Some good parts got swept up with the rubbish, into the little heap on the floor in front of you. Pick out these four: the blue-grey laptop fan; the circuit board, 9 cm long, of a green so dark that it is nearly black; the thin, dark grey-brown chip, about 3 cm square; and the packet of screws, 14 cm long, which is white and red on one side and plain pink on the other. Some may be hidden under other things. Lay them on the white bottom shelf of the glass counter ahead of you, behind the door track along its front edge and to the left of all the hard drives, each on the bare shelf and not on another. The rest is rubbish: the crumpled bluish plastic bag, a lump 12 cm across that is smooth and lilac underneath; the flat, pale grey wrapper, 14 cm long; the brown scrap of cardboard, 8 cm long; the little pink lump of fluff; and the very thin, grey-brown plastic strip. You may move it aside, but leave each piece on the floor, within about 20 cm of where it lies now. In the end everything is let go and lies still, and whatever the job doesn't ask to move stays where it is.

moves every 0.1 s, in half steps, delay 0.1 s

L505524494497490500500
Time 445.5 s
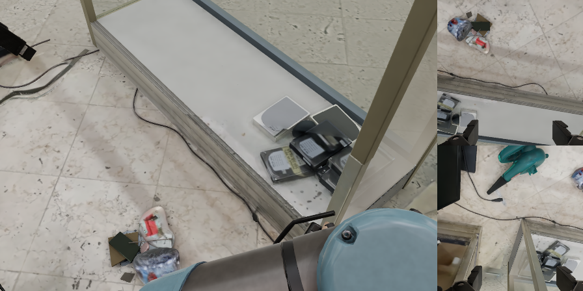C553 R544626296526589537421498561088 L411626399529588537421500562087

L509548488494482499500
L519594478487464500495
L527632469483448498495
L532664460478436497491
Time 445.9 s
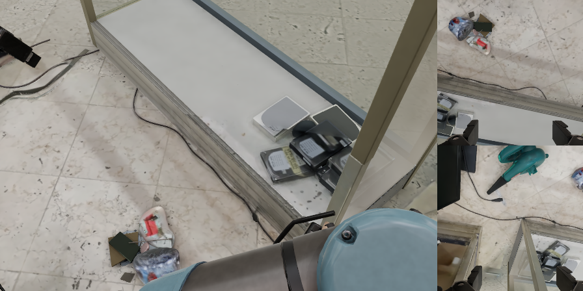C553 R544626296526589537421498561088 L412634398525590536416502554087

L538686454475426497491
L539700450473422498489
L541706448473418498492
L541712448473418498490
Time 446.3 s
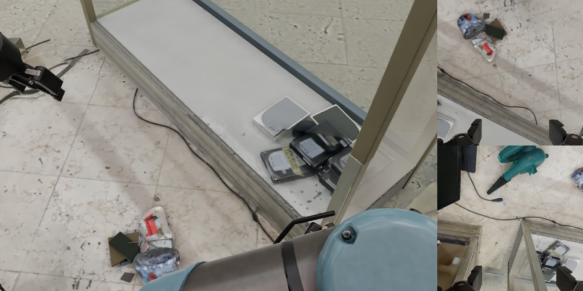C553 R544626296526589537421498561088 L416653393517593533405508529080

L541712448473416498492
L540712447472416496490
L540714447472416496492
L540714444470416498490
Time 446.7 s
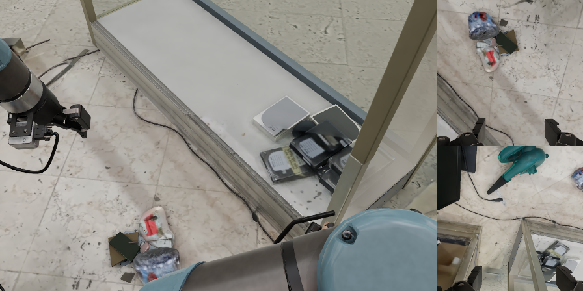C553 R544626296526589537421498561088 L423681386507596525401510489071

L540714444470416498492
L540712444470416498490
L540712444470416498492
L537714446470414498490
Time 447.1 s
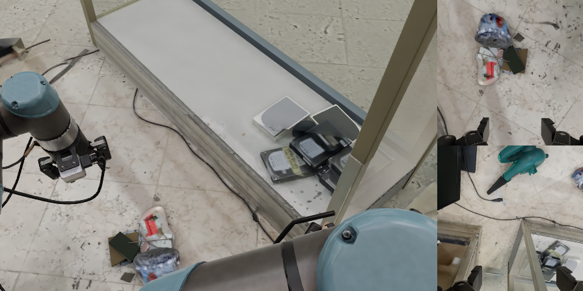C553 R544626296526589537421498561088 L427704381502599516409509459064

L537714449470412498492
L530716454476428498493
L525718461480444497495
L517712472487464500500
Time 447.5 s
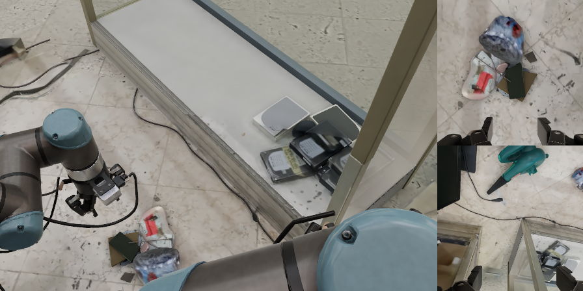C553 R544626296526589537421498561088 L432730375500600505429503430056

L510706480492478499500
L503672488496488501500
L498642491
L496596495
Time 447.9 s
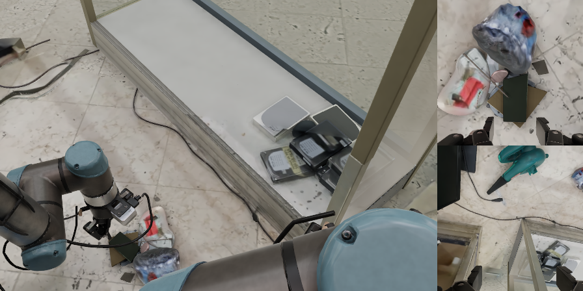C553 R544626296526589537421498561088 L434754372500600500438500422054

L498560497
L499532498
L502516499
L502508499
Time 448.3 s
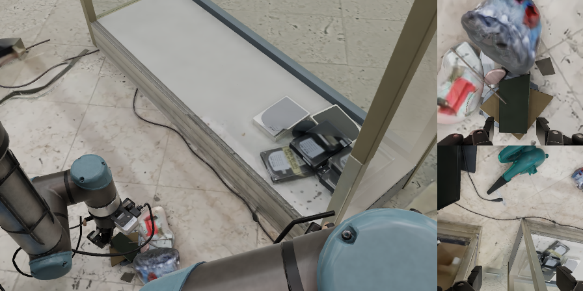C553 R544626296526589537421498561088 L434763372499600500439500421054

hold
hold
hold
hold
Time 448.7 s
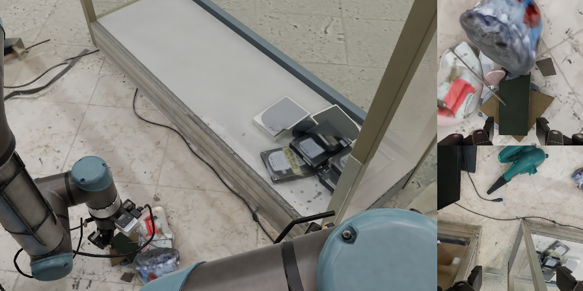C553 R544626296526589537421498561088 L434764372499600500439500421054

hold
hold
hold
hold
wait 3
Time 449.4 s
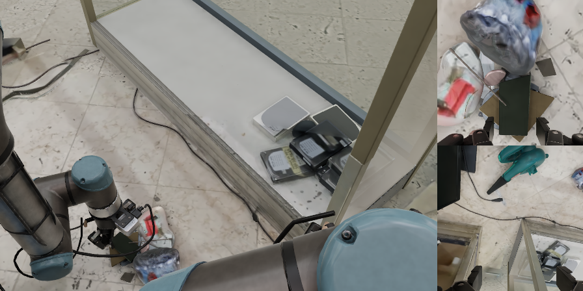C553 R544626296526589537421498561088 L434764372500600500439500421054

hold
L498508501496500498500
L498516501494500495500
L498524501490498493500
L500526503490498493500
L500528500492498493500
L500530500495498496500
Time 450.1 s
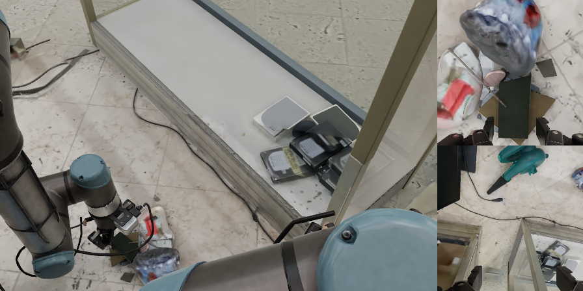C553 R544626296526589537421498561088 L434766372502600497439499421054

L500532500
L500532500
L500534500
L500526500
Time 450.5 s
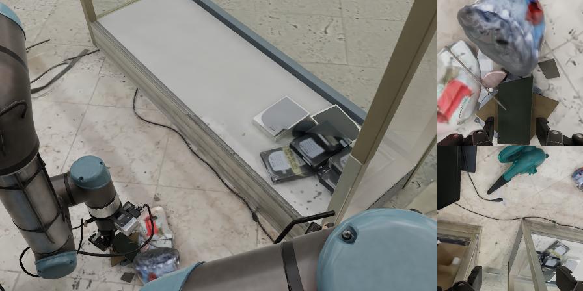C553 R544626296526589537421498561088 L434769372503600495439498420054

L500520500
L500512500
L500508500
L500504500
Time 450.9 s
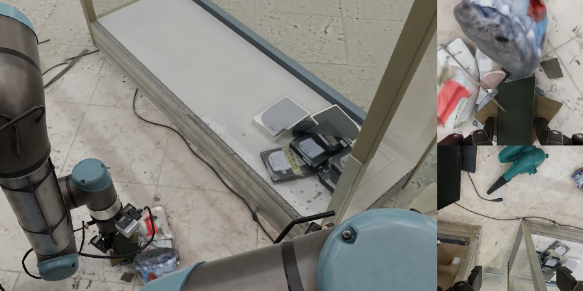C553 R544626296526589537421498561088 L434772372503600495439498420054

hold
hold
hold
hold
L500500500500500500483
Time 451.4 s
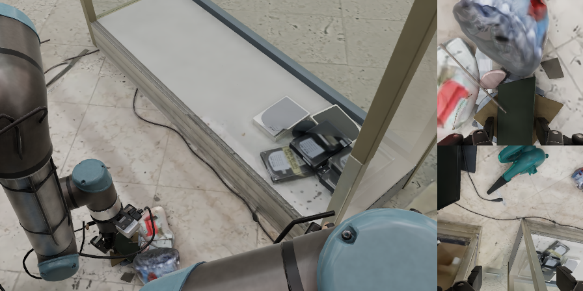C553 R544626296526589537421498561088 L434772372503600495440498420054

L500500500500500500483
L500500500500500500483
hold
L500500500500500500490
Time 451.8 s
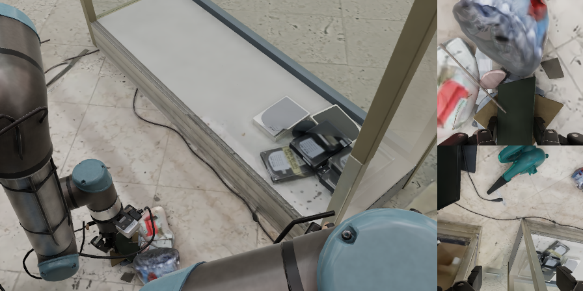C553 R544626296526589537421498561088 L434772372503600495440498420044

L500500500500500500493
L491496494500500500493
L481490492500500500493
L473474488500500500486
L469456486503500500490
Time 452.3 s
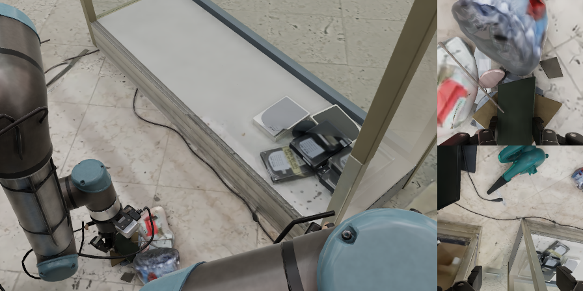C553 R544626296526589537421498561088 L433772371503600495440498420044

L476420488505502504490
L481388492508502504490
L489376496509502506490
L492376499509500506490
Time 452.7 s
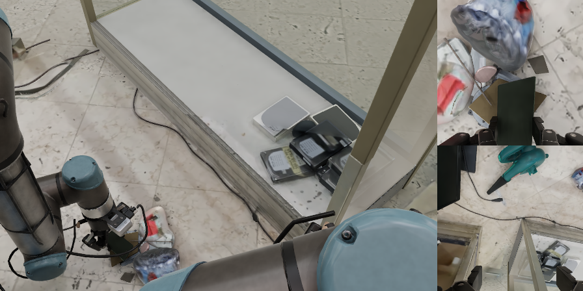C553 R544626296526589537421498561088 L431763370502600496439499420044

L494408499506500505490
L494438499
L497466500
L497482500
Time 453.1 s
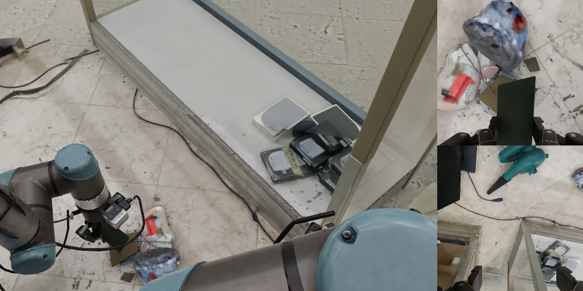C553 R544626296526589537421498561088 L430751370500600499440500420044

L497492500
L500496500
hold
hold
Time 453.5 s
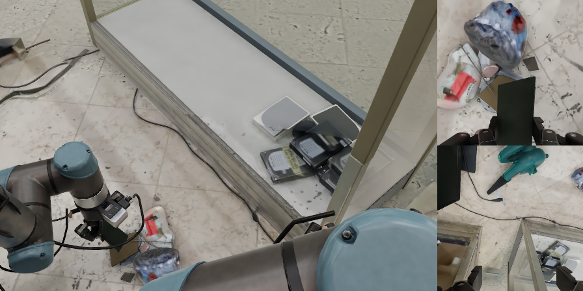C553 R544626296526589537421498561088 L430750370500600500439500420044

hold
hold
L507496525502508499490
L513490550502518499490
L528480599503534500490
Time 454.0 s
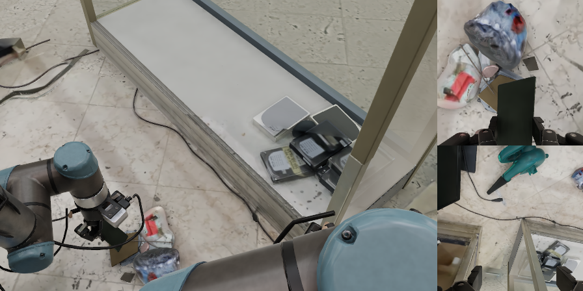C553 R544626296526589537421498561088 L430750371500600500439500421044

L539472639504548499490
L547464673506560501490
L552460697506568501490
L555458710506572501490
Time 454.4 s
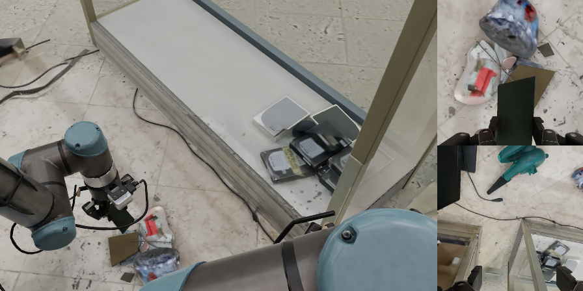C553 R544626296526589537421498561088 L435747385500600501425501433044

L557456716506574501490
L557456719507576500490
L556454721507576500490
L556454721507576500490
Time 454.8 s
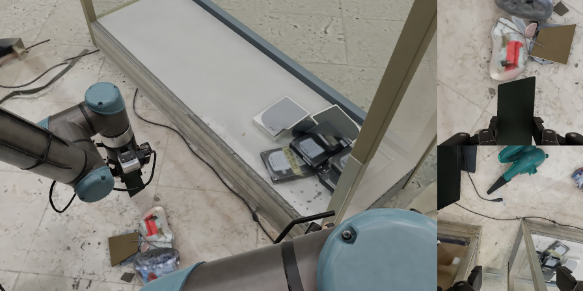C553 R544626296526589537421498561088 L443741413501600504407503463044

L556456721508576501490
L556458721508576501490
L556460721508576501490
L558466723506576501490
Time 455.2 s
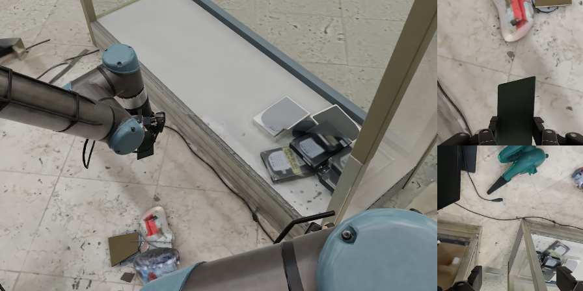C553 R544626296526589537421498561088 L450735440503600507400504495044

L558472723506576501490
L559480722506578501490
L559488722507578500490
L558494723507578500490
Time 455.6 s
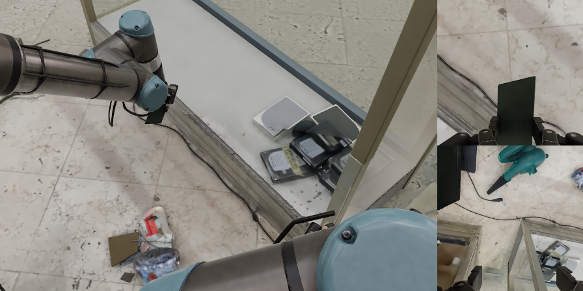C553 R544626296526589537421498561088 L458732467505600508404503527044

L558498723507578500490
L558502723507578500490
L558502723507578500490
L552516702506570501490
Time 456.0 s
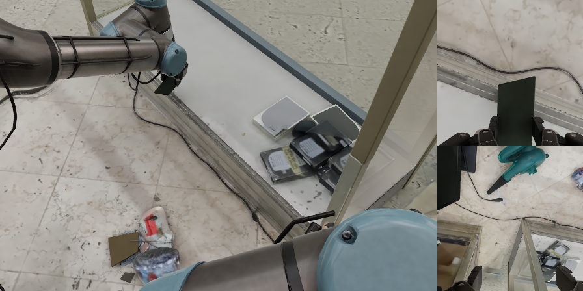C553 R544626296526589537421498561088 L464731490508599509415502553044

L547530683506564501490
L531554630503546500490
L519572584503530500490
L507572545500516500490
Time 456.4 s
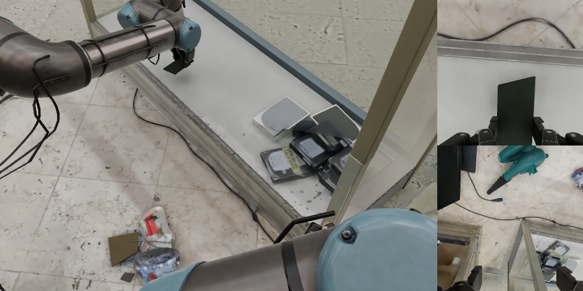C553 R544626296526589537421498561088 L471734512510599509432500574044

L503564523500508500490
L499546511
L498530507
L498518504500500500514
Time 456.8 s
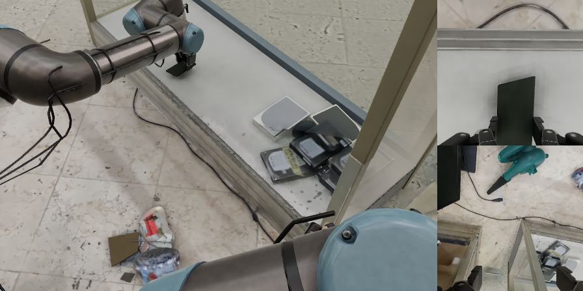C553 R544626296526589537421498561088 L471742516510599509436500577044

L497512502500500500512
L498508501500500500512
L497506502500500500512
L498506501500500500511
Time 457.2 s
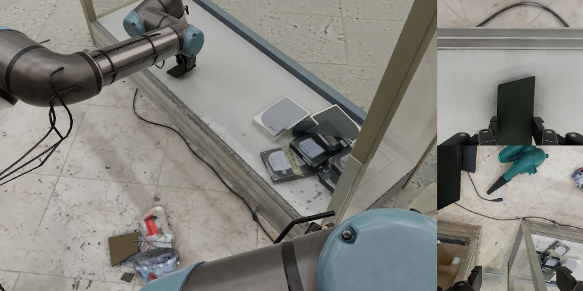C553 R544626296526589537421498561088 L472742517511599509437500577051

L497504500
hold
hold
hold
hold
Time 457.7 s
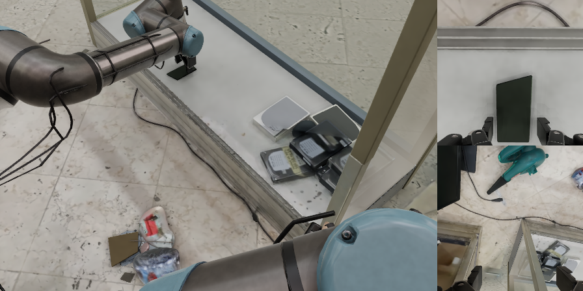C553 R544626296526589537421498561088 L471743517511599509436500577056

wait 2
L501496502
L501496502
L501496502
L500468497
L501440494
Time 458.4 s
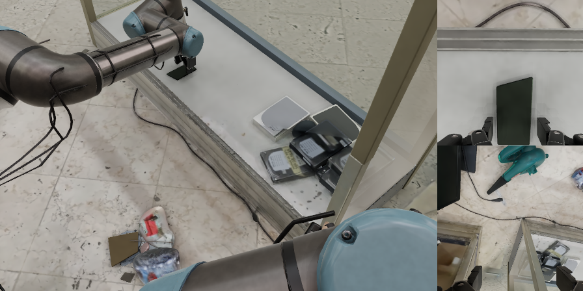C553 R544626296526589537421498561088 L471743516510599509436500577056

L491432449500508500490
L480436402500514503490
L472454352498522504480
L466472314498528504480
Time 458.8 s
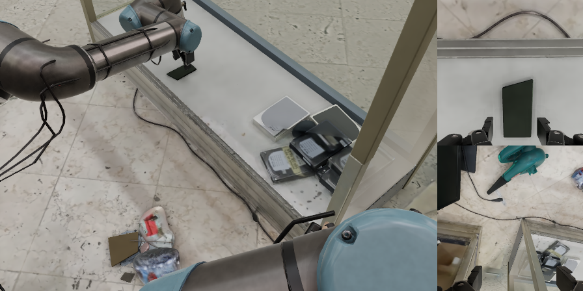C553 R544626296526589537421498561088 L470735510510599508439500579051

L461486291498532507474
L455496277498532507479
L453504271498534507473
L452508270498534507478
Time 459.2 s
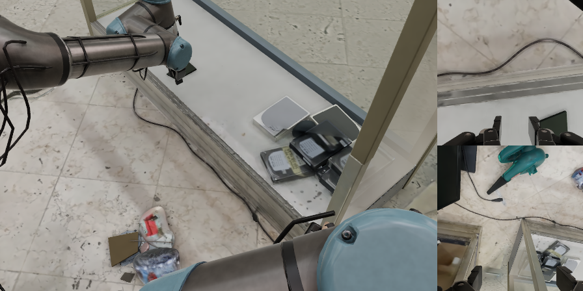C553 R544626296526589537421498561088 L466733488509599506449499586033

L452516270498534507482
L452522270498534507488
L453530271499534506493
L453536271499534506500
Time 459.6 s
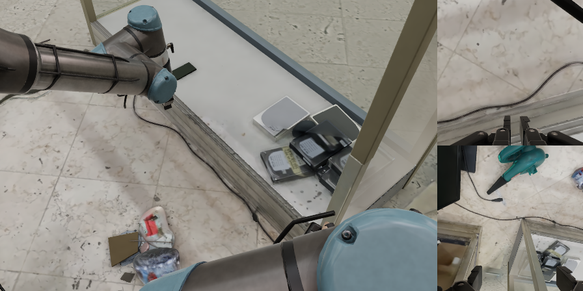C553 R544626296526589537421498561088 L461734461507600504461499592014

L453542274499534506500
L453546274498534507500
L453548274498532507500
L454548276498532507500
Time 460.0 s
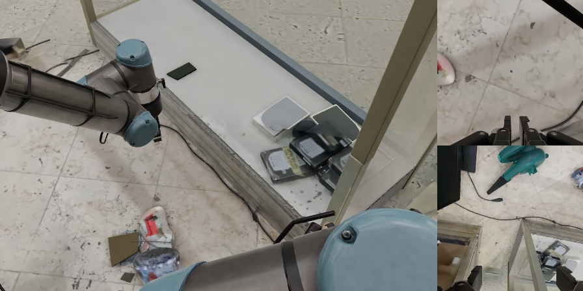C553 R544626296526589537421498561088 L455739434506600503475499597013

L452548277498532507500
L452548277498532507500
L452548277498534507500
L452548277498534507500
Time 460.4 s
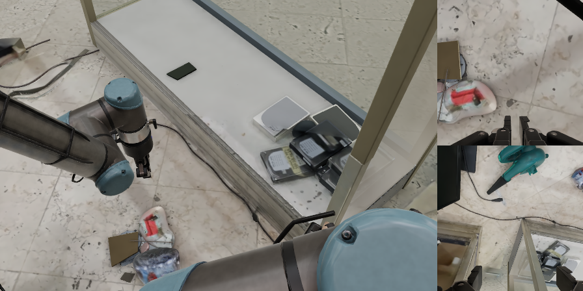C553 R544626296526589537421498561088 L450744406503600501488499599013

L455566297499530506500
L458586318499528506500
L469594370500520503500
L477598417500512503500
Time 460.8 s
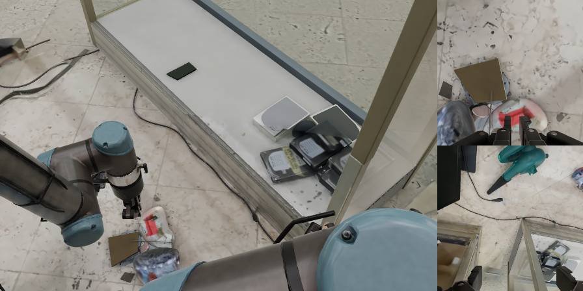C553 R544626296526589537421498561088 L446752382501600501501499600013

L485574454500506503500
L490552477
L493530488
L495518494
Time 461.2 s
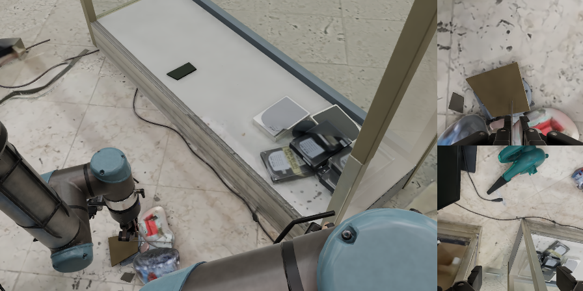C553 R544626296526589537421498561088 L444761374500600500505500600013

L495510496
L496506498
L496504498
hold
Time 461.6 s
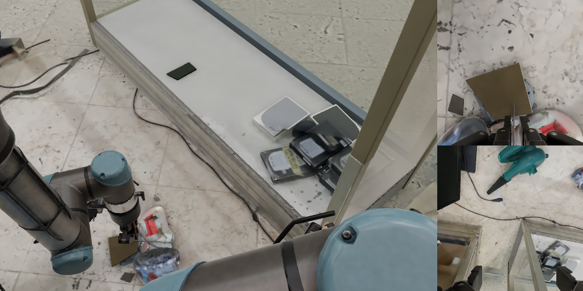C553 R544626296526589537421498561088 L443762374500600500505500600013

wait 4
L501506502
L503514500
L503522500
L504528502
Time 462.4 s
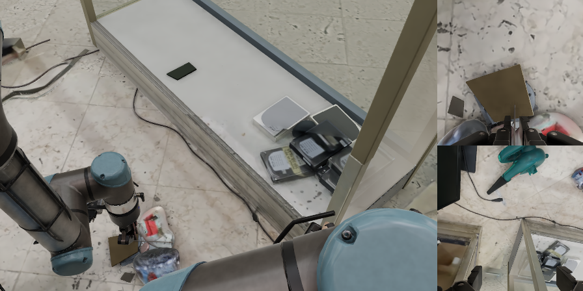C553 R544626296526589537421498561088 L443764373499600500505500600013

L504532502
L504532502
L504532502
L504532502
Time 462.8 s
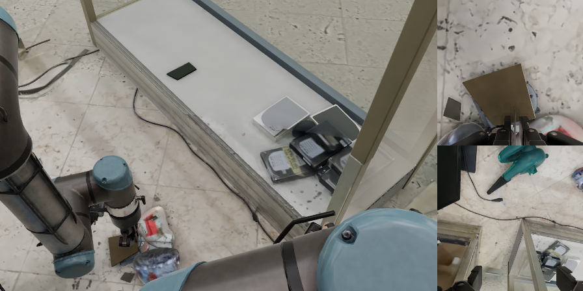C553 R544626296526589537421498561088 L443767373500600500505500600013

L504532502
L504524502
L504516502
L504510502
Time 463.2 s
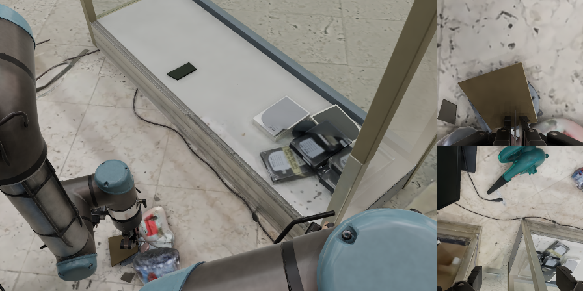C553 R544626296526589537421498561088 L443771373500600500505500600013

L504504502
hold
hold
hold
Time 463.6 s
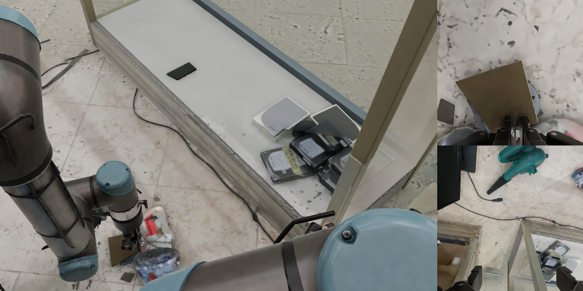C553 R544626296526589537421498561088 L444772374500600500505500600013

hold
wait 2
L499498498499500498487
L499498498499500498487
L499498498499500498487
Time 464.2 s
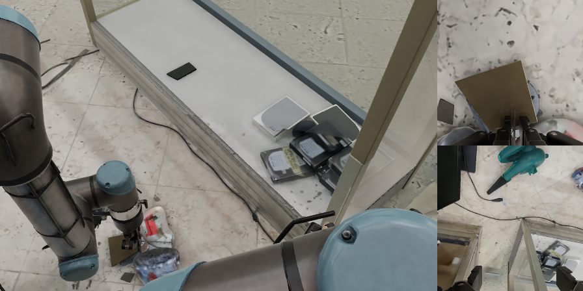C553 R544626296526589537421498561088 L444771374500600500505500600013

hold
L499500498500500500493
hold
hold
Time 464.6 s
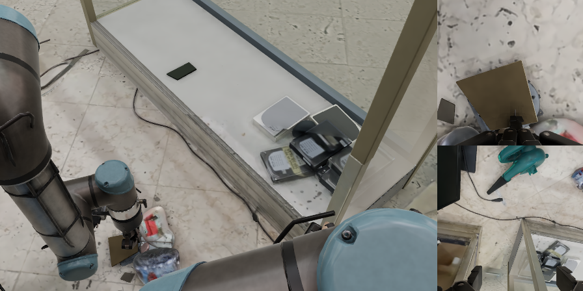C553 R544626296526589537421498561088 L444771374500600500505500600000

hold
L500502500500500500514
L500502500500500500511
L498502501500500500511
L498502501500500500511
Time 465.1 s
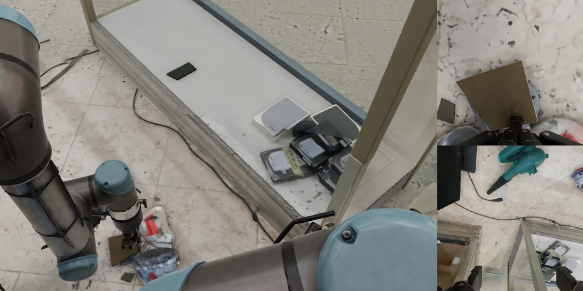C553 R544626296526589537421498561088 L444771374501600500505500600003

L498504501
L498506501
L500504500
hold
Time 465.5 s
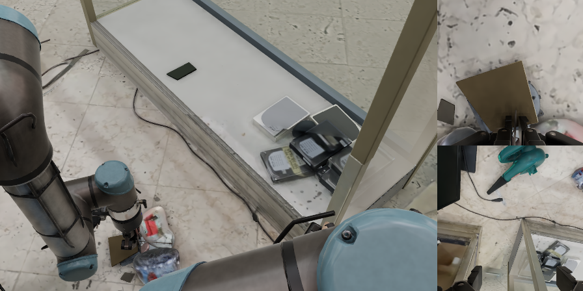C553 R544626296526589537421498561088 L443772374500600500505500600011

hold
hold
hold
hold
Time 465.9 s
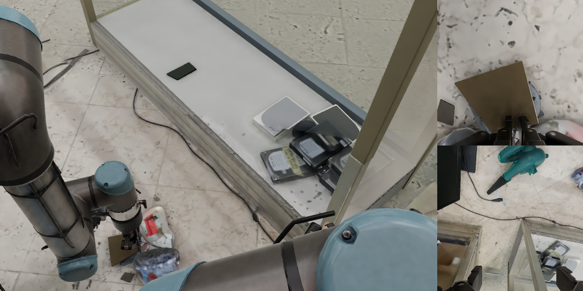C553 R544626296526589537421498561088 L443772374500600500505500600011

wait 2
L501498502
L501498502500500500491
L501498502500500500491
L501498502500500500491
hold
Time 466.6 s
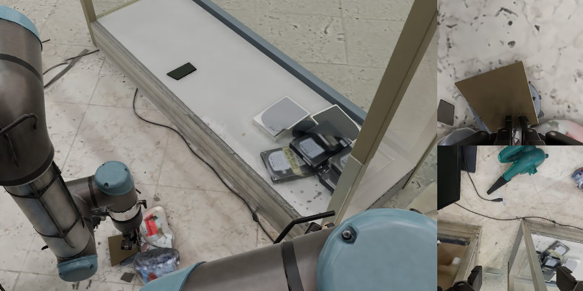C553 R544626296526589537421498561088 L443772374500600500505500600009

L501498502500500500495
hold
hold
hold
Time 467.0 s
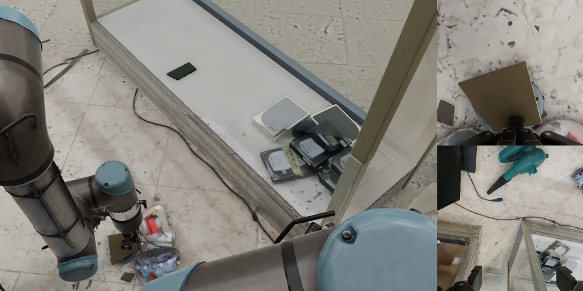C553 R544626296526589537421498561088 L443772374500600500505500600002

hold
L498478504
L495460506
L471458528500496500498
L445462547500492500498
L415476573500486500498
L394488592500482500498
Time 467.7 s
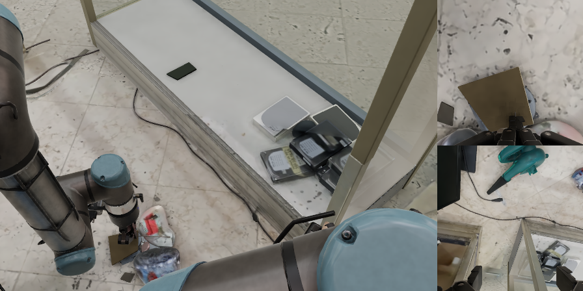C553 R544626296526589537421498561088 L440768376500600500504500600002

L379496602500480500498
L373502607500480500498
L388502594502482499498
L402504580500484500498
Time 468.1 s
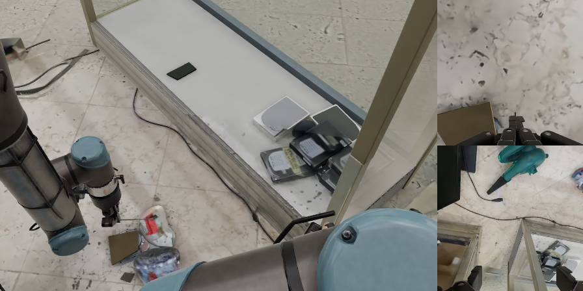C553 R544626296526589537421498561088 L427767388500600500496500600002

L433504554500490500498
L457502533500494500498
L479500519
L489500509
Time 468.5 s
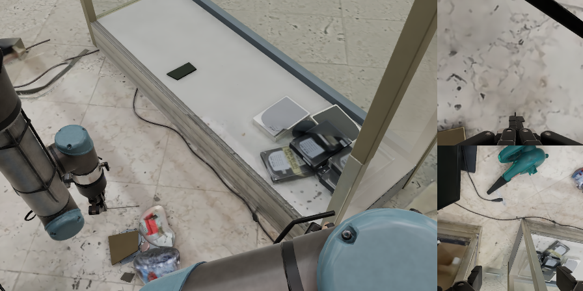C553 R544626296526589537421498561088 L418767396500600500491500600002

L495500504
hold
hold
hold
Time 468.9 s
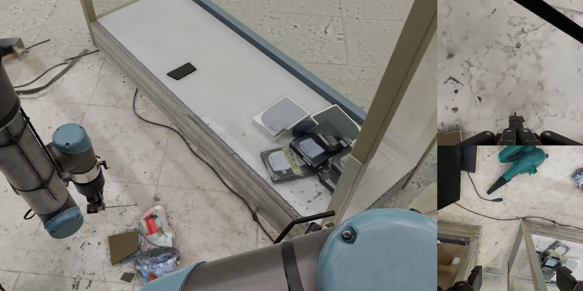C553 R544626296526589537421498561088 L417767397500600500490500600002

hold
L500516500
L500532500
L500544500
L500552500
L500540500500500500514
L500528500500500500508
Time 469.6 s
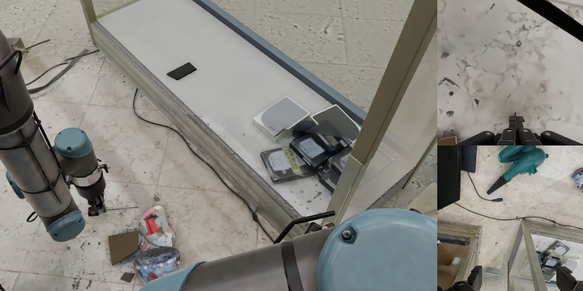C553 R544626296526589537421498561088 L417772397500600500490500600002

L500516500500500500508
L500508500500500500508
hold
hold
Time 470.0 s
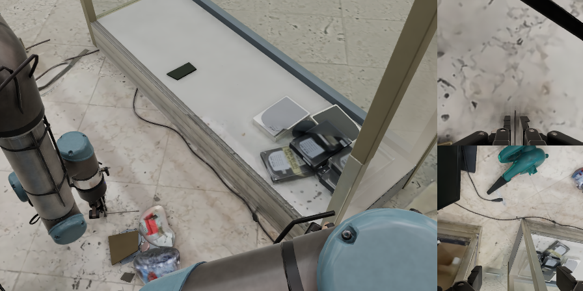C553 R544626296526589537421498561088 L416775397500600500490500600012

hold
hold
hold
L504476499
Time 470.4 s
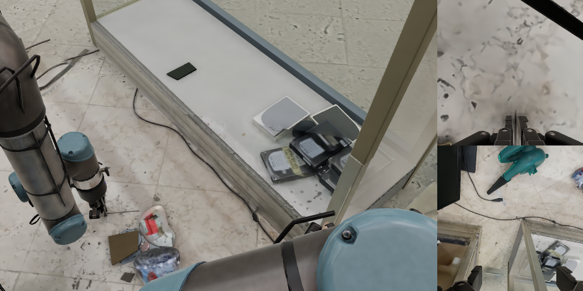C553 R544626296526589537421498561088 L417775397500600500490500600010

L508454497
L538444491
L569444482
L602454475
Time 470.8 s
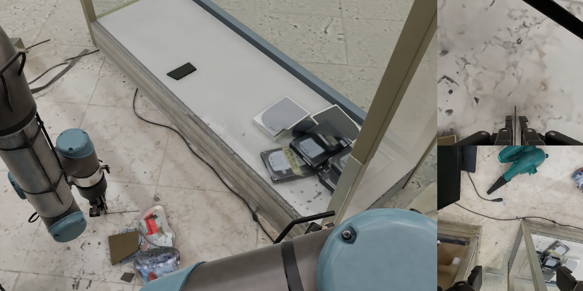C553 R544626296526589537421498561088 L418771396500600500490500600010

L626466471
L622476472
L611484473
L578490480
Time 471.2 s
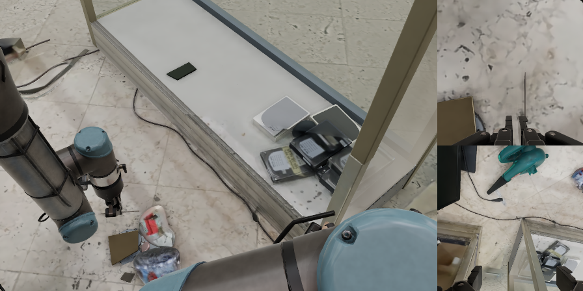C553 R544626296526589537421498561088 L431767393500600500490500600010

L550492487
L527494492
L515496496
L509498498
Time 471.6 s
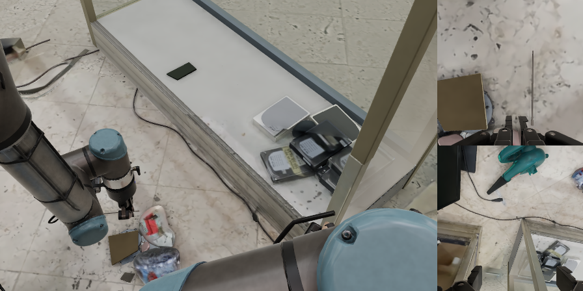C553 R544626296526589537421498561088 L438766391500600500490500600010

L504498499
hold
hold
hold
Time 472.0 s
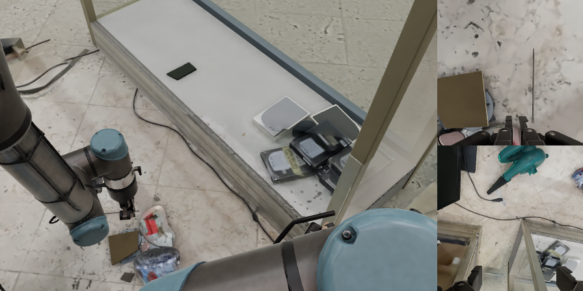C553 R544626296526589537421498561088 L439766391500600500490500600010

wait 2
L498512501
L497526500
L497538500
L497548500
L498552501
L498552501
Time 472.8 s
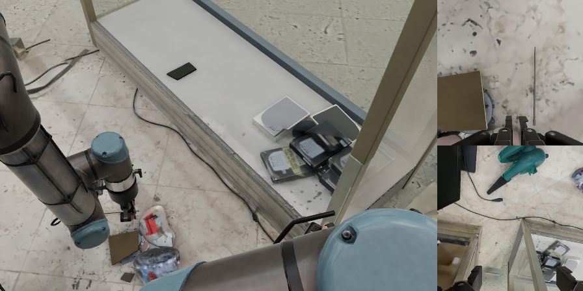C553 R544626296526589537421498561088 L439769391500600500490500600010

L498540501
L498528501
L511516501
L525510503
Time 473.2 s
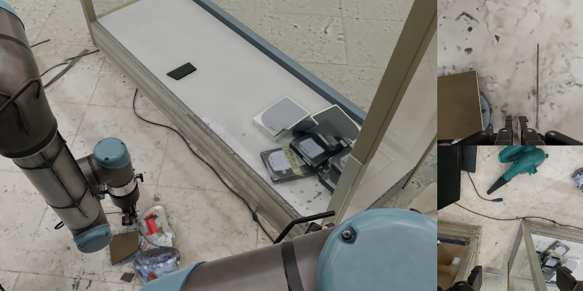C553 R544626296526589537421498561088 L439774391500600500490500600010

L541506504
L551502504
L554500504
L554500504
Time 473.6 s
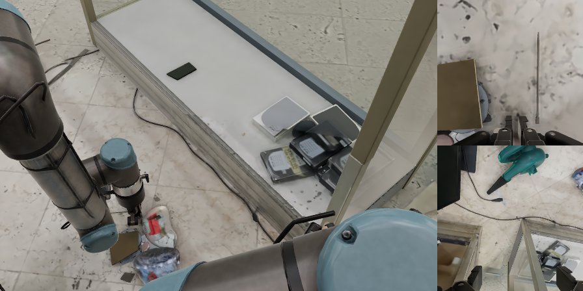C553 R544626296526589537421498561088 L443775392500600500490500600010

L541500504
L527500502
L506476498
L491454494
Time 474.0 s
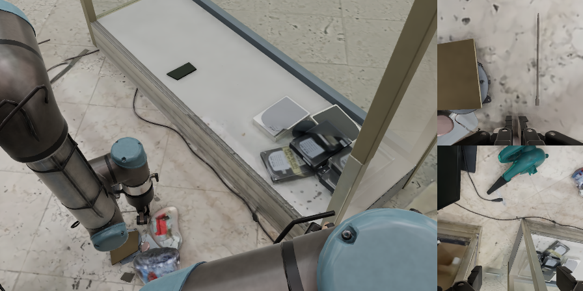C553 R544626296526589537421498561088 L448775393500600500490500600010

L488444464500498500500
L489440433500494500500
L494452414500494500493
L501464403500492500493
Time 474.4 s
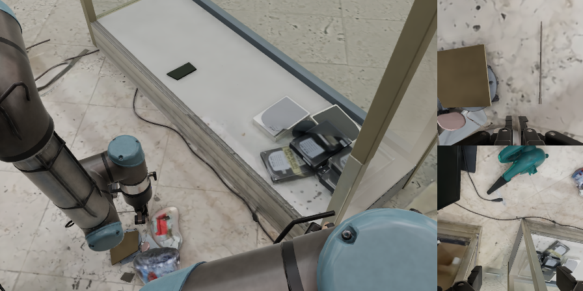C553 R544626296526589537421498561088 L448769389500600500489500599010

L503476425500494500493
L503486448
L500490470
L499494486
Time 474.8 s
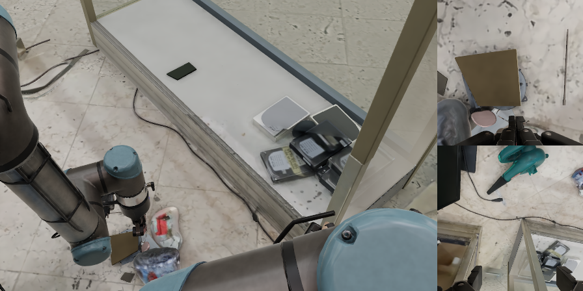C553 R544626296526589537421498561088 L448766380500600500487500599003

L500496493
L499496496
L499496498
hold
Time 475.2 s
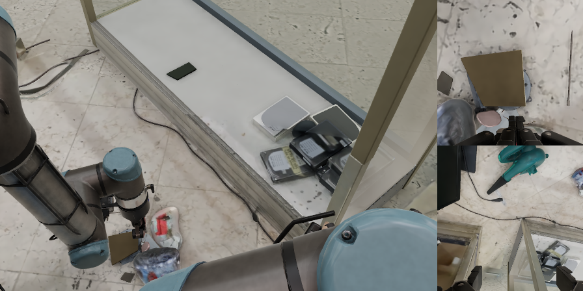C553 R544626296526589537421498561088 L448766378500600500486500599003

hold
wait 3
L500516500
L501532502
L501546502
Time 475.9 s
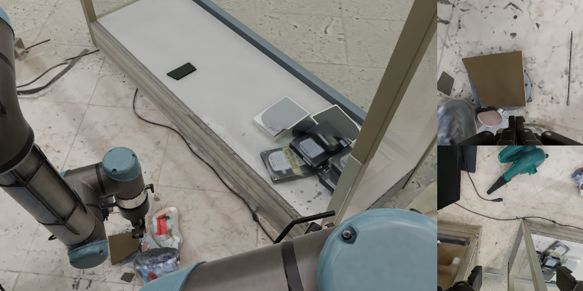C553 R544626296526589537421498561088 L448766378500600500487500599003

L503554500
L503544500
L503530500
L481518492
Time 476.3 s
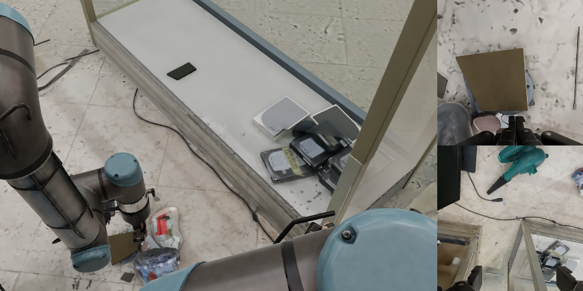C553 R544626296526589537421498561088 L448772378500600500487500599003

L461510482
L439506473
L424506467
L416504463
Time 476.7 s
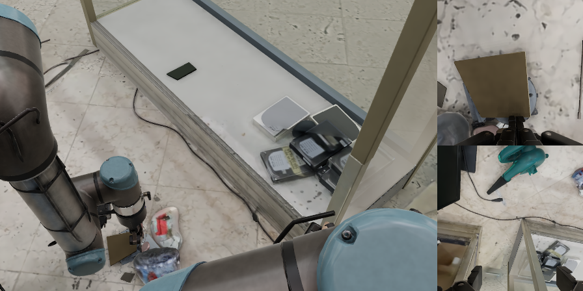C553 R544626296526589537421498561088 L444773377500600500487500599003

L412504461
L412502461
L411502463
L432502471
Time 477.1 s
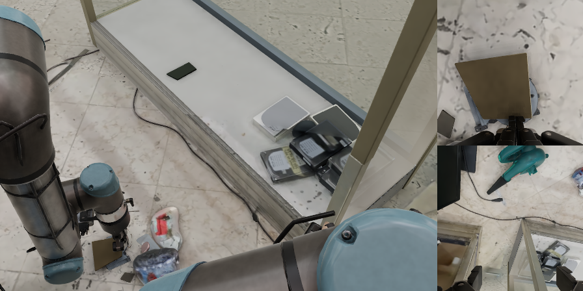C553 R544626296526589537421498561088 L433773372501600500487500599003

L454502480
L481480492
L503456500
L516452508500474500514
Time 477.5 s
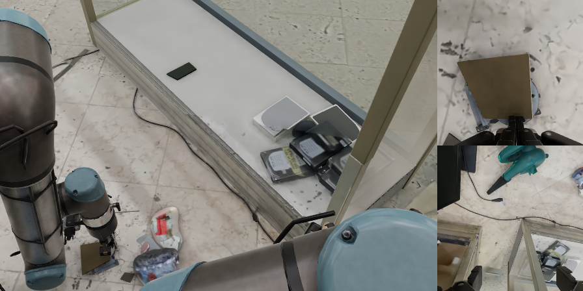C553 R544626296526589537421498561088 L428772370500600500487500599003

L521456511500448500510
L521468511500416500523
L521478511500392500523
L521486511500378500529
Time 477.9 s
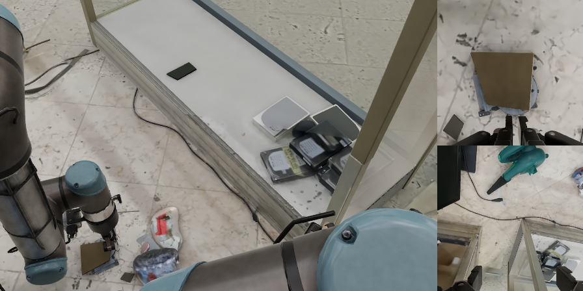C553 R544626296526589537421498561088 L430767371500600500469500595013

L521492511500370500523
L521496511500366500532
L520498513500364500525
L520500513500364500532
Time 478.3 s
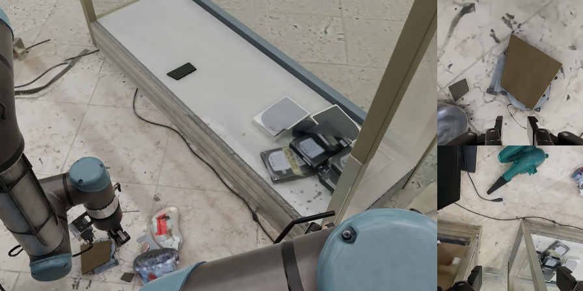C553 R544626296526589537421498561088 L432766372500600500425500566036

L520500513500364500525
L523500513500364500532
L523500513500364500525
L520500513500376500527
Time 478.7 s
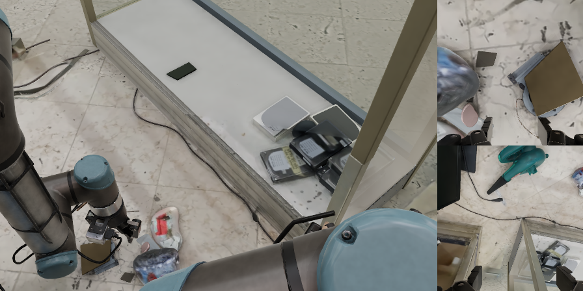C553 R544626296526589537421498561088 L434766373500600500401500515061

L519500511500388500521
L513500507500420500515
L509500506500448500508
L505500504502470499505
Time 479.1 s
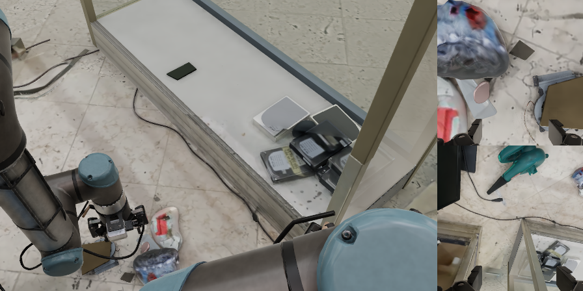C553 R544626296526589537421498561088 L437766375500600500406499466085

L504500502502486499500
L504500502502494499500
hold
hold
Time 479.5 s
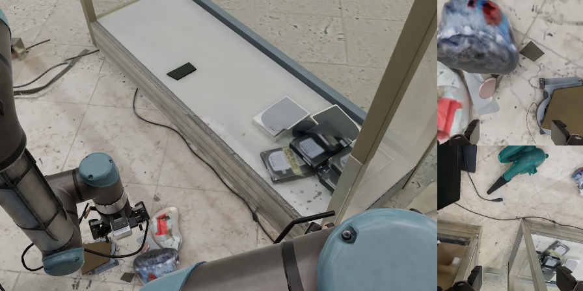C553 R544626296526589537421498561088 L437766375500600500408500460085

hold
hold
hold
L516500508498506501500
L535500516498512501500
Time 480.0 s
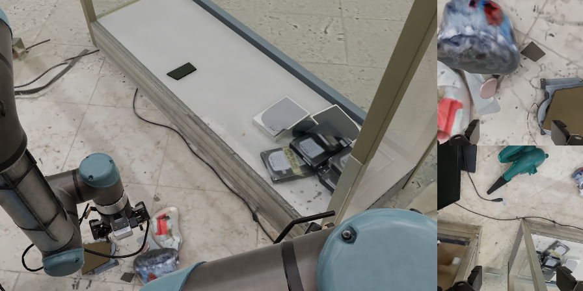C553 R544626296526589537421498561088 L437766375500600500408500460085

L572498531498524501500
L601498543500534500500
L617496551500540500500
L625496555500544500500
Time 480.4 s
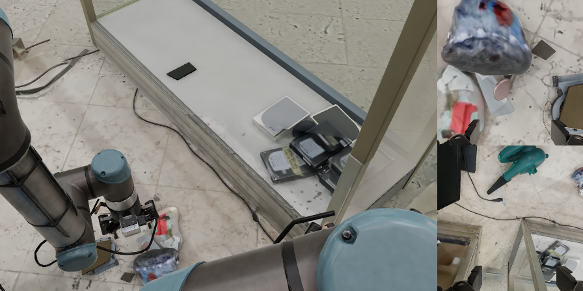C553 R544626296526589537421498561088 L446766379500600500405500470085

L611496549500538500500
L593496542500532500500
L563496530500522500500
L539496521500512500500
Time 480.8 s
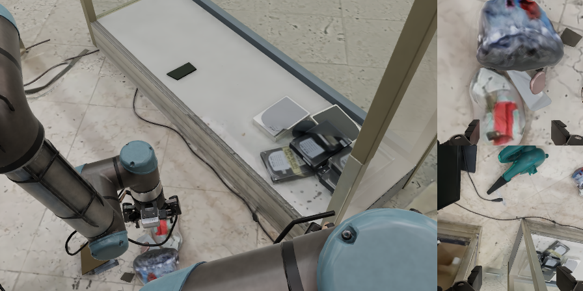C553 R544626296526589537421498561088 L458766384500600500401500484085

L521498511500506500500
L510498507
L505498504
L502498503
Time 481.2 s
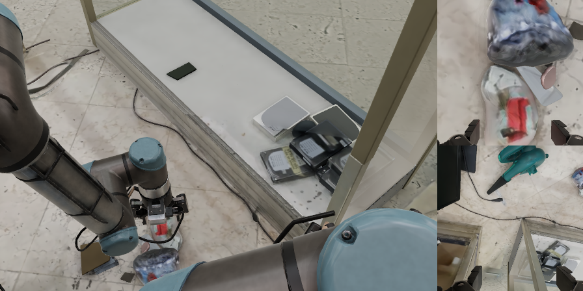C553 R544626296526589537421498561088 L461765385500600500401500488085

hold
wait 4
L500508500
L500516500
L500524500
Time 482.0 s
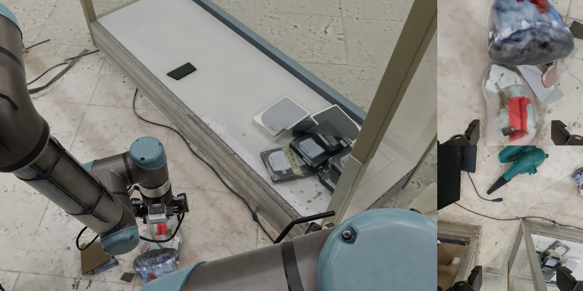C553 R544626296526589537421498561088 L462765386500600500401500488085

L500530500
L500534500
L500534500
L500534500
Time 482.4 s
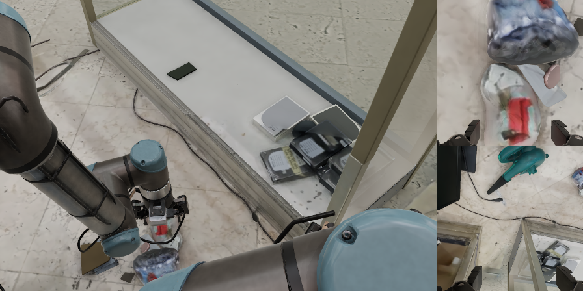C553 R544626296526589537421498561088 L462769386500600500401500488085

L500534500500498500500
L500536500
L500536500
L500534500
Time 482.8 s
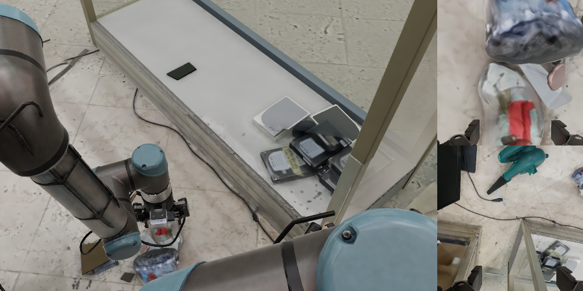C553 R544626296526589537421498561088 L462772386500600500401500488085

L492526499
L483520498
L476514498
L478510497
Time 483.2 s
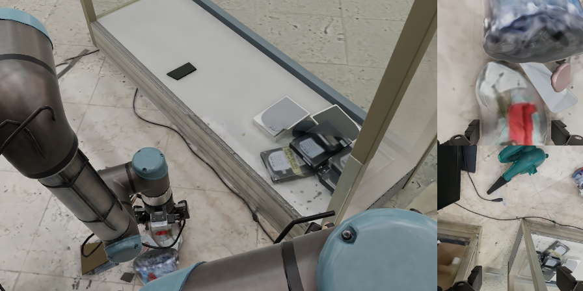C553 R544626296526589537421498561088 L461775386500600500401500487085

L482508496
L488506497
L493504498
L494504499
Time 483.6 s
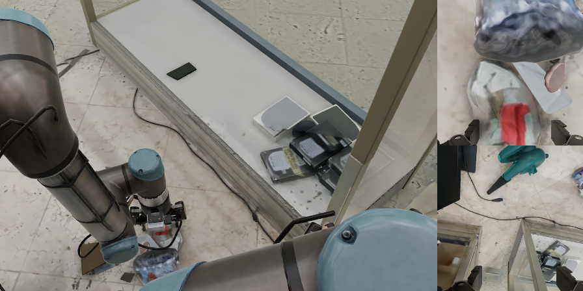C553 R544626296526589537421498561088 L459776386500600500401500487085

L496502498
L496502498
hold
hold
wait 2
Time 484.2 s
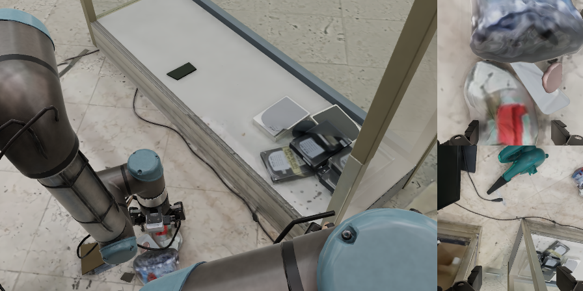C553 R544626296526589537421498561088 L459777385500600500401500487085

hold
L502500499500500500466
L502500499500500500466
L502500499500500500466
hold
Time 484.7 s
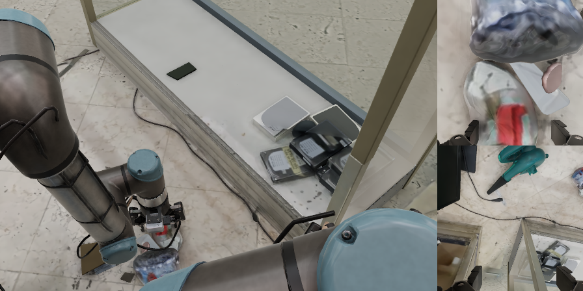C553 R544626296526589537421498561088 L459777385500600500401500487081

L500500500500500500474
L501500502500500500488
L500496500500500500492
L500496500500500500492
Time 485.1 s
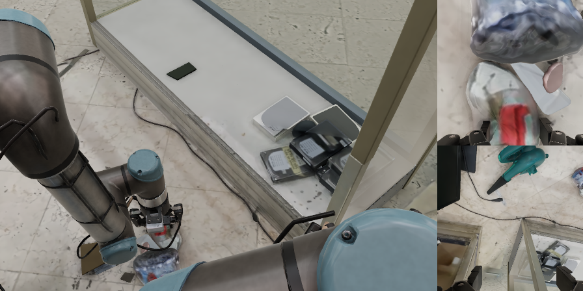C553 R544626296526589537421498561088 L459776385500600500401500487059

L500496500500500500492
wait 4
L497486510
L496474518
L495444519
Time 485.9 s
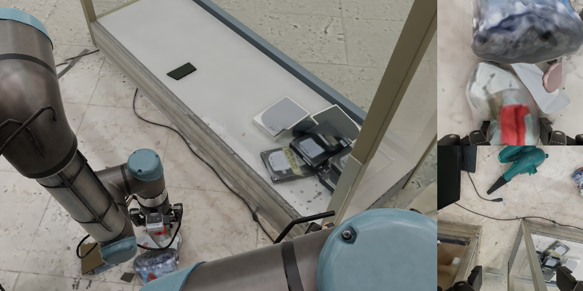C553 R544626296526589537421498561088 L459775386500600500401500487059

L493416518
L496388511
L495368506
L497372502
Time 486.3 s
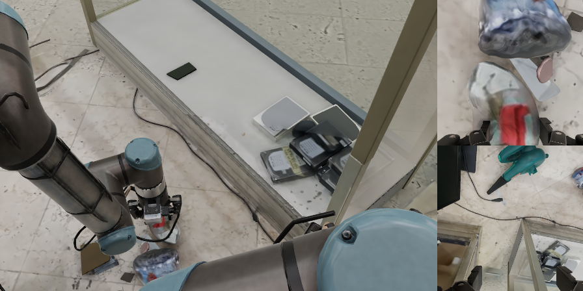C553 R544626296526589537421498561088 L458766387500600500401500487059

L497380502
L498414501
L498444501
L498470501
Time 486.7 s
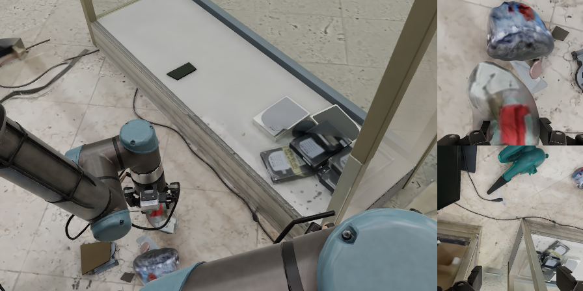C553 R544626296526589537421498561088 L458752388500600500401500487059

L498486501
L498496501
hold
L501506502
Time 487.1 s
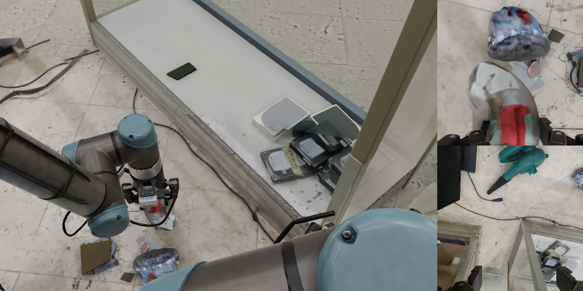C553 R544626296526589537421498561088 L458749388500600500401500487059

L500506500
L500506500
L500506500
L500504500
hold
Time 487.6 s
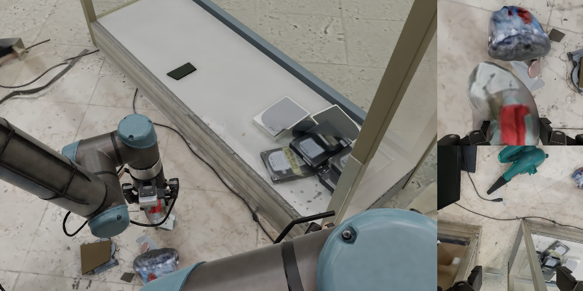C553 R544626296526589537421498561088 L458749388500600500401500487059

hold
hold
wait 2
L508490524500506500490
L514482547502512499490
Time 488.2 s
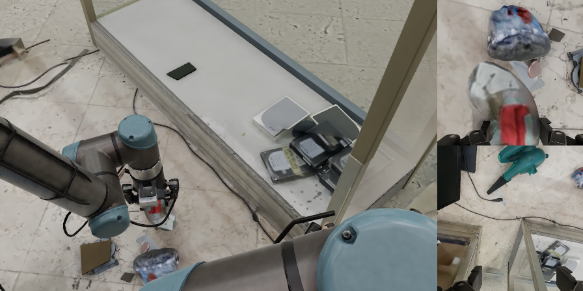C553 R544626296526589537421498561088 L458750388500600500401500487059

L526466593503522498490
L537452630505532496490
L544442663506540498490
L549434682506546498490
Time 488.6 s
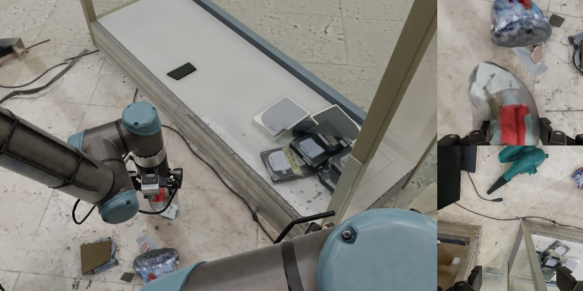C553 R544626296526589537421498561088 L461746397501600501400501495059

L551432695506548498490
L553430701506550498490
L554438705506552498490
L555444710508552497490
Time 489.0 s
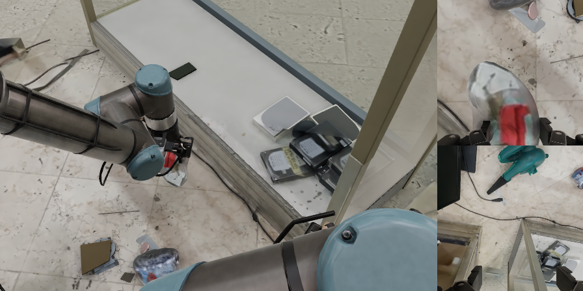C553 R544626296526589537421498561088 L468738420502600503401502515059

L555458713509552498490
L556470714509554498490
L557482716509554498490
L557492716508554497490
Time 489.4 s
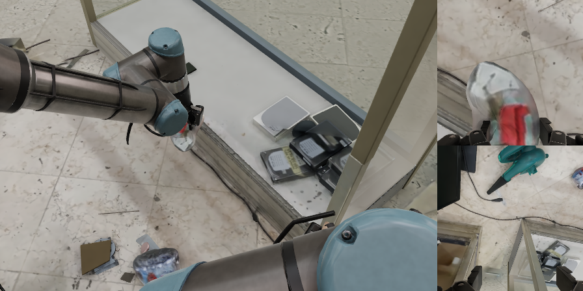C553 R544626296526589537421498561088 L475732445504600506407502537059

L557496716508554497490
L557500716508554497490
L557502716508554497490
L557502716506554498490
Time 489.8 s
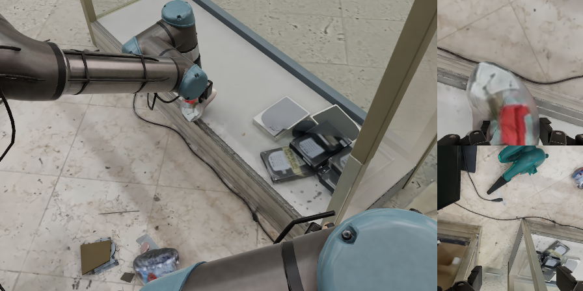C553 R544626296526589537421498561088 L482731472507599508418501557059

L550516693506550498490
L545532670506544498490
L530552618504532499490
L518570577502520499490
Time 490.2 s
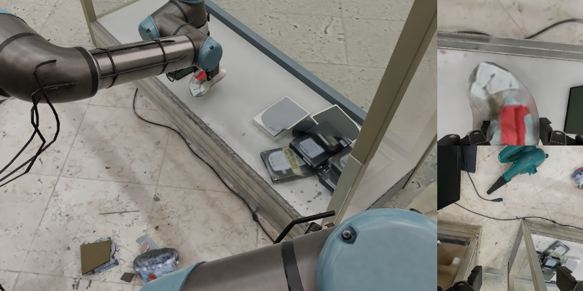C553 R544626296526589537421498561088 L489733496510599509431500573059

L509568541502510499490
L505562519
L502544509
L501528504
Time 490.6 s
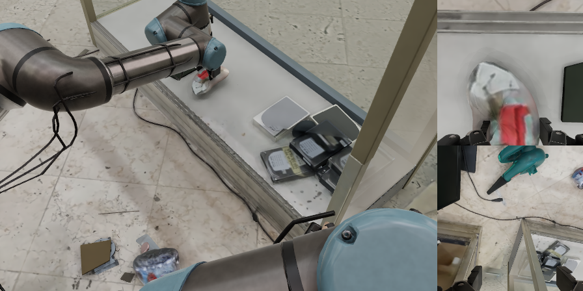C553 R544626296526589537421498561088 L490741503511599509436500577059

L501516502500500500529
L500508500500500500529
L500504500500500500529
L500500500500500500529
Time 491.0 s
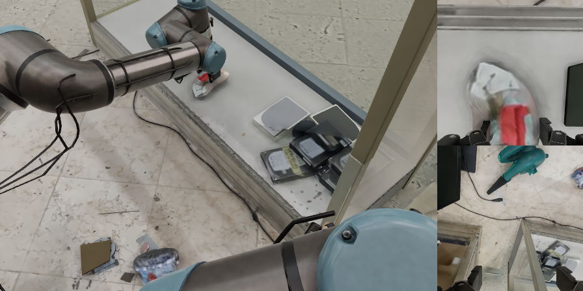C553 R544626296526589537421498561088 L490743503511599509436500577061

L500498500500500500525
L499498498500500500510
hold
hold
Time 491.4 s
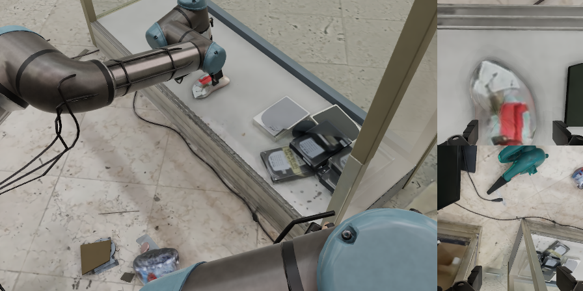C553 R544626296526589537421498561088 L490743503511599509436500577088

L498472497
L498444494
L480430457498504501500
L462428421500506503500
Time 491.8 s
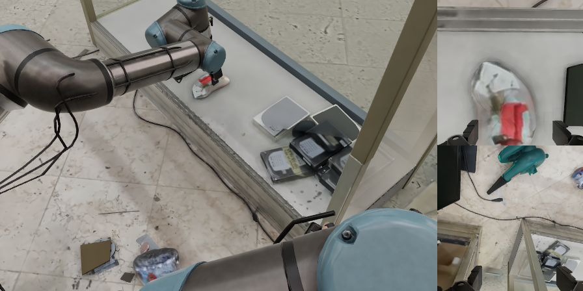C553 R544626296526589537421498561088 L490741502511599509436500577088

L442444375498508504493
L427462342498510504493
L415478320498512504489
L408488308498512504489
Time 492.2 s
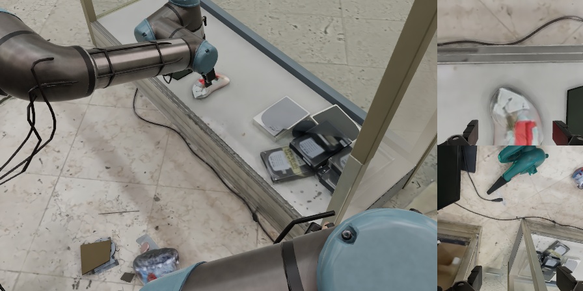C553 R544626296526589537421498561088 L484734490510599508438500579086

L405496301498514504488
L404502299496514505492
L403510297496514505493
L401516299496514505495
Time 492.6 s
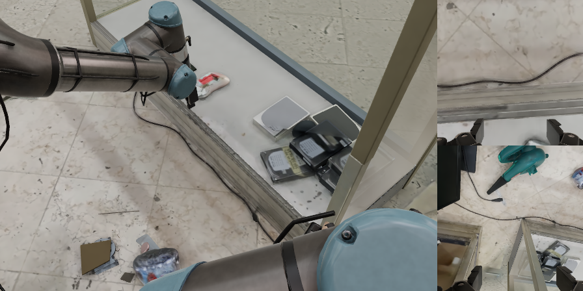C553 R544626296526589537421498561088 L473734466508599506443500582076

L402524300498514504500
L403530302499514506500
L403536302499512506500
L405542303499512506500
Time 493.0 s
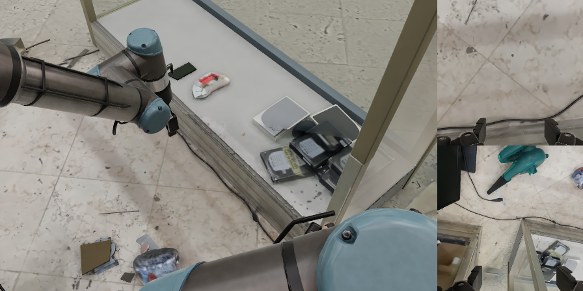C553 R544626296526589537421498561088 L459737439506600504448500586072

L405544303498512504500
L403546305496512505500
L403546305496512505500
L403546305496512505500
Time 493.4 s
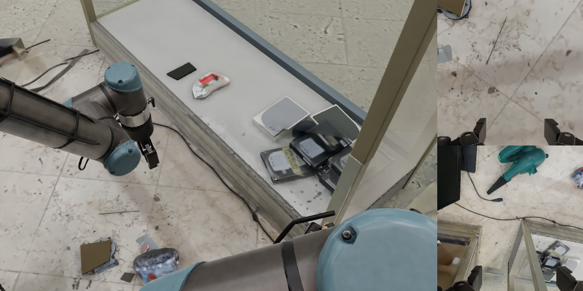C553 R544626296526589537421498561088 L448743415504600503453500588072

L403546305498514504500
L404546306498514504500
L404546306498514504500
L404546306498514504500
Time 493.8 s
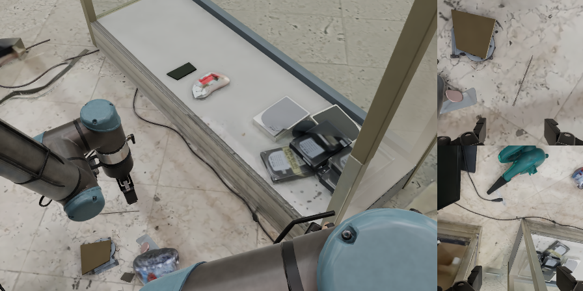C553 R544626296526589537421498561088 L438748394502600501457500590072

L413564327498512504500
L424584349498510504500
L444592394498506504500
L463592432
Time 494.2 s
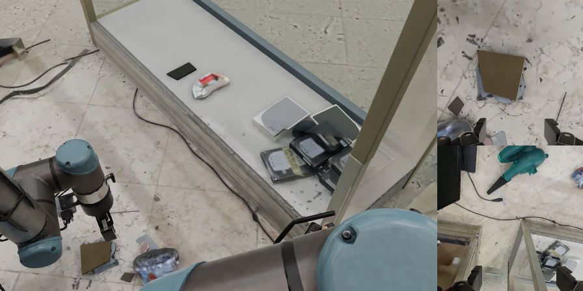C553 R544626296526589537421498561088 L428756373501600500462500592072

L479568463
L489546483
L496526491
L499514496
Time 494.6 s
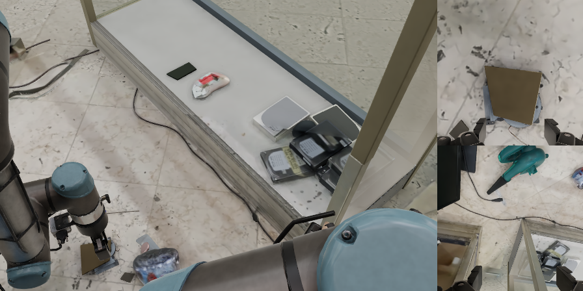C553 R544626296526589537421498561088 L424765367500600500462500593072

L500506497
hold
hold
hold
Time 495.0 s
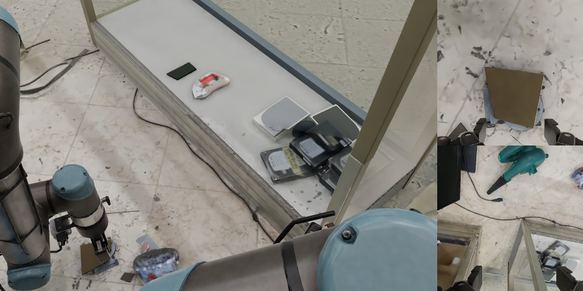C553 R544626296526589537421498561088 L424766367500600500462500593072

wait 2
L501508502499502498500
L502514503496504498500
L504522505495504496500
L505528506492504496500
L505526506493504498500
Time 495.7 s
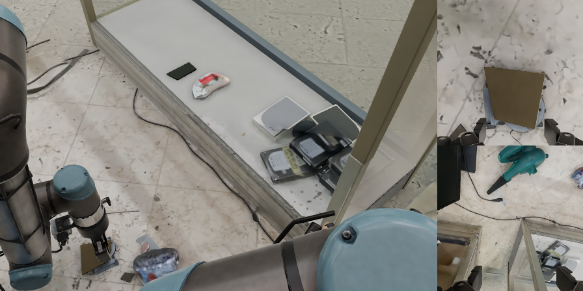C553 R544626296526589537421498561088 L424767367500600499464501593072

L504528505495504496500
L502530503
L501530502
L500532500
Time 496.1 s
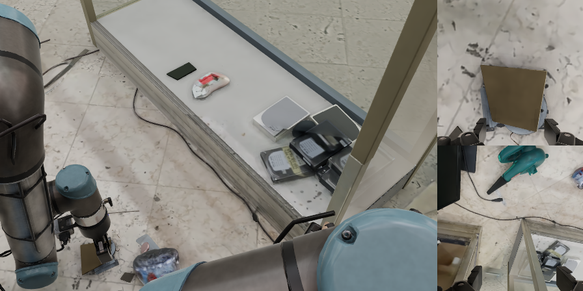C553 R544626296526589537421498561088 L425771367502600496465504594072

L500528500
L500520500
L500514500
L501508502
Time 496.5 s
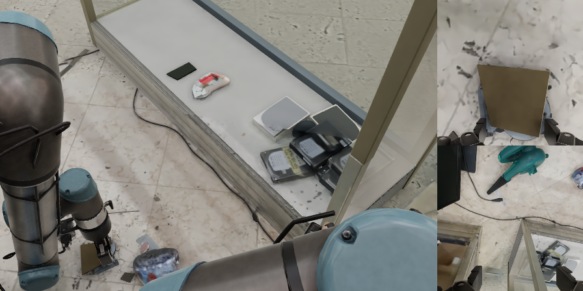C553 R544626296526589537421498561088 L425774367502600496466505594072

L501504502
hold
hold
hold
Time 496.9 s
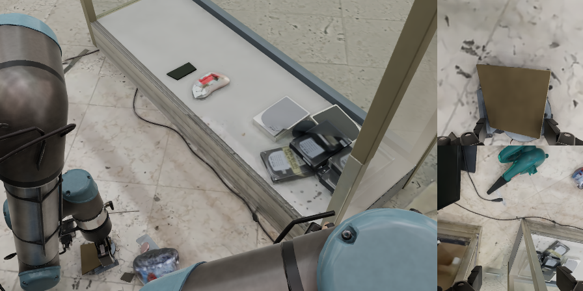C553 R544626296526589537421498561088 L425775367502600496466505594072

L498500501500500500489
L498500501500500500489
L498500501500500500489
hold
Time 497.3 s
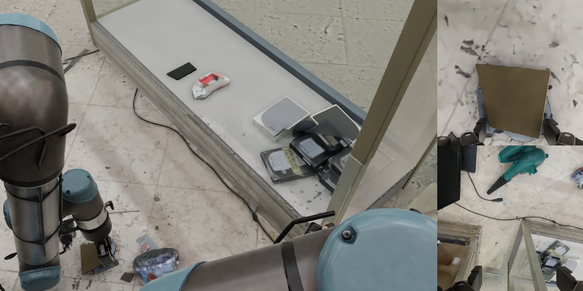C553 R544626296526589537421498561088 L425775367502600496466505594069

L499500498500500500495
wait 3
L492476503
L489454509
L454450538502500503490
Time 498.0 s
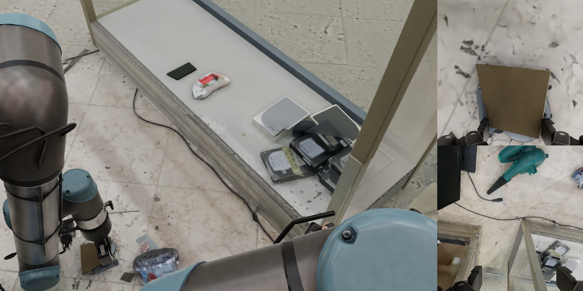C553 R544626296526589537421498561088 L425774367502600496466505594065

L421454565505500504490
L390472590508500504490
L371488604510500503490
L390518587507500502490
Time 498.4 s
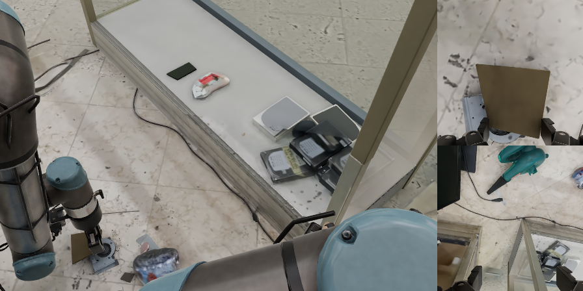C553 R544626296526589537421498561088 L415769375501600498466502594065

L417540563
L448550537
L473550521
L486536511
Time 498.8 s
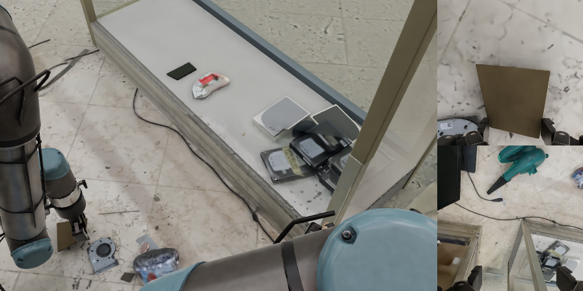C553 R544626296526589537421498561088 L406772382500600500466500594065

L495524506
L498512504500500500514
L500506503500500500512
L500502503500500500512
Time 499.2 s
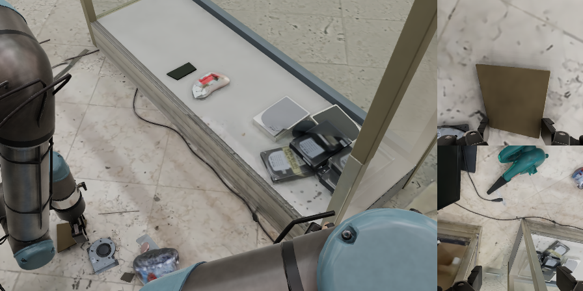C553 R544626296526589537421498561088 L405776383500600500466500594065

L498502501500500500512
L498500501500500500511
L500500500
hold
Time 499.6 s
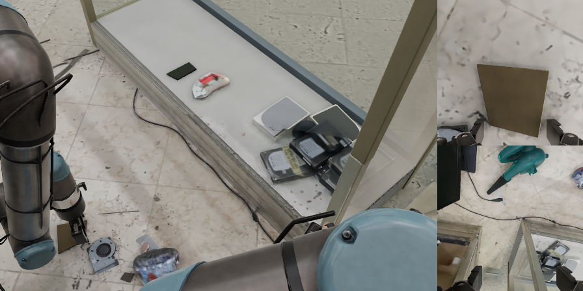C553 R544626296526589537421498561088 L404776383500600500466500594076

hold
L503472498
L505446496
L513438487500472500500
L518440481500446500500
L527456472500416500500
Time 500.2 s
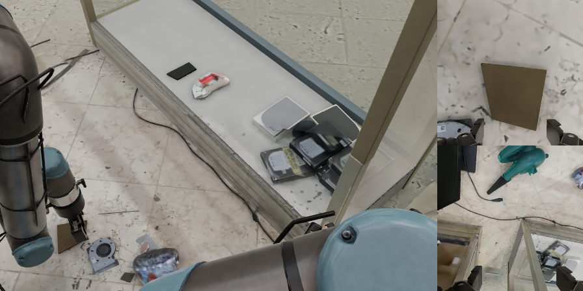C553 R544626296526589537421498561088 L405772383500600500463500593076

L532470466501394502500
L536482462501378502500
L540492460501370502500
L541496458500366500506
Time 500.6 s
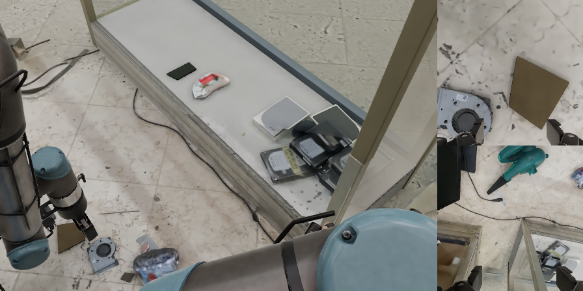C553 R544626296526589537421498561088 L410767379500600500424500565076

L542500456500364500506
L544500456502362499507
L543502454500362500507
L542502456500368500506
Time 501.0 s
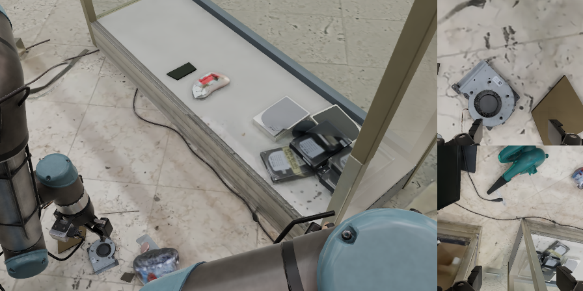C553 R544626296526589537421498561088 L415767374500600500401500513083

L540502457500374500500
L530502464500396500500
L525502471500416500500
L515502481500444500500
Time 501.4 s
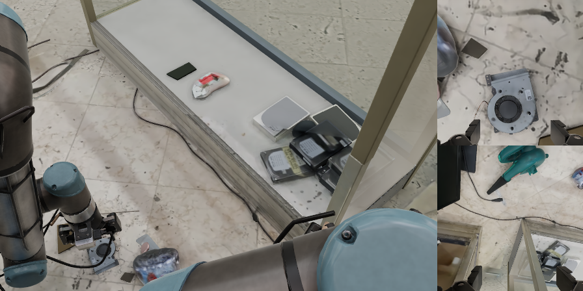C553 R544626296526589537421498561088 L420767370500600500405500469085

L509502488500466500500
L502502493500482500500
L500500497500492500500
L499500498
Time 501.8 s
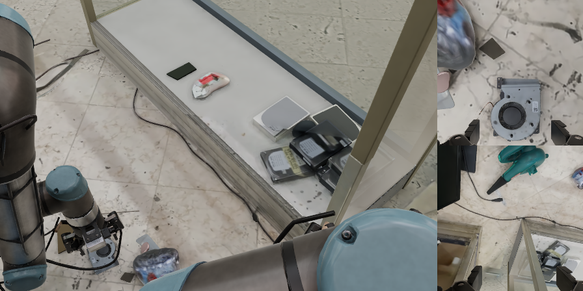C553 R544626296526589537421498561088 L421768368500600500412500452085

hold
hold
L499508498
L499516498
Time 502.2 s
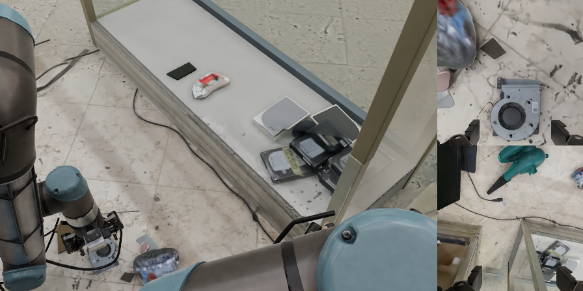C553 R544626296526589537421498561088 L421768368500600500413500451085

L499524498
L499528498
L500532500
L502532499
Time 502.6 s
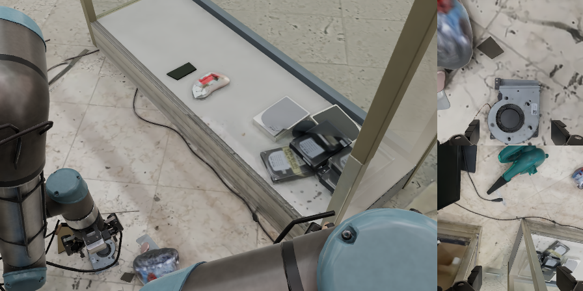C553 R544626296526589537421498561088 L421770367500600500413500451085

L503534500
L503534500
L501534502
L501530502
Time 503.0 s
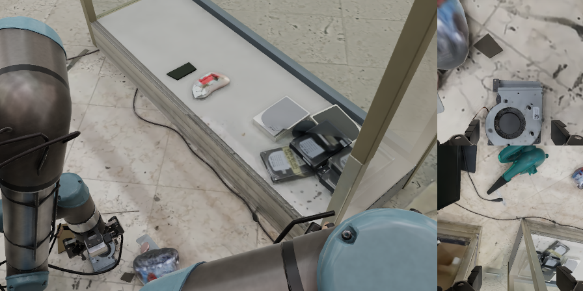C553 R544626296526589537421498561088 L421774367500600500413500451085

L501522502
L501514502
L501508502
L501504502
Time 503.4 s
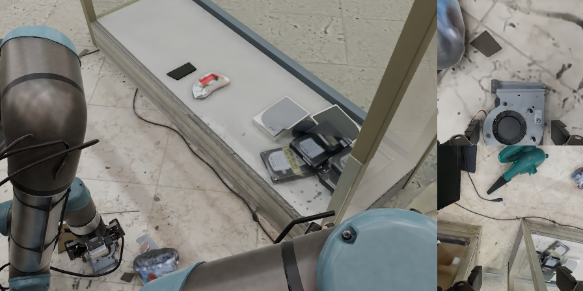C553 R544626296526589537421498561088 L420777367500600500413500451085

hold
hold
hold
hold
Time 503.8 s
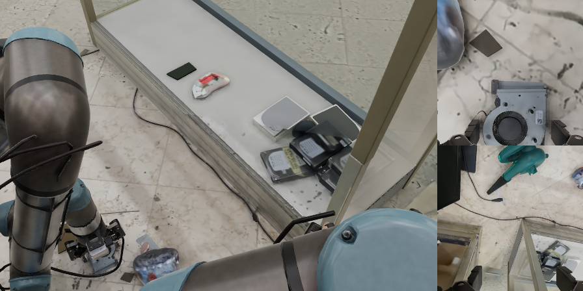C553 R544626296526589537421498561088 L421777367500600500413500451085

hold
L502498499501498502481
L502498499501498502481
L502498499500498500481
hold
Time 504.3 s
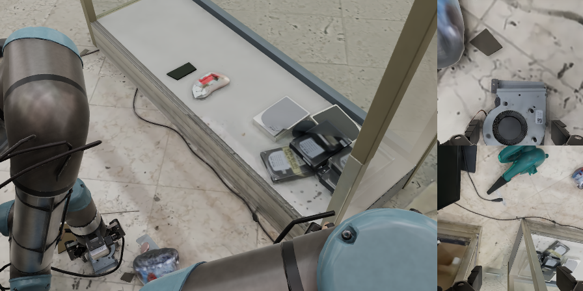C553 R544626296526589537421498561088 L421777367500600500413500451078

L502500499500500500488
L502500499500500500494
L500484500500502500489
L500466500500502500489
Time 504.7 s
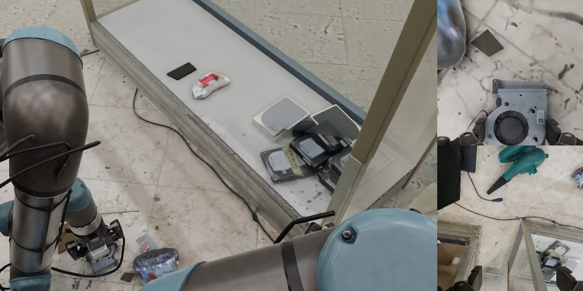C553 R544626296526589537421498561088 L421777367500600500413500450073

L497434500500500500467
L497406500498500501467
L497382500498500501460
L497364500498500501460
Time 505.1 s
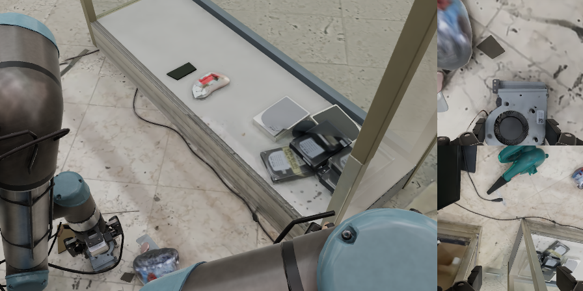C553 R544626296526589537421498561088 L421770367500600500413500451073

L494370499500500500460
L494382499
L494416499
L494446499
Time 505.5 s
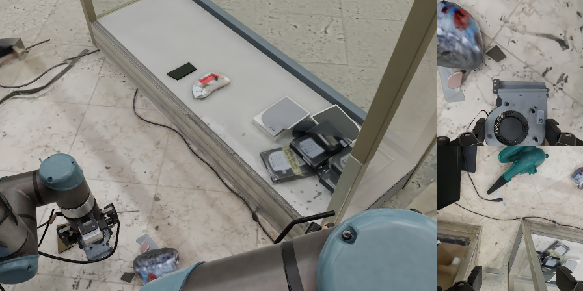C553 R544626296526589537421498561088 L421755367500600500413500451073

L496472501
L496486501
L497494500
hold
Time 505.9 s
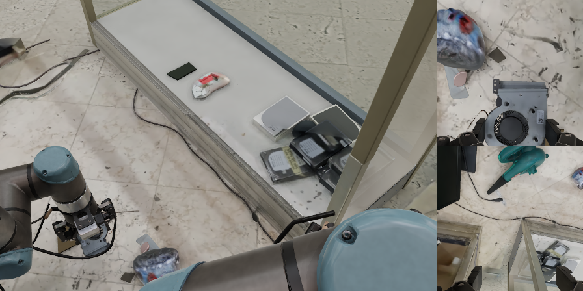C553 R544626296526589537421498561088 L421750367500600500413500451073

hold
hold
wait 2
L516498521500508500490
L533492540500514500490
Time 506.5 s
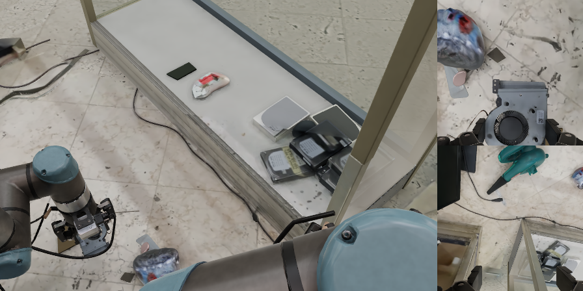C553 R544626296526589537421498561088 L421749367500600500413500451073

L565482579503526500490
L590474610504538499490
L613468638504546499490
L626462655504552499490
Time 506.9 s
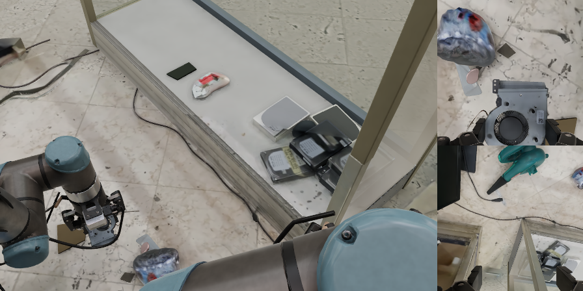C553 R544626296526589537421498561088 L427748375500600501409500459073

L635460666506556498490
L637458672507558500490
L638458674507558500490
L639456675507558500490
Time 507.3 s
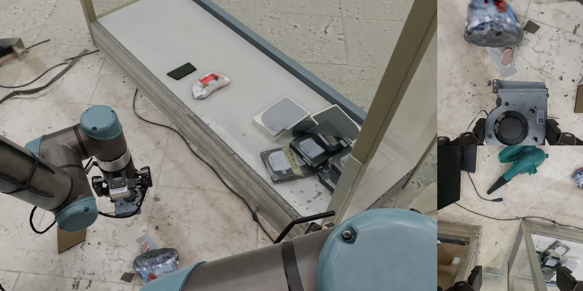C553 R544626296526589537421498561088 L443743394501600503402502481073

L639458675507558500490
L639458675506560498490
L641460677506560498490
L641464677506560498490
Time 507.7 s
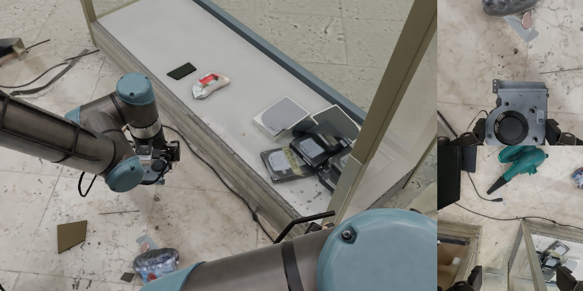C553 R544626296526589537421498561088 L460738415502600506400502506073

L642472676504560499490
L642478676506560501490
L642486676506560501490
L642492676507560500490
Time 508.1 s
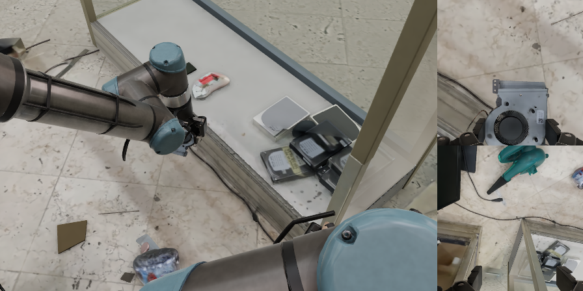C553 R544626296526589537421498561088 L478734436504600507405502531073

L642496676506560498490
L642500676506560498490
L641500677506560498490
L641502677506560498490
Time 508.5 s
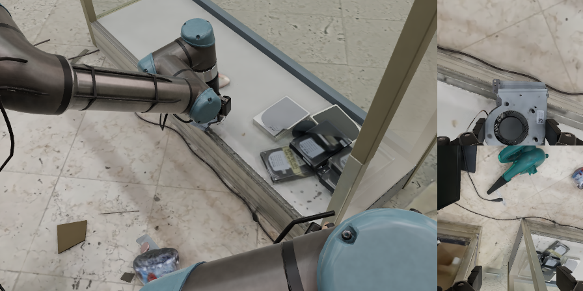C553 R544626296526589537421498561088 L495733457507599509416501554073

L627516659506554498490
L612530643504548499490
L578552602503534500490
L550568565503522500490
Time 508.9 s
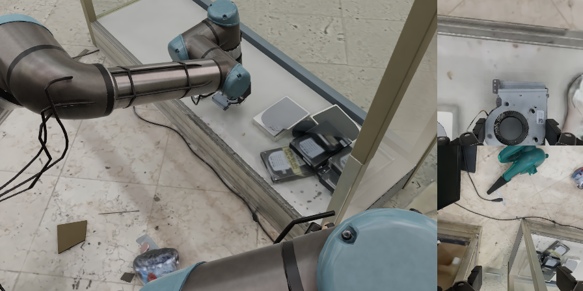C553 R544626296526589537421498561088 L513735478510599509432500574073

L525568536500512500490
L511562517500506500490
L504544509
L502528506
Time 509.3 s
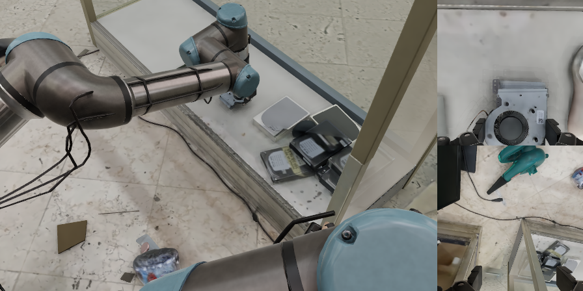C553 R544626296526589537421498561088 L516743482510599509436499577073

L500516503500500500514
L500508503500500500512
L498504501500500500512
L498504501500500500512
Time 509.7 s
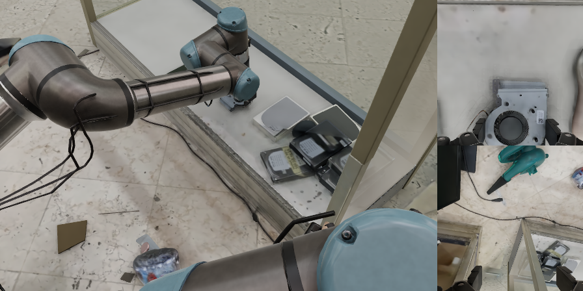C553 R544626296526589537421498561088 L516745482510599509436499577073

L500502503500500500512
hold
hold
hold
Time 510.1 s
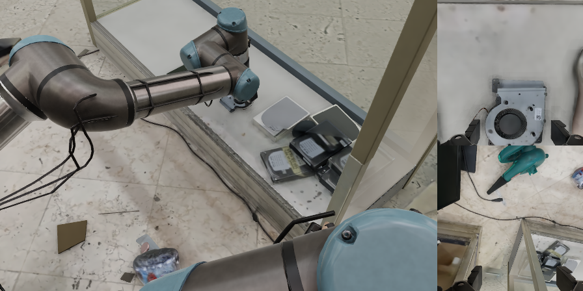C553 R544626296526589537421498561088 L516745483510599509436499577085

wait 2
L499472498
L498444497
L480424465500498500493
L464410434500494500493
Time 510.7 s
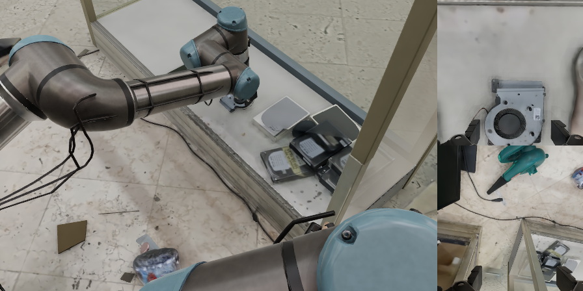C553 R544626296526589537421498561088 L516743483510599509436499577085

L438430386498490501482
L418452351497488502482
L403470325497486502474
L391482309497484502478
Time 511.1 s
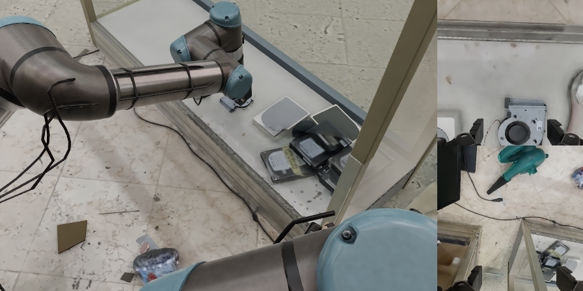C553 R544626296526589537421498561088 L508735469508599508433500574072

L388490301497484502472
L385496298497482502478
L384502296495482504476
L383508298495482504481
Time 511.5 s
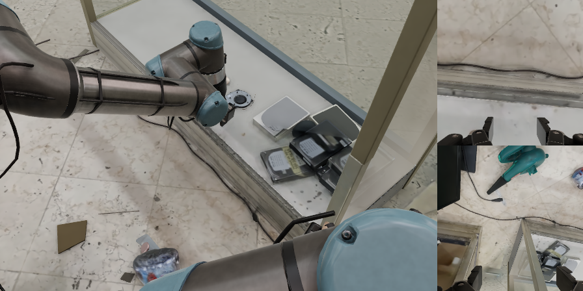C553 R544626296526589537421498561088 L495734445507600507428500569050

L383518298495484504487
L384526299497484502493
L385534301497484502500
L385540301497484502500
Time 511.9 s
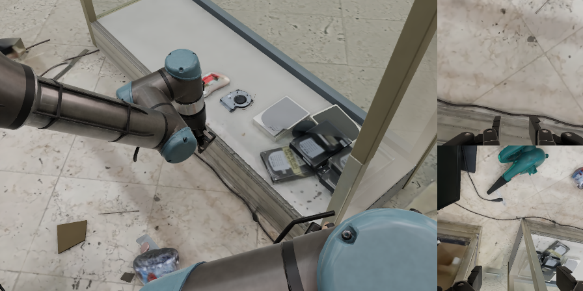C553 R544626296526589537421498561088 L481737421505600505423500564037

L386542302497484502500
L386544302495484504500
L385546304495484504500
L385546304495482504500
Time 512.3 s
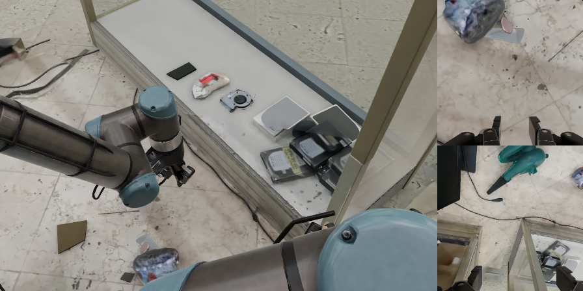C553 R544626296526589537421498561088 L469741400503600504420500559037

L385548304495482504500
L385548304495482504500
L385548304497484502500
L386548305497484502500
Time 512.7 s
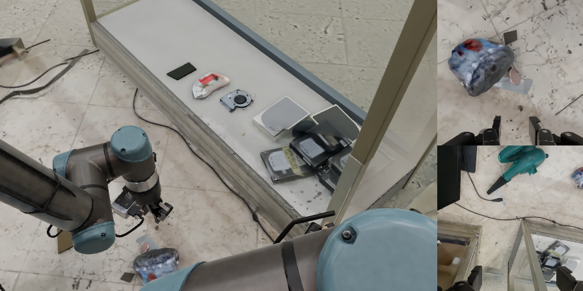C553 R544626296526589537421498561088 L454748373501600502415500553037

L395566324497486502500
L407584342497486502500
L430592390497490502500
L452594428498494501500
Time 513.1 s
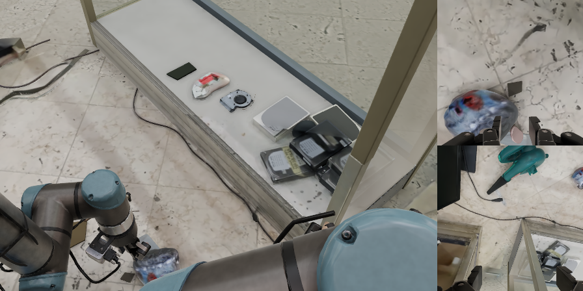C553 R544626296526589537421498561088 L444756354500600501412500548037

L472570461
L484546479
L490526490
L494512495
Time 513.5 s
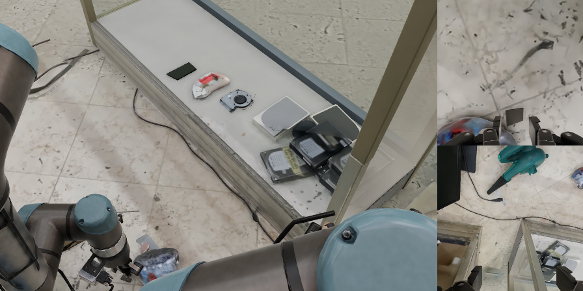C553 R544626296526589537421498561088 L440765348500600500411499546037

L496504498
hold
hold
hold
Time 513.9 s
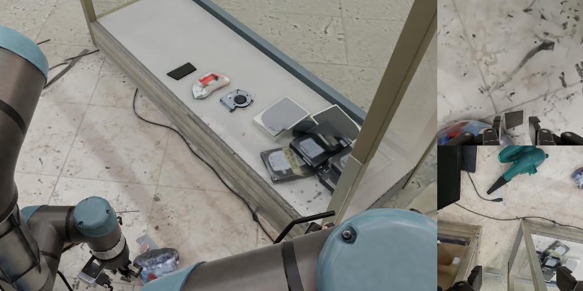C553 R544626296526589537421498561088 L439766348500600500411499546037

L500508500
L500516500
L500524500
L503528500
L503530500
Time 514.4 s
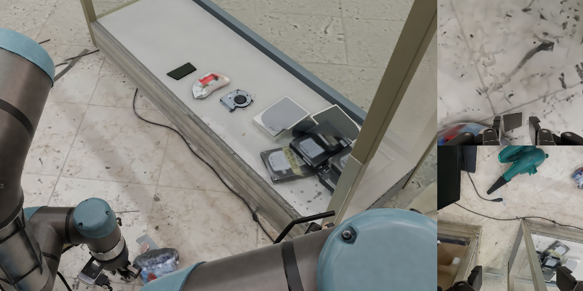C553 R544626296526589537421498561088 L439767348499600500411499546037

L504532502
L504532502
L504532502
L504532502
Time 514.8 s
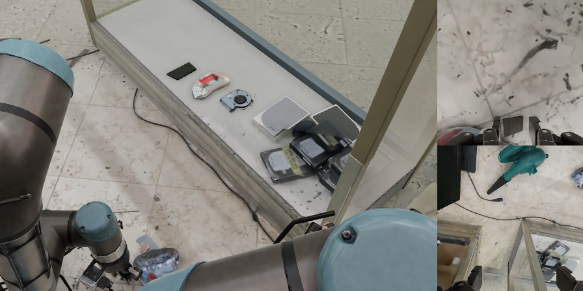C553 R544626296526589537421498561088 L439771348499600500411499546037

L504532502
L503524500
L503516500
L503510500
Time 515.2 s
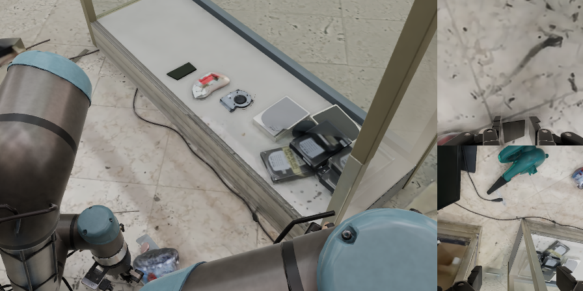C553 R544626296526589537421498561088 L439775348499600500411499546037

L503506500
L503502500
hold
hold
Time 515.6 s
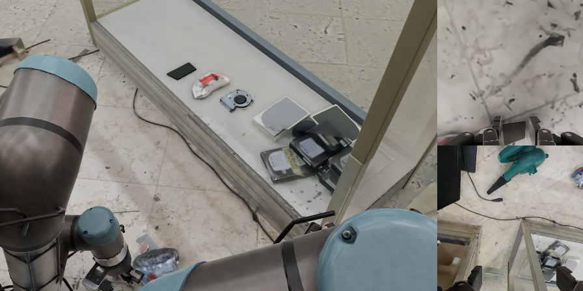C553 R544626296526589537421498561088 L439776348500600500411499546037

hold
hold
hold
L500500500
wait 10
L500502500
hold
hold
hold
hold
hold
hold
hold
hold
L500498500
hold
hold
hold
hold
hold
hold
hold
hold
hold
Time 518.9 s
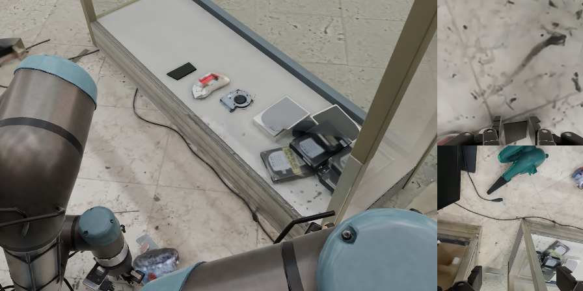C553 R544626296526589537421498561088 L439776348500600500411499546037

hold
L500502500
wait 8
L501500502500500500482
L500498500500500500482
L498498501500500500482
L498498501
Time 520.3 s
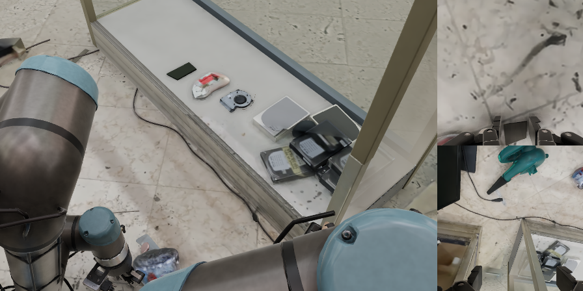C553 R544626296526589537421498561088 L439776348500600500411499546033

L500498500500500500489
L500498500500500500491
L500500500500500500491
L500500500500500500491
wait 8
L498486497
L494470492
L494438492
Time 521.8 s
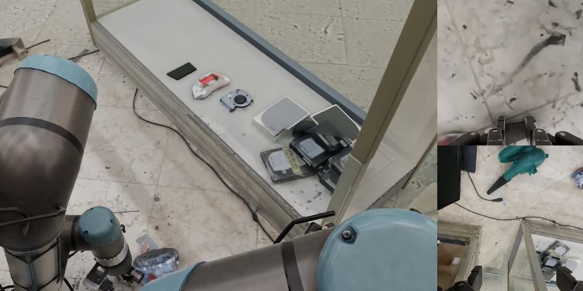C553 R544626296526589537421498561088 L439775348500600500411499546028

L495412494
L496388495
L498370497
L499374498
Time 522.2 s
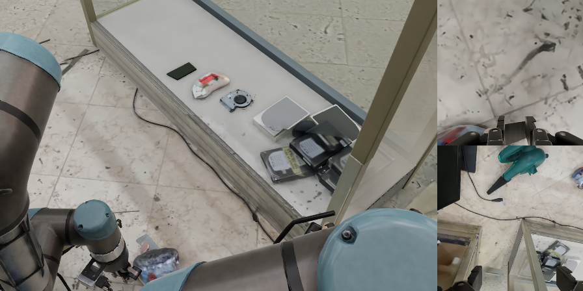C553 R544626296526589537421498561088 L439766347500600500411499546028

L499384498
L499418498
L499446498
L499470498
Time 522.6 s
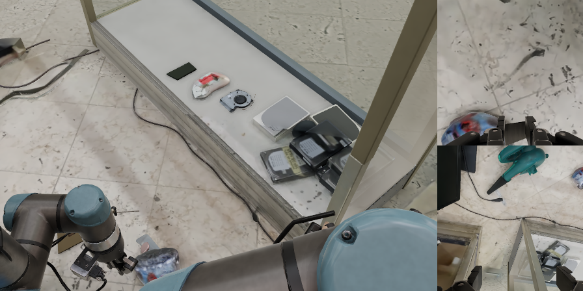C553 R544626296526589537421498561088 L438753347500600500411499546028

L499486498
L500494500
hold
hold
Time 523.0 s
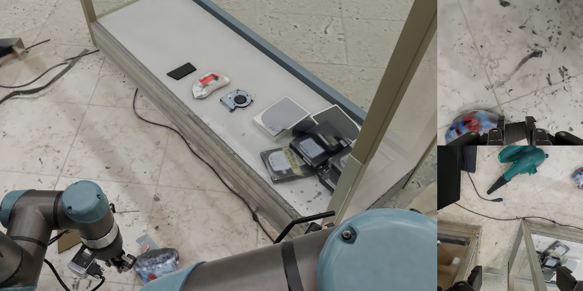C553 R544626296526589537421498561088 L438750347500600500411499546028

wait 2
L513496520
L524492542499504498490
L546482583499508498490
L564476617499512498490
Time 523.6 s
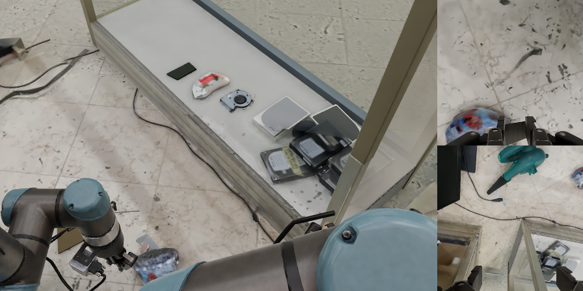C553 R544626296526589537421498561088 L439749349500600500412499547028

L578470647500514500490
L588466667500516500490
L593464681500518500490
L595464687500518500490
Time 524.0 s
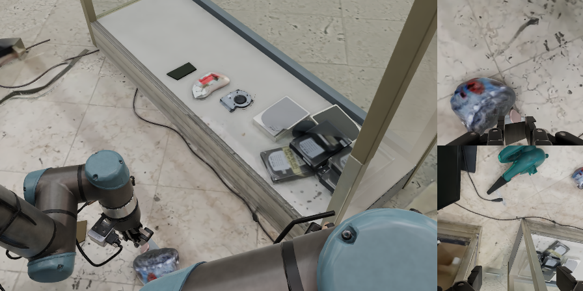C553 R544626296526589537421498561088 L449746365500600500414500552028

L598464690498520501490
L597464693498520501490
L599464691498520501490
L597464693500518500490
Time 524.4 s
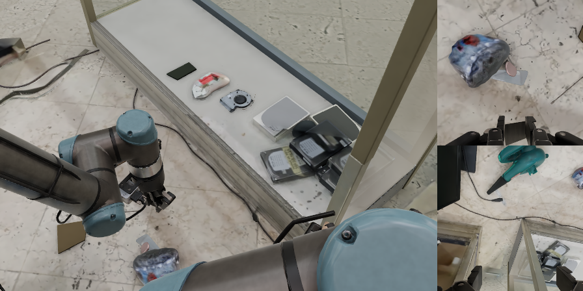C553 R544626296526589537421498561088 L461742387500600500419500558028

L599464691500518500490
L599466691500518500490
L599470691500518500490
L597474693500520500490
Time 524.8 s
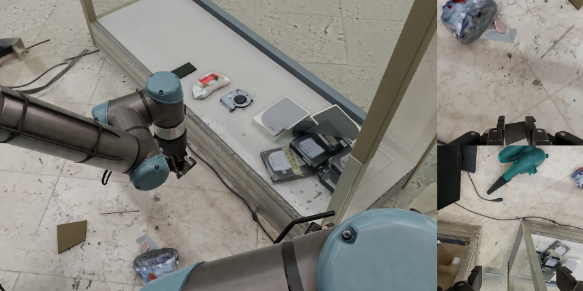C553 R544626296526589537421498561088 L473737410500600500424500565028

L597482693500520500490
L597488693500520500490
L597494693500520500490
L599500691500518500490
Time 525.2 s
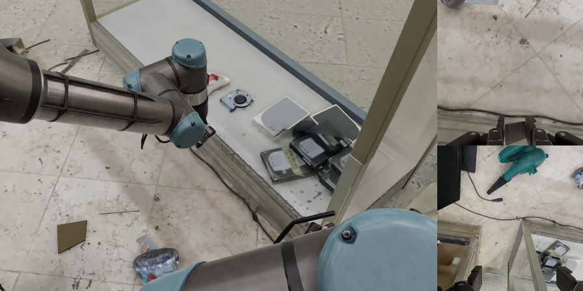C553 R544626296526589537421498561088 L485734433500600500429500571028

L587520670500516500490
L575538647500514500490
L549558603500510500490
L530570565500506500490
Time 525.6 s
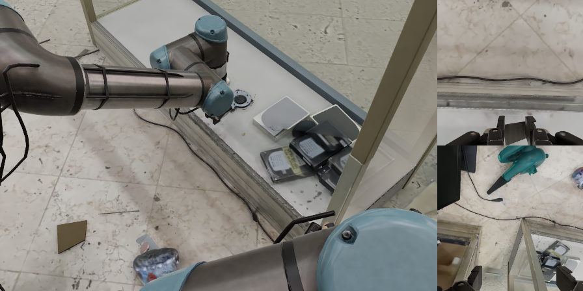C553 R544626296526589537421498561088 L497735453500600500435500576028

L515568536
L506560518
L503544510
L499530506
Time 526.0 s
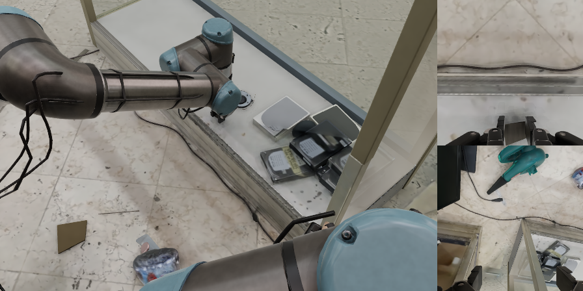C553 R544626296526589537421498561088 L499742459500600500436500577028

L498518504498500501514
L498512501498500501512
L498508501500500500512
L498506501500500500512
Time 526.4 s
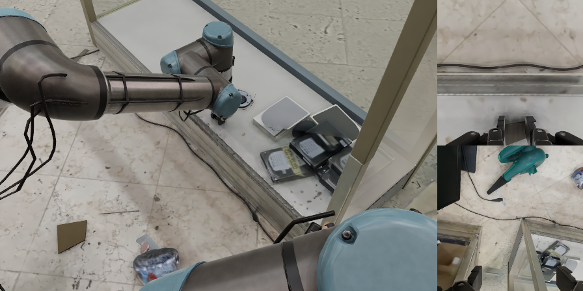C553 R544626296526589537421498561088 L499745460500600500436500577028

L498506501500500500510
L498504501
L497504500
hold
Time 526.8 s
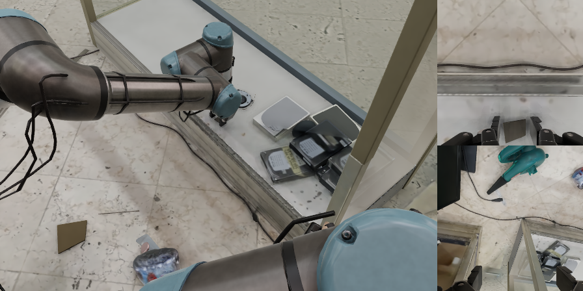C553 R544626296526589537421498561088 L499745460500600500436500577040

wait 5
L503470500
L503444500
L499404498
L498372497
L485342487502500499522
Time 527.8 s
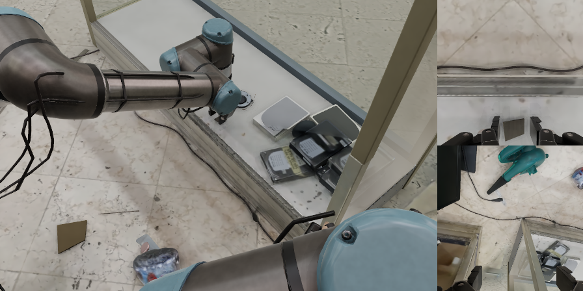C553 R544626296526589537421498561088 L499739459500600499436500577039

L473322478502500499522
L463312468500500500540
L452312461500500500540
L456338463500500500540
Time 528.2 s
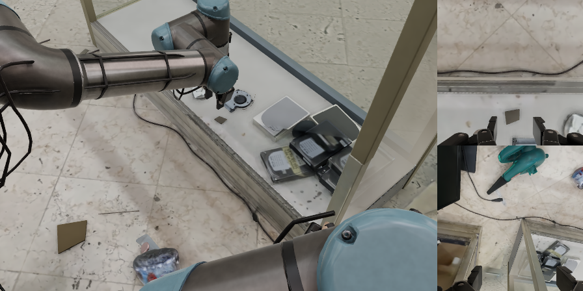C553 R544626296526589537421498561088 L496721457500600500436500577053

L463364468500500500527
L475408477500500500519
L485442484500500500508
L493466490500500500505
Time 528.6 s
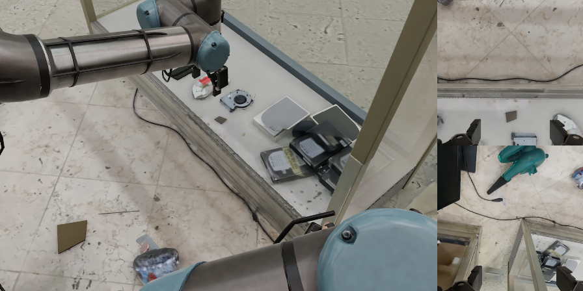C553 R544626296526589537421498561088 L491704454500600500436500577085

L498482494
L500490497
L500494497
hold
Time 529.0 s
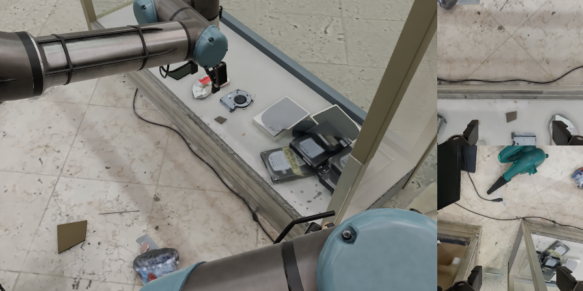C553 R544626296526589537421498561088 L490701453500600499436500577087

hold
hold
hold
hold
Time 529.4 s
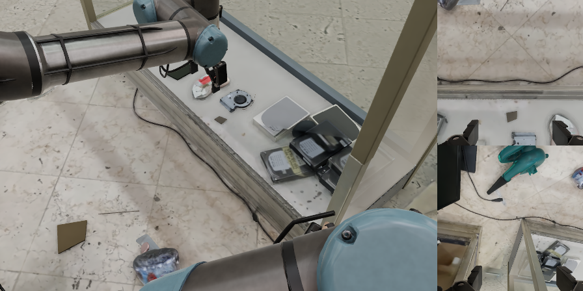C553 R544626296526589537421498561088 L491701453500600500436500577087

hold
hold
hold
hold
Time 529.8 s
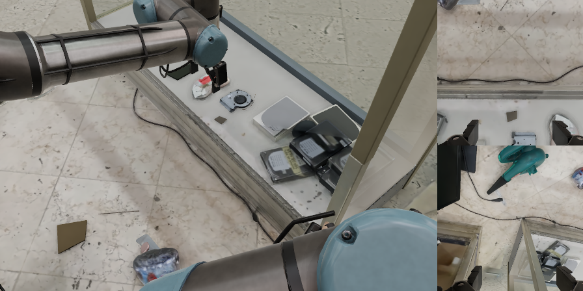C553 R544626296526589537421498561088 L491701453500600500436500577087

hold
hold
hold
hold
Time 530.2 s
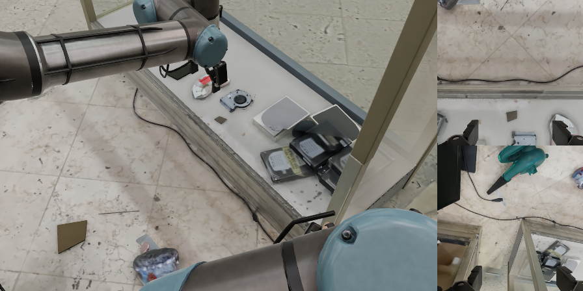C553 R544626296526589537421498561088 L491701453500600500436500577087

hold
hold
hold
hold
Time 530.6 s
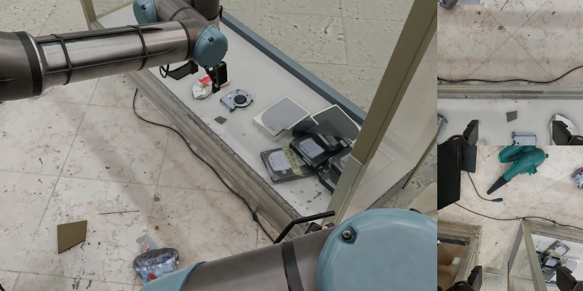C553 R544626296526589537421498561088 L491701453500600500436500577087

done
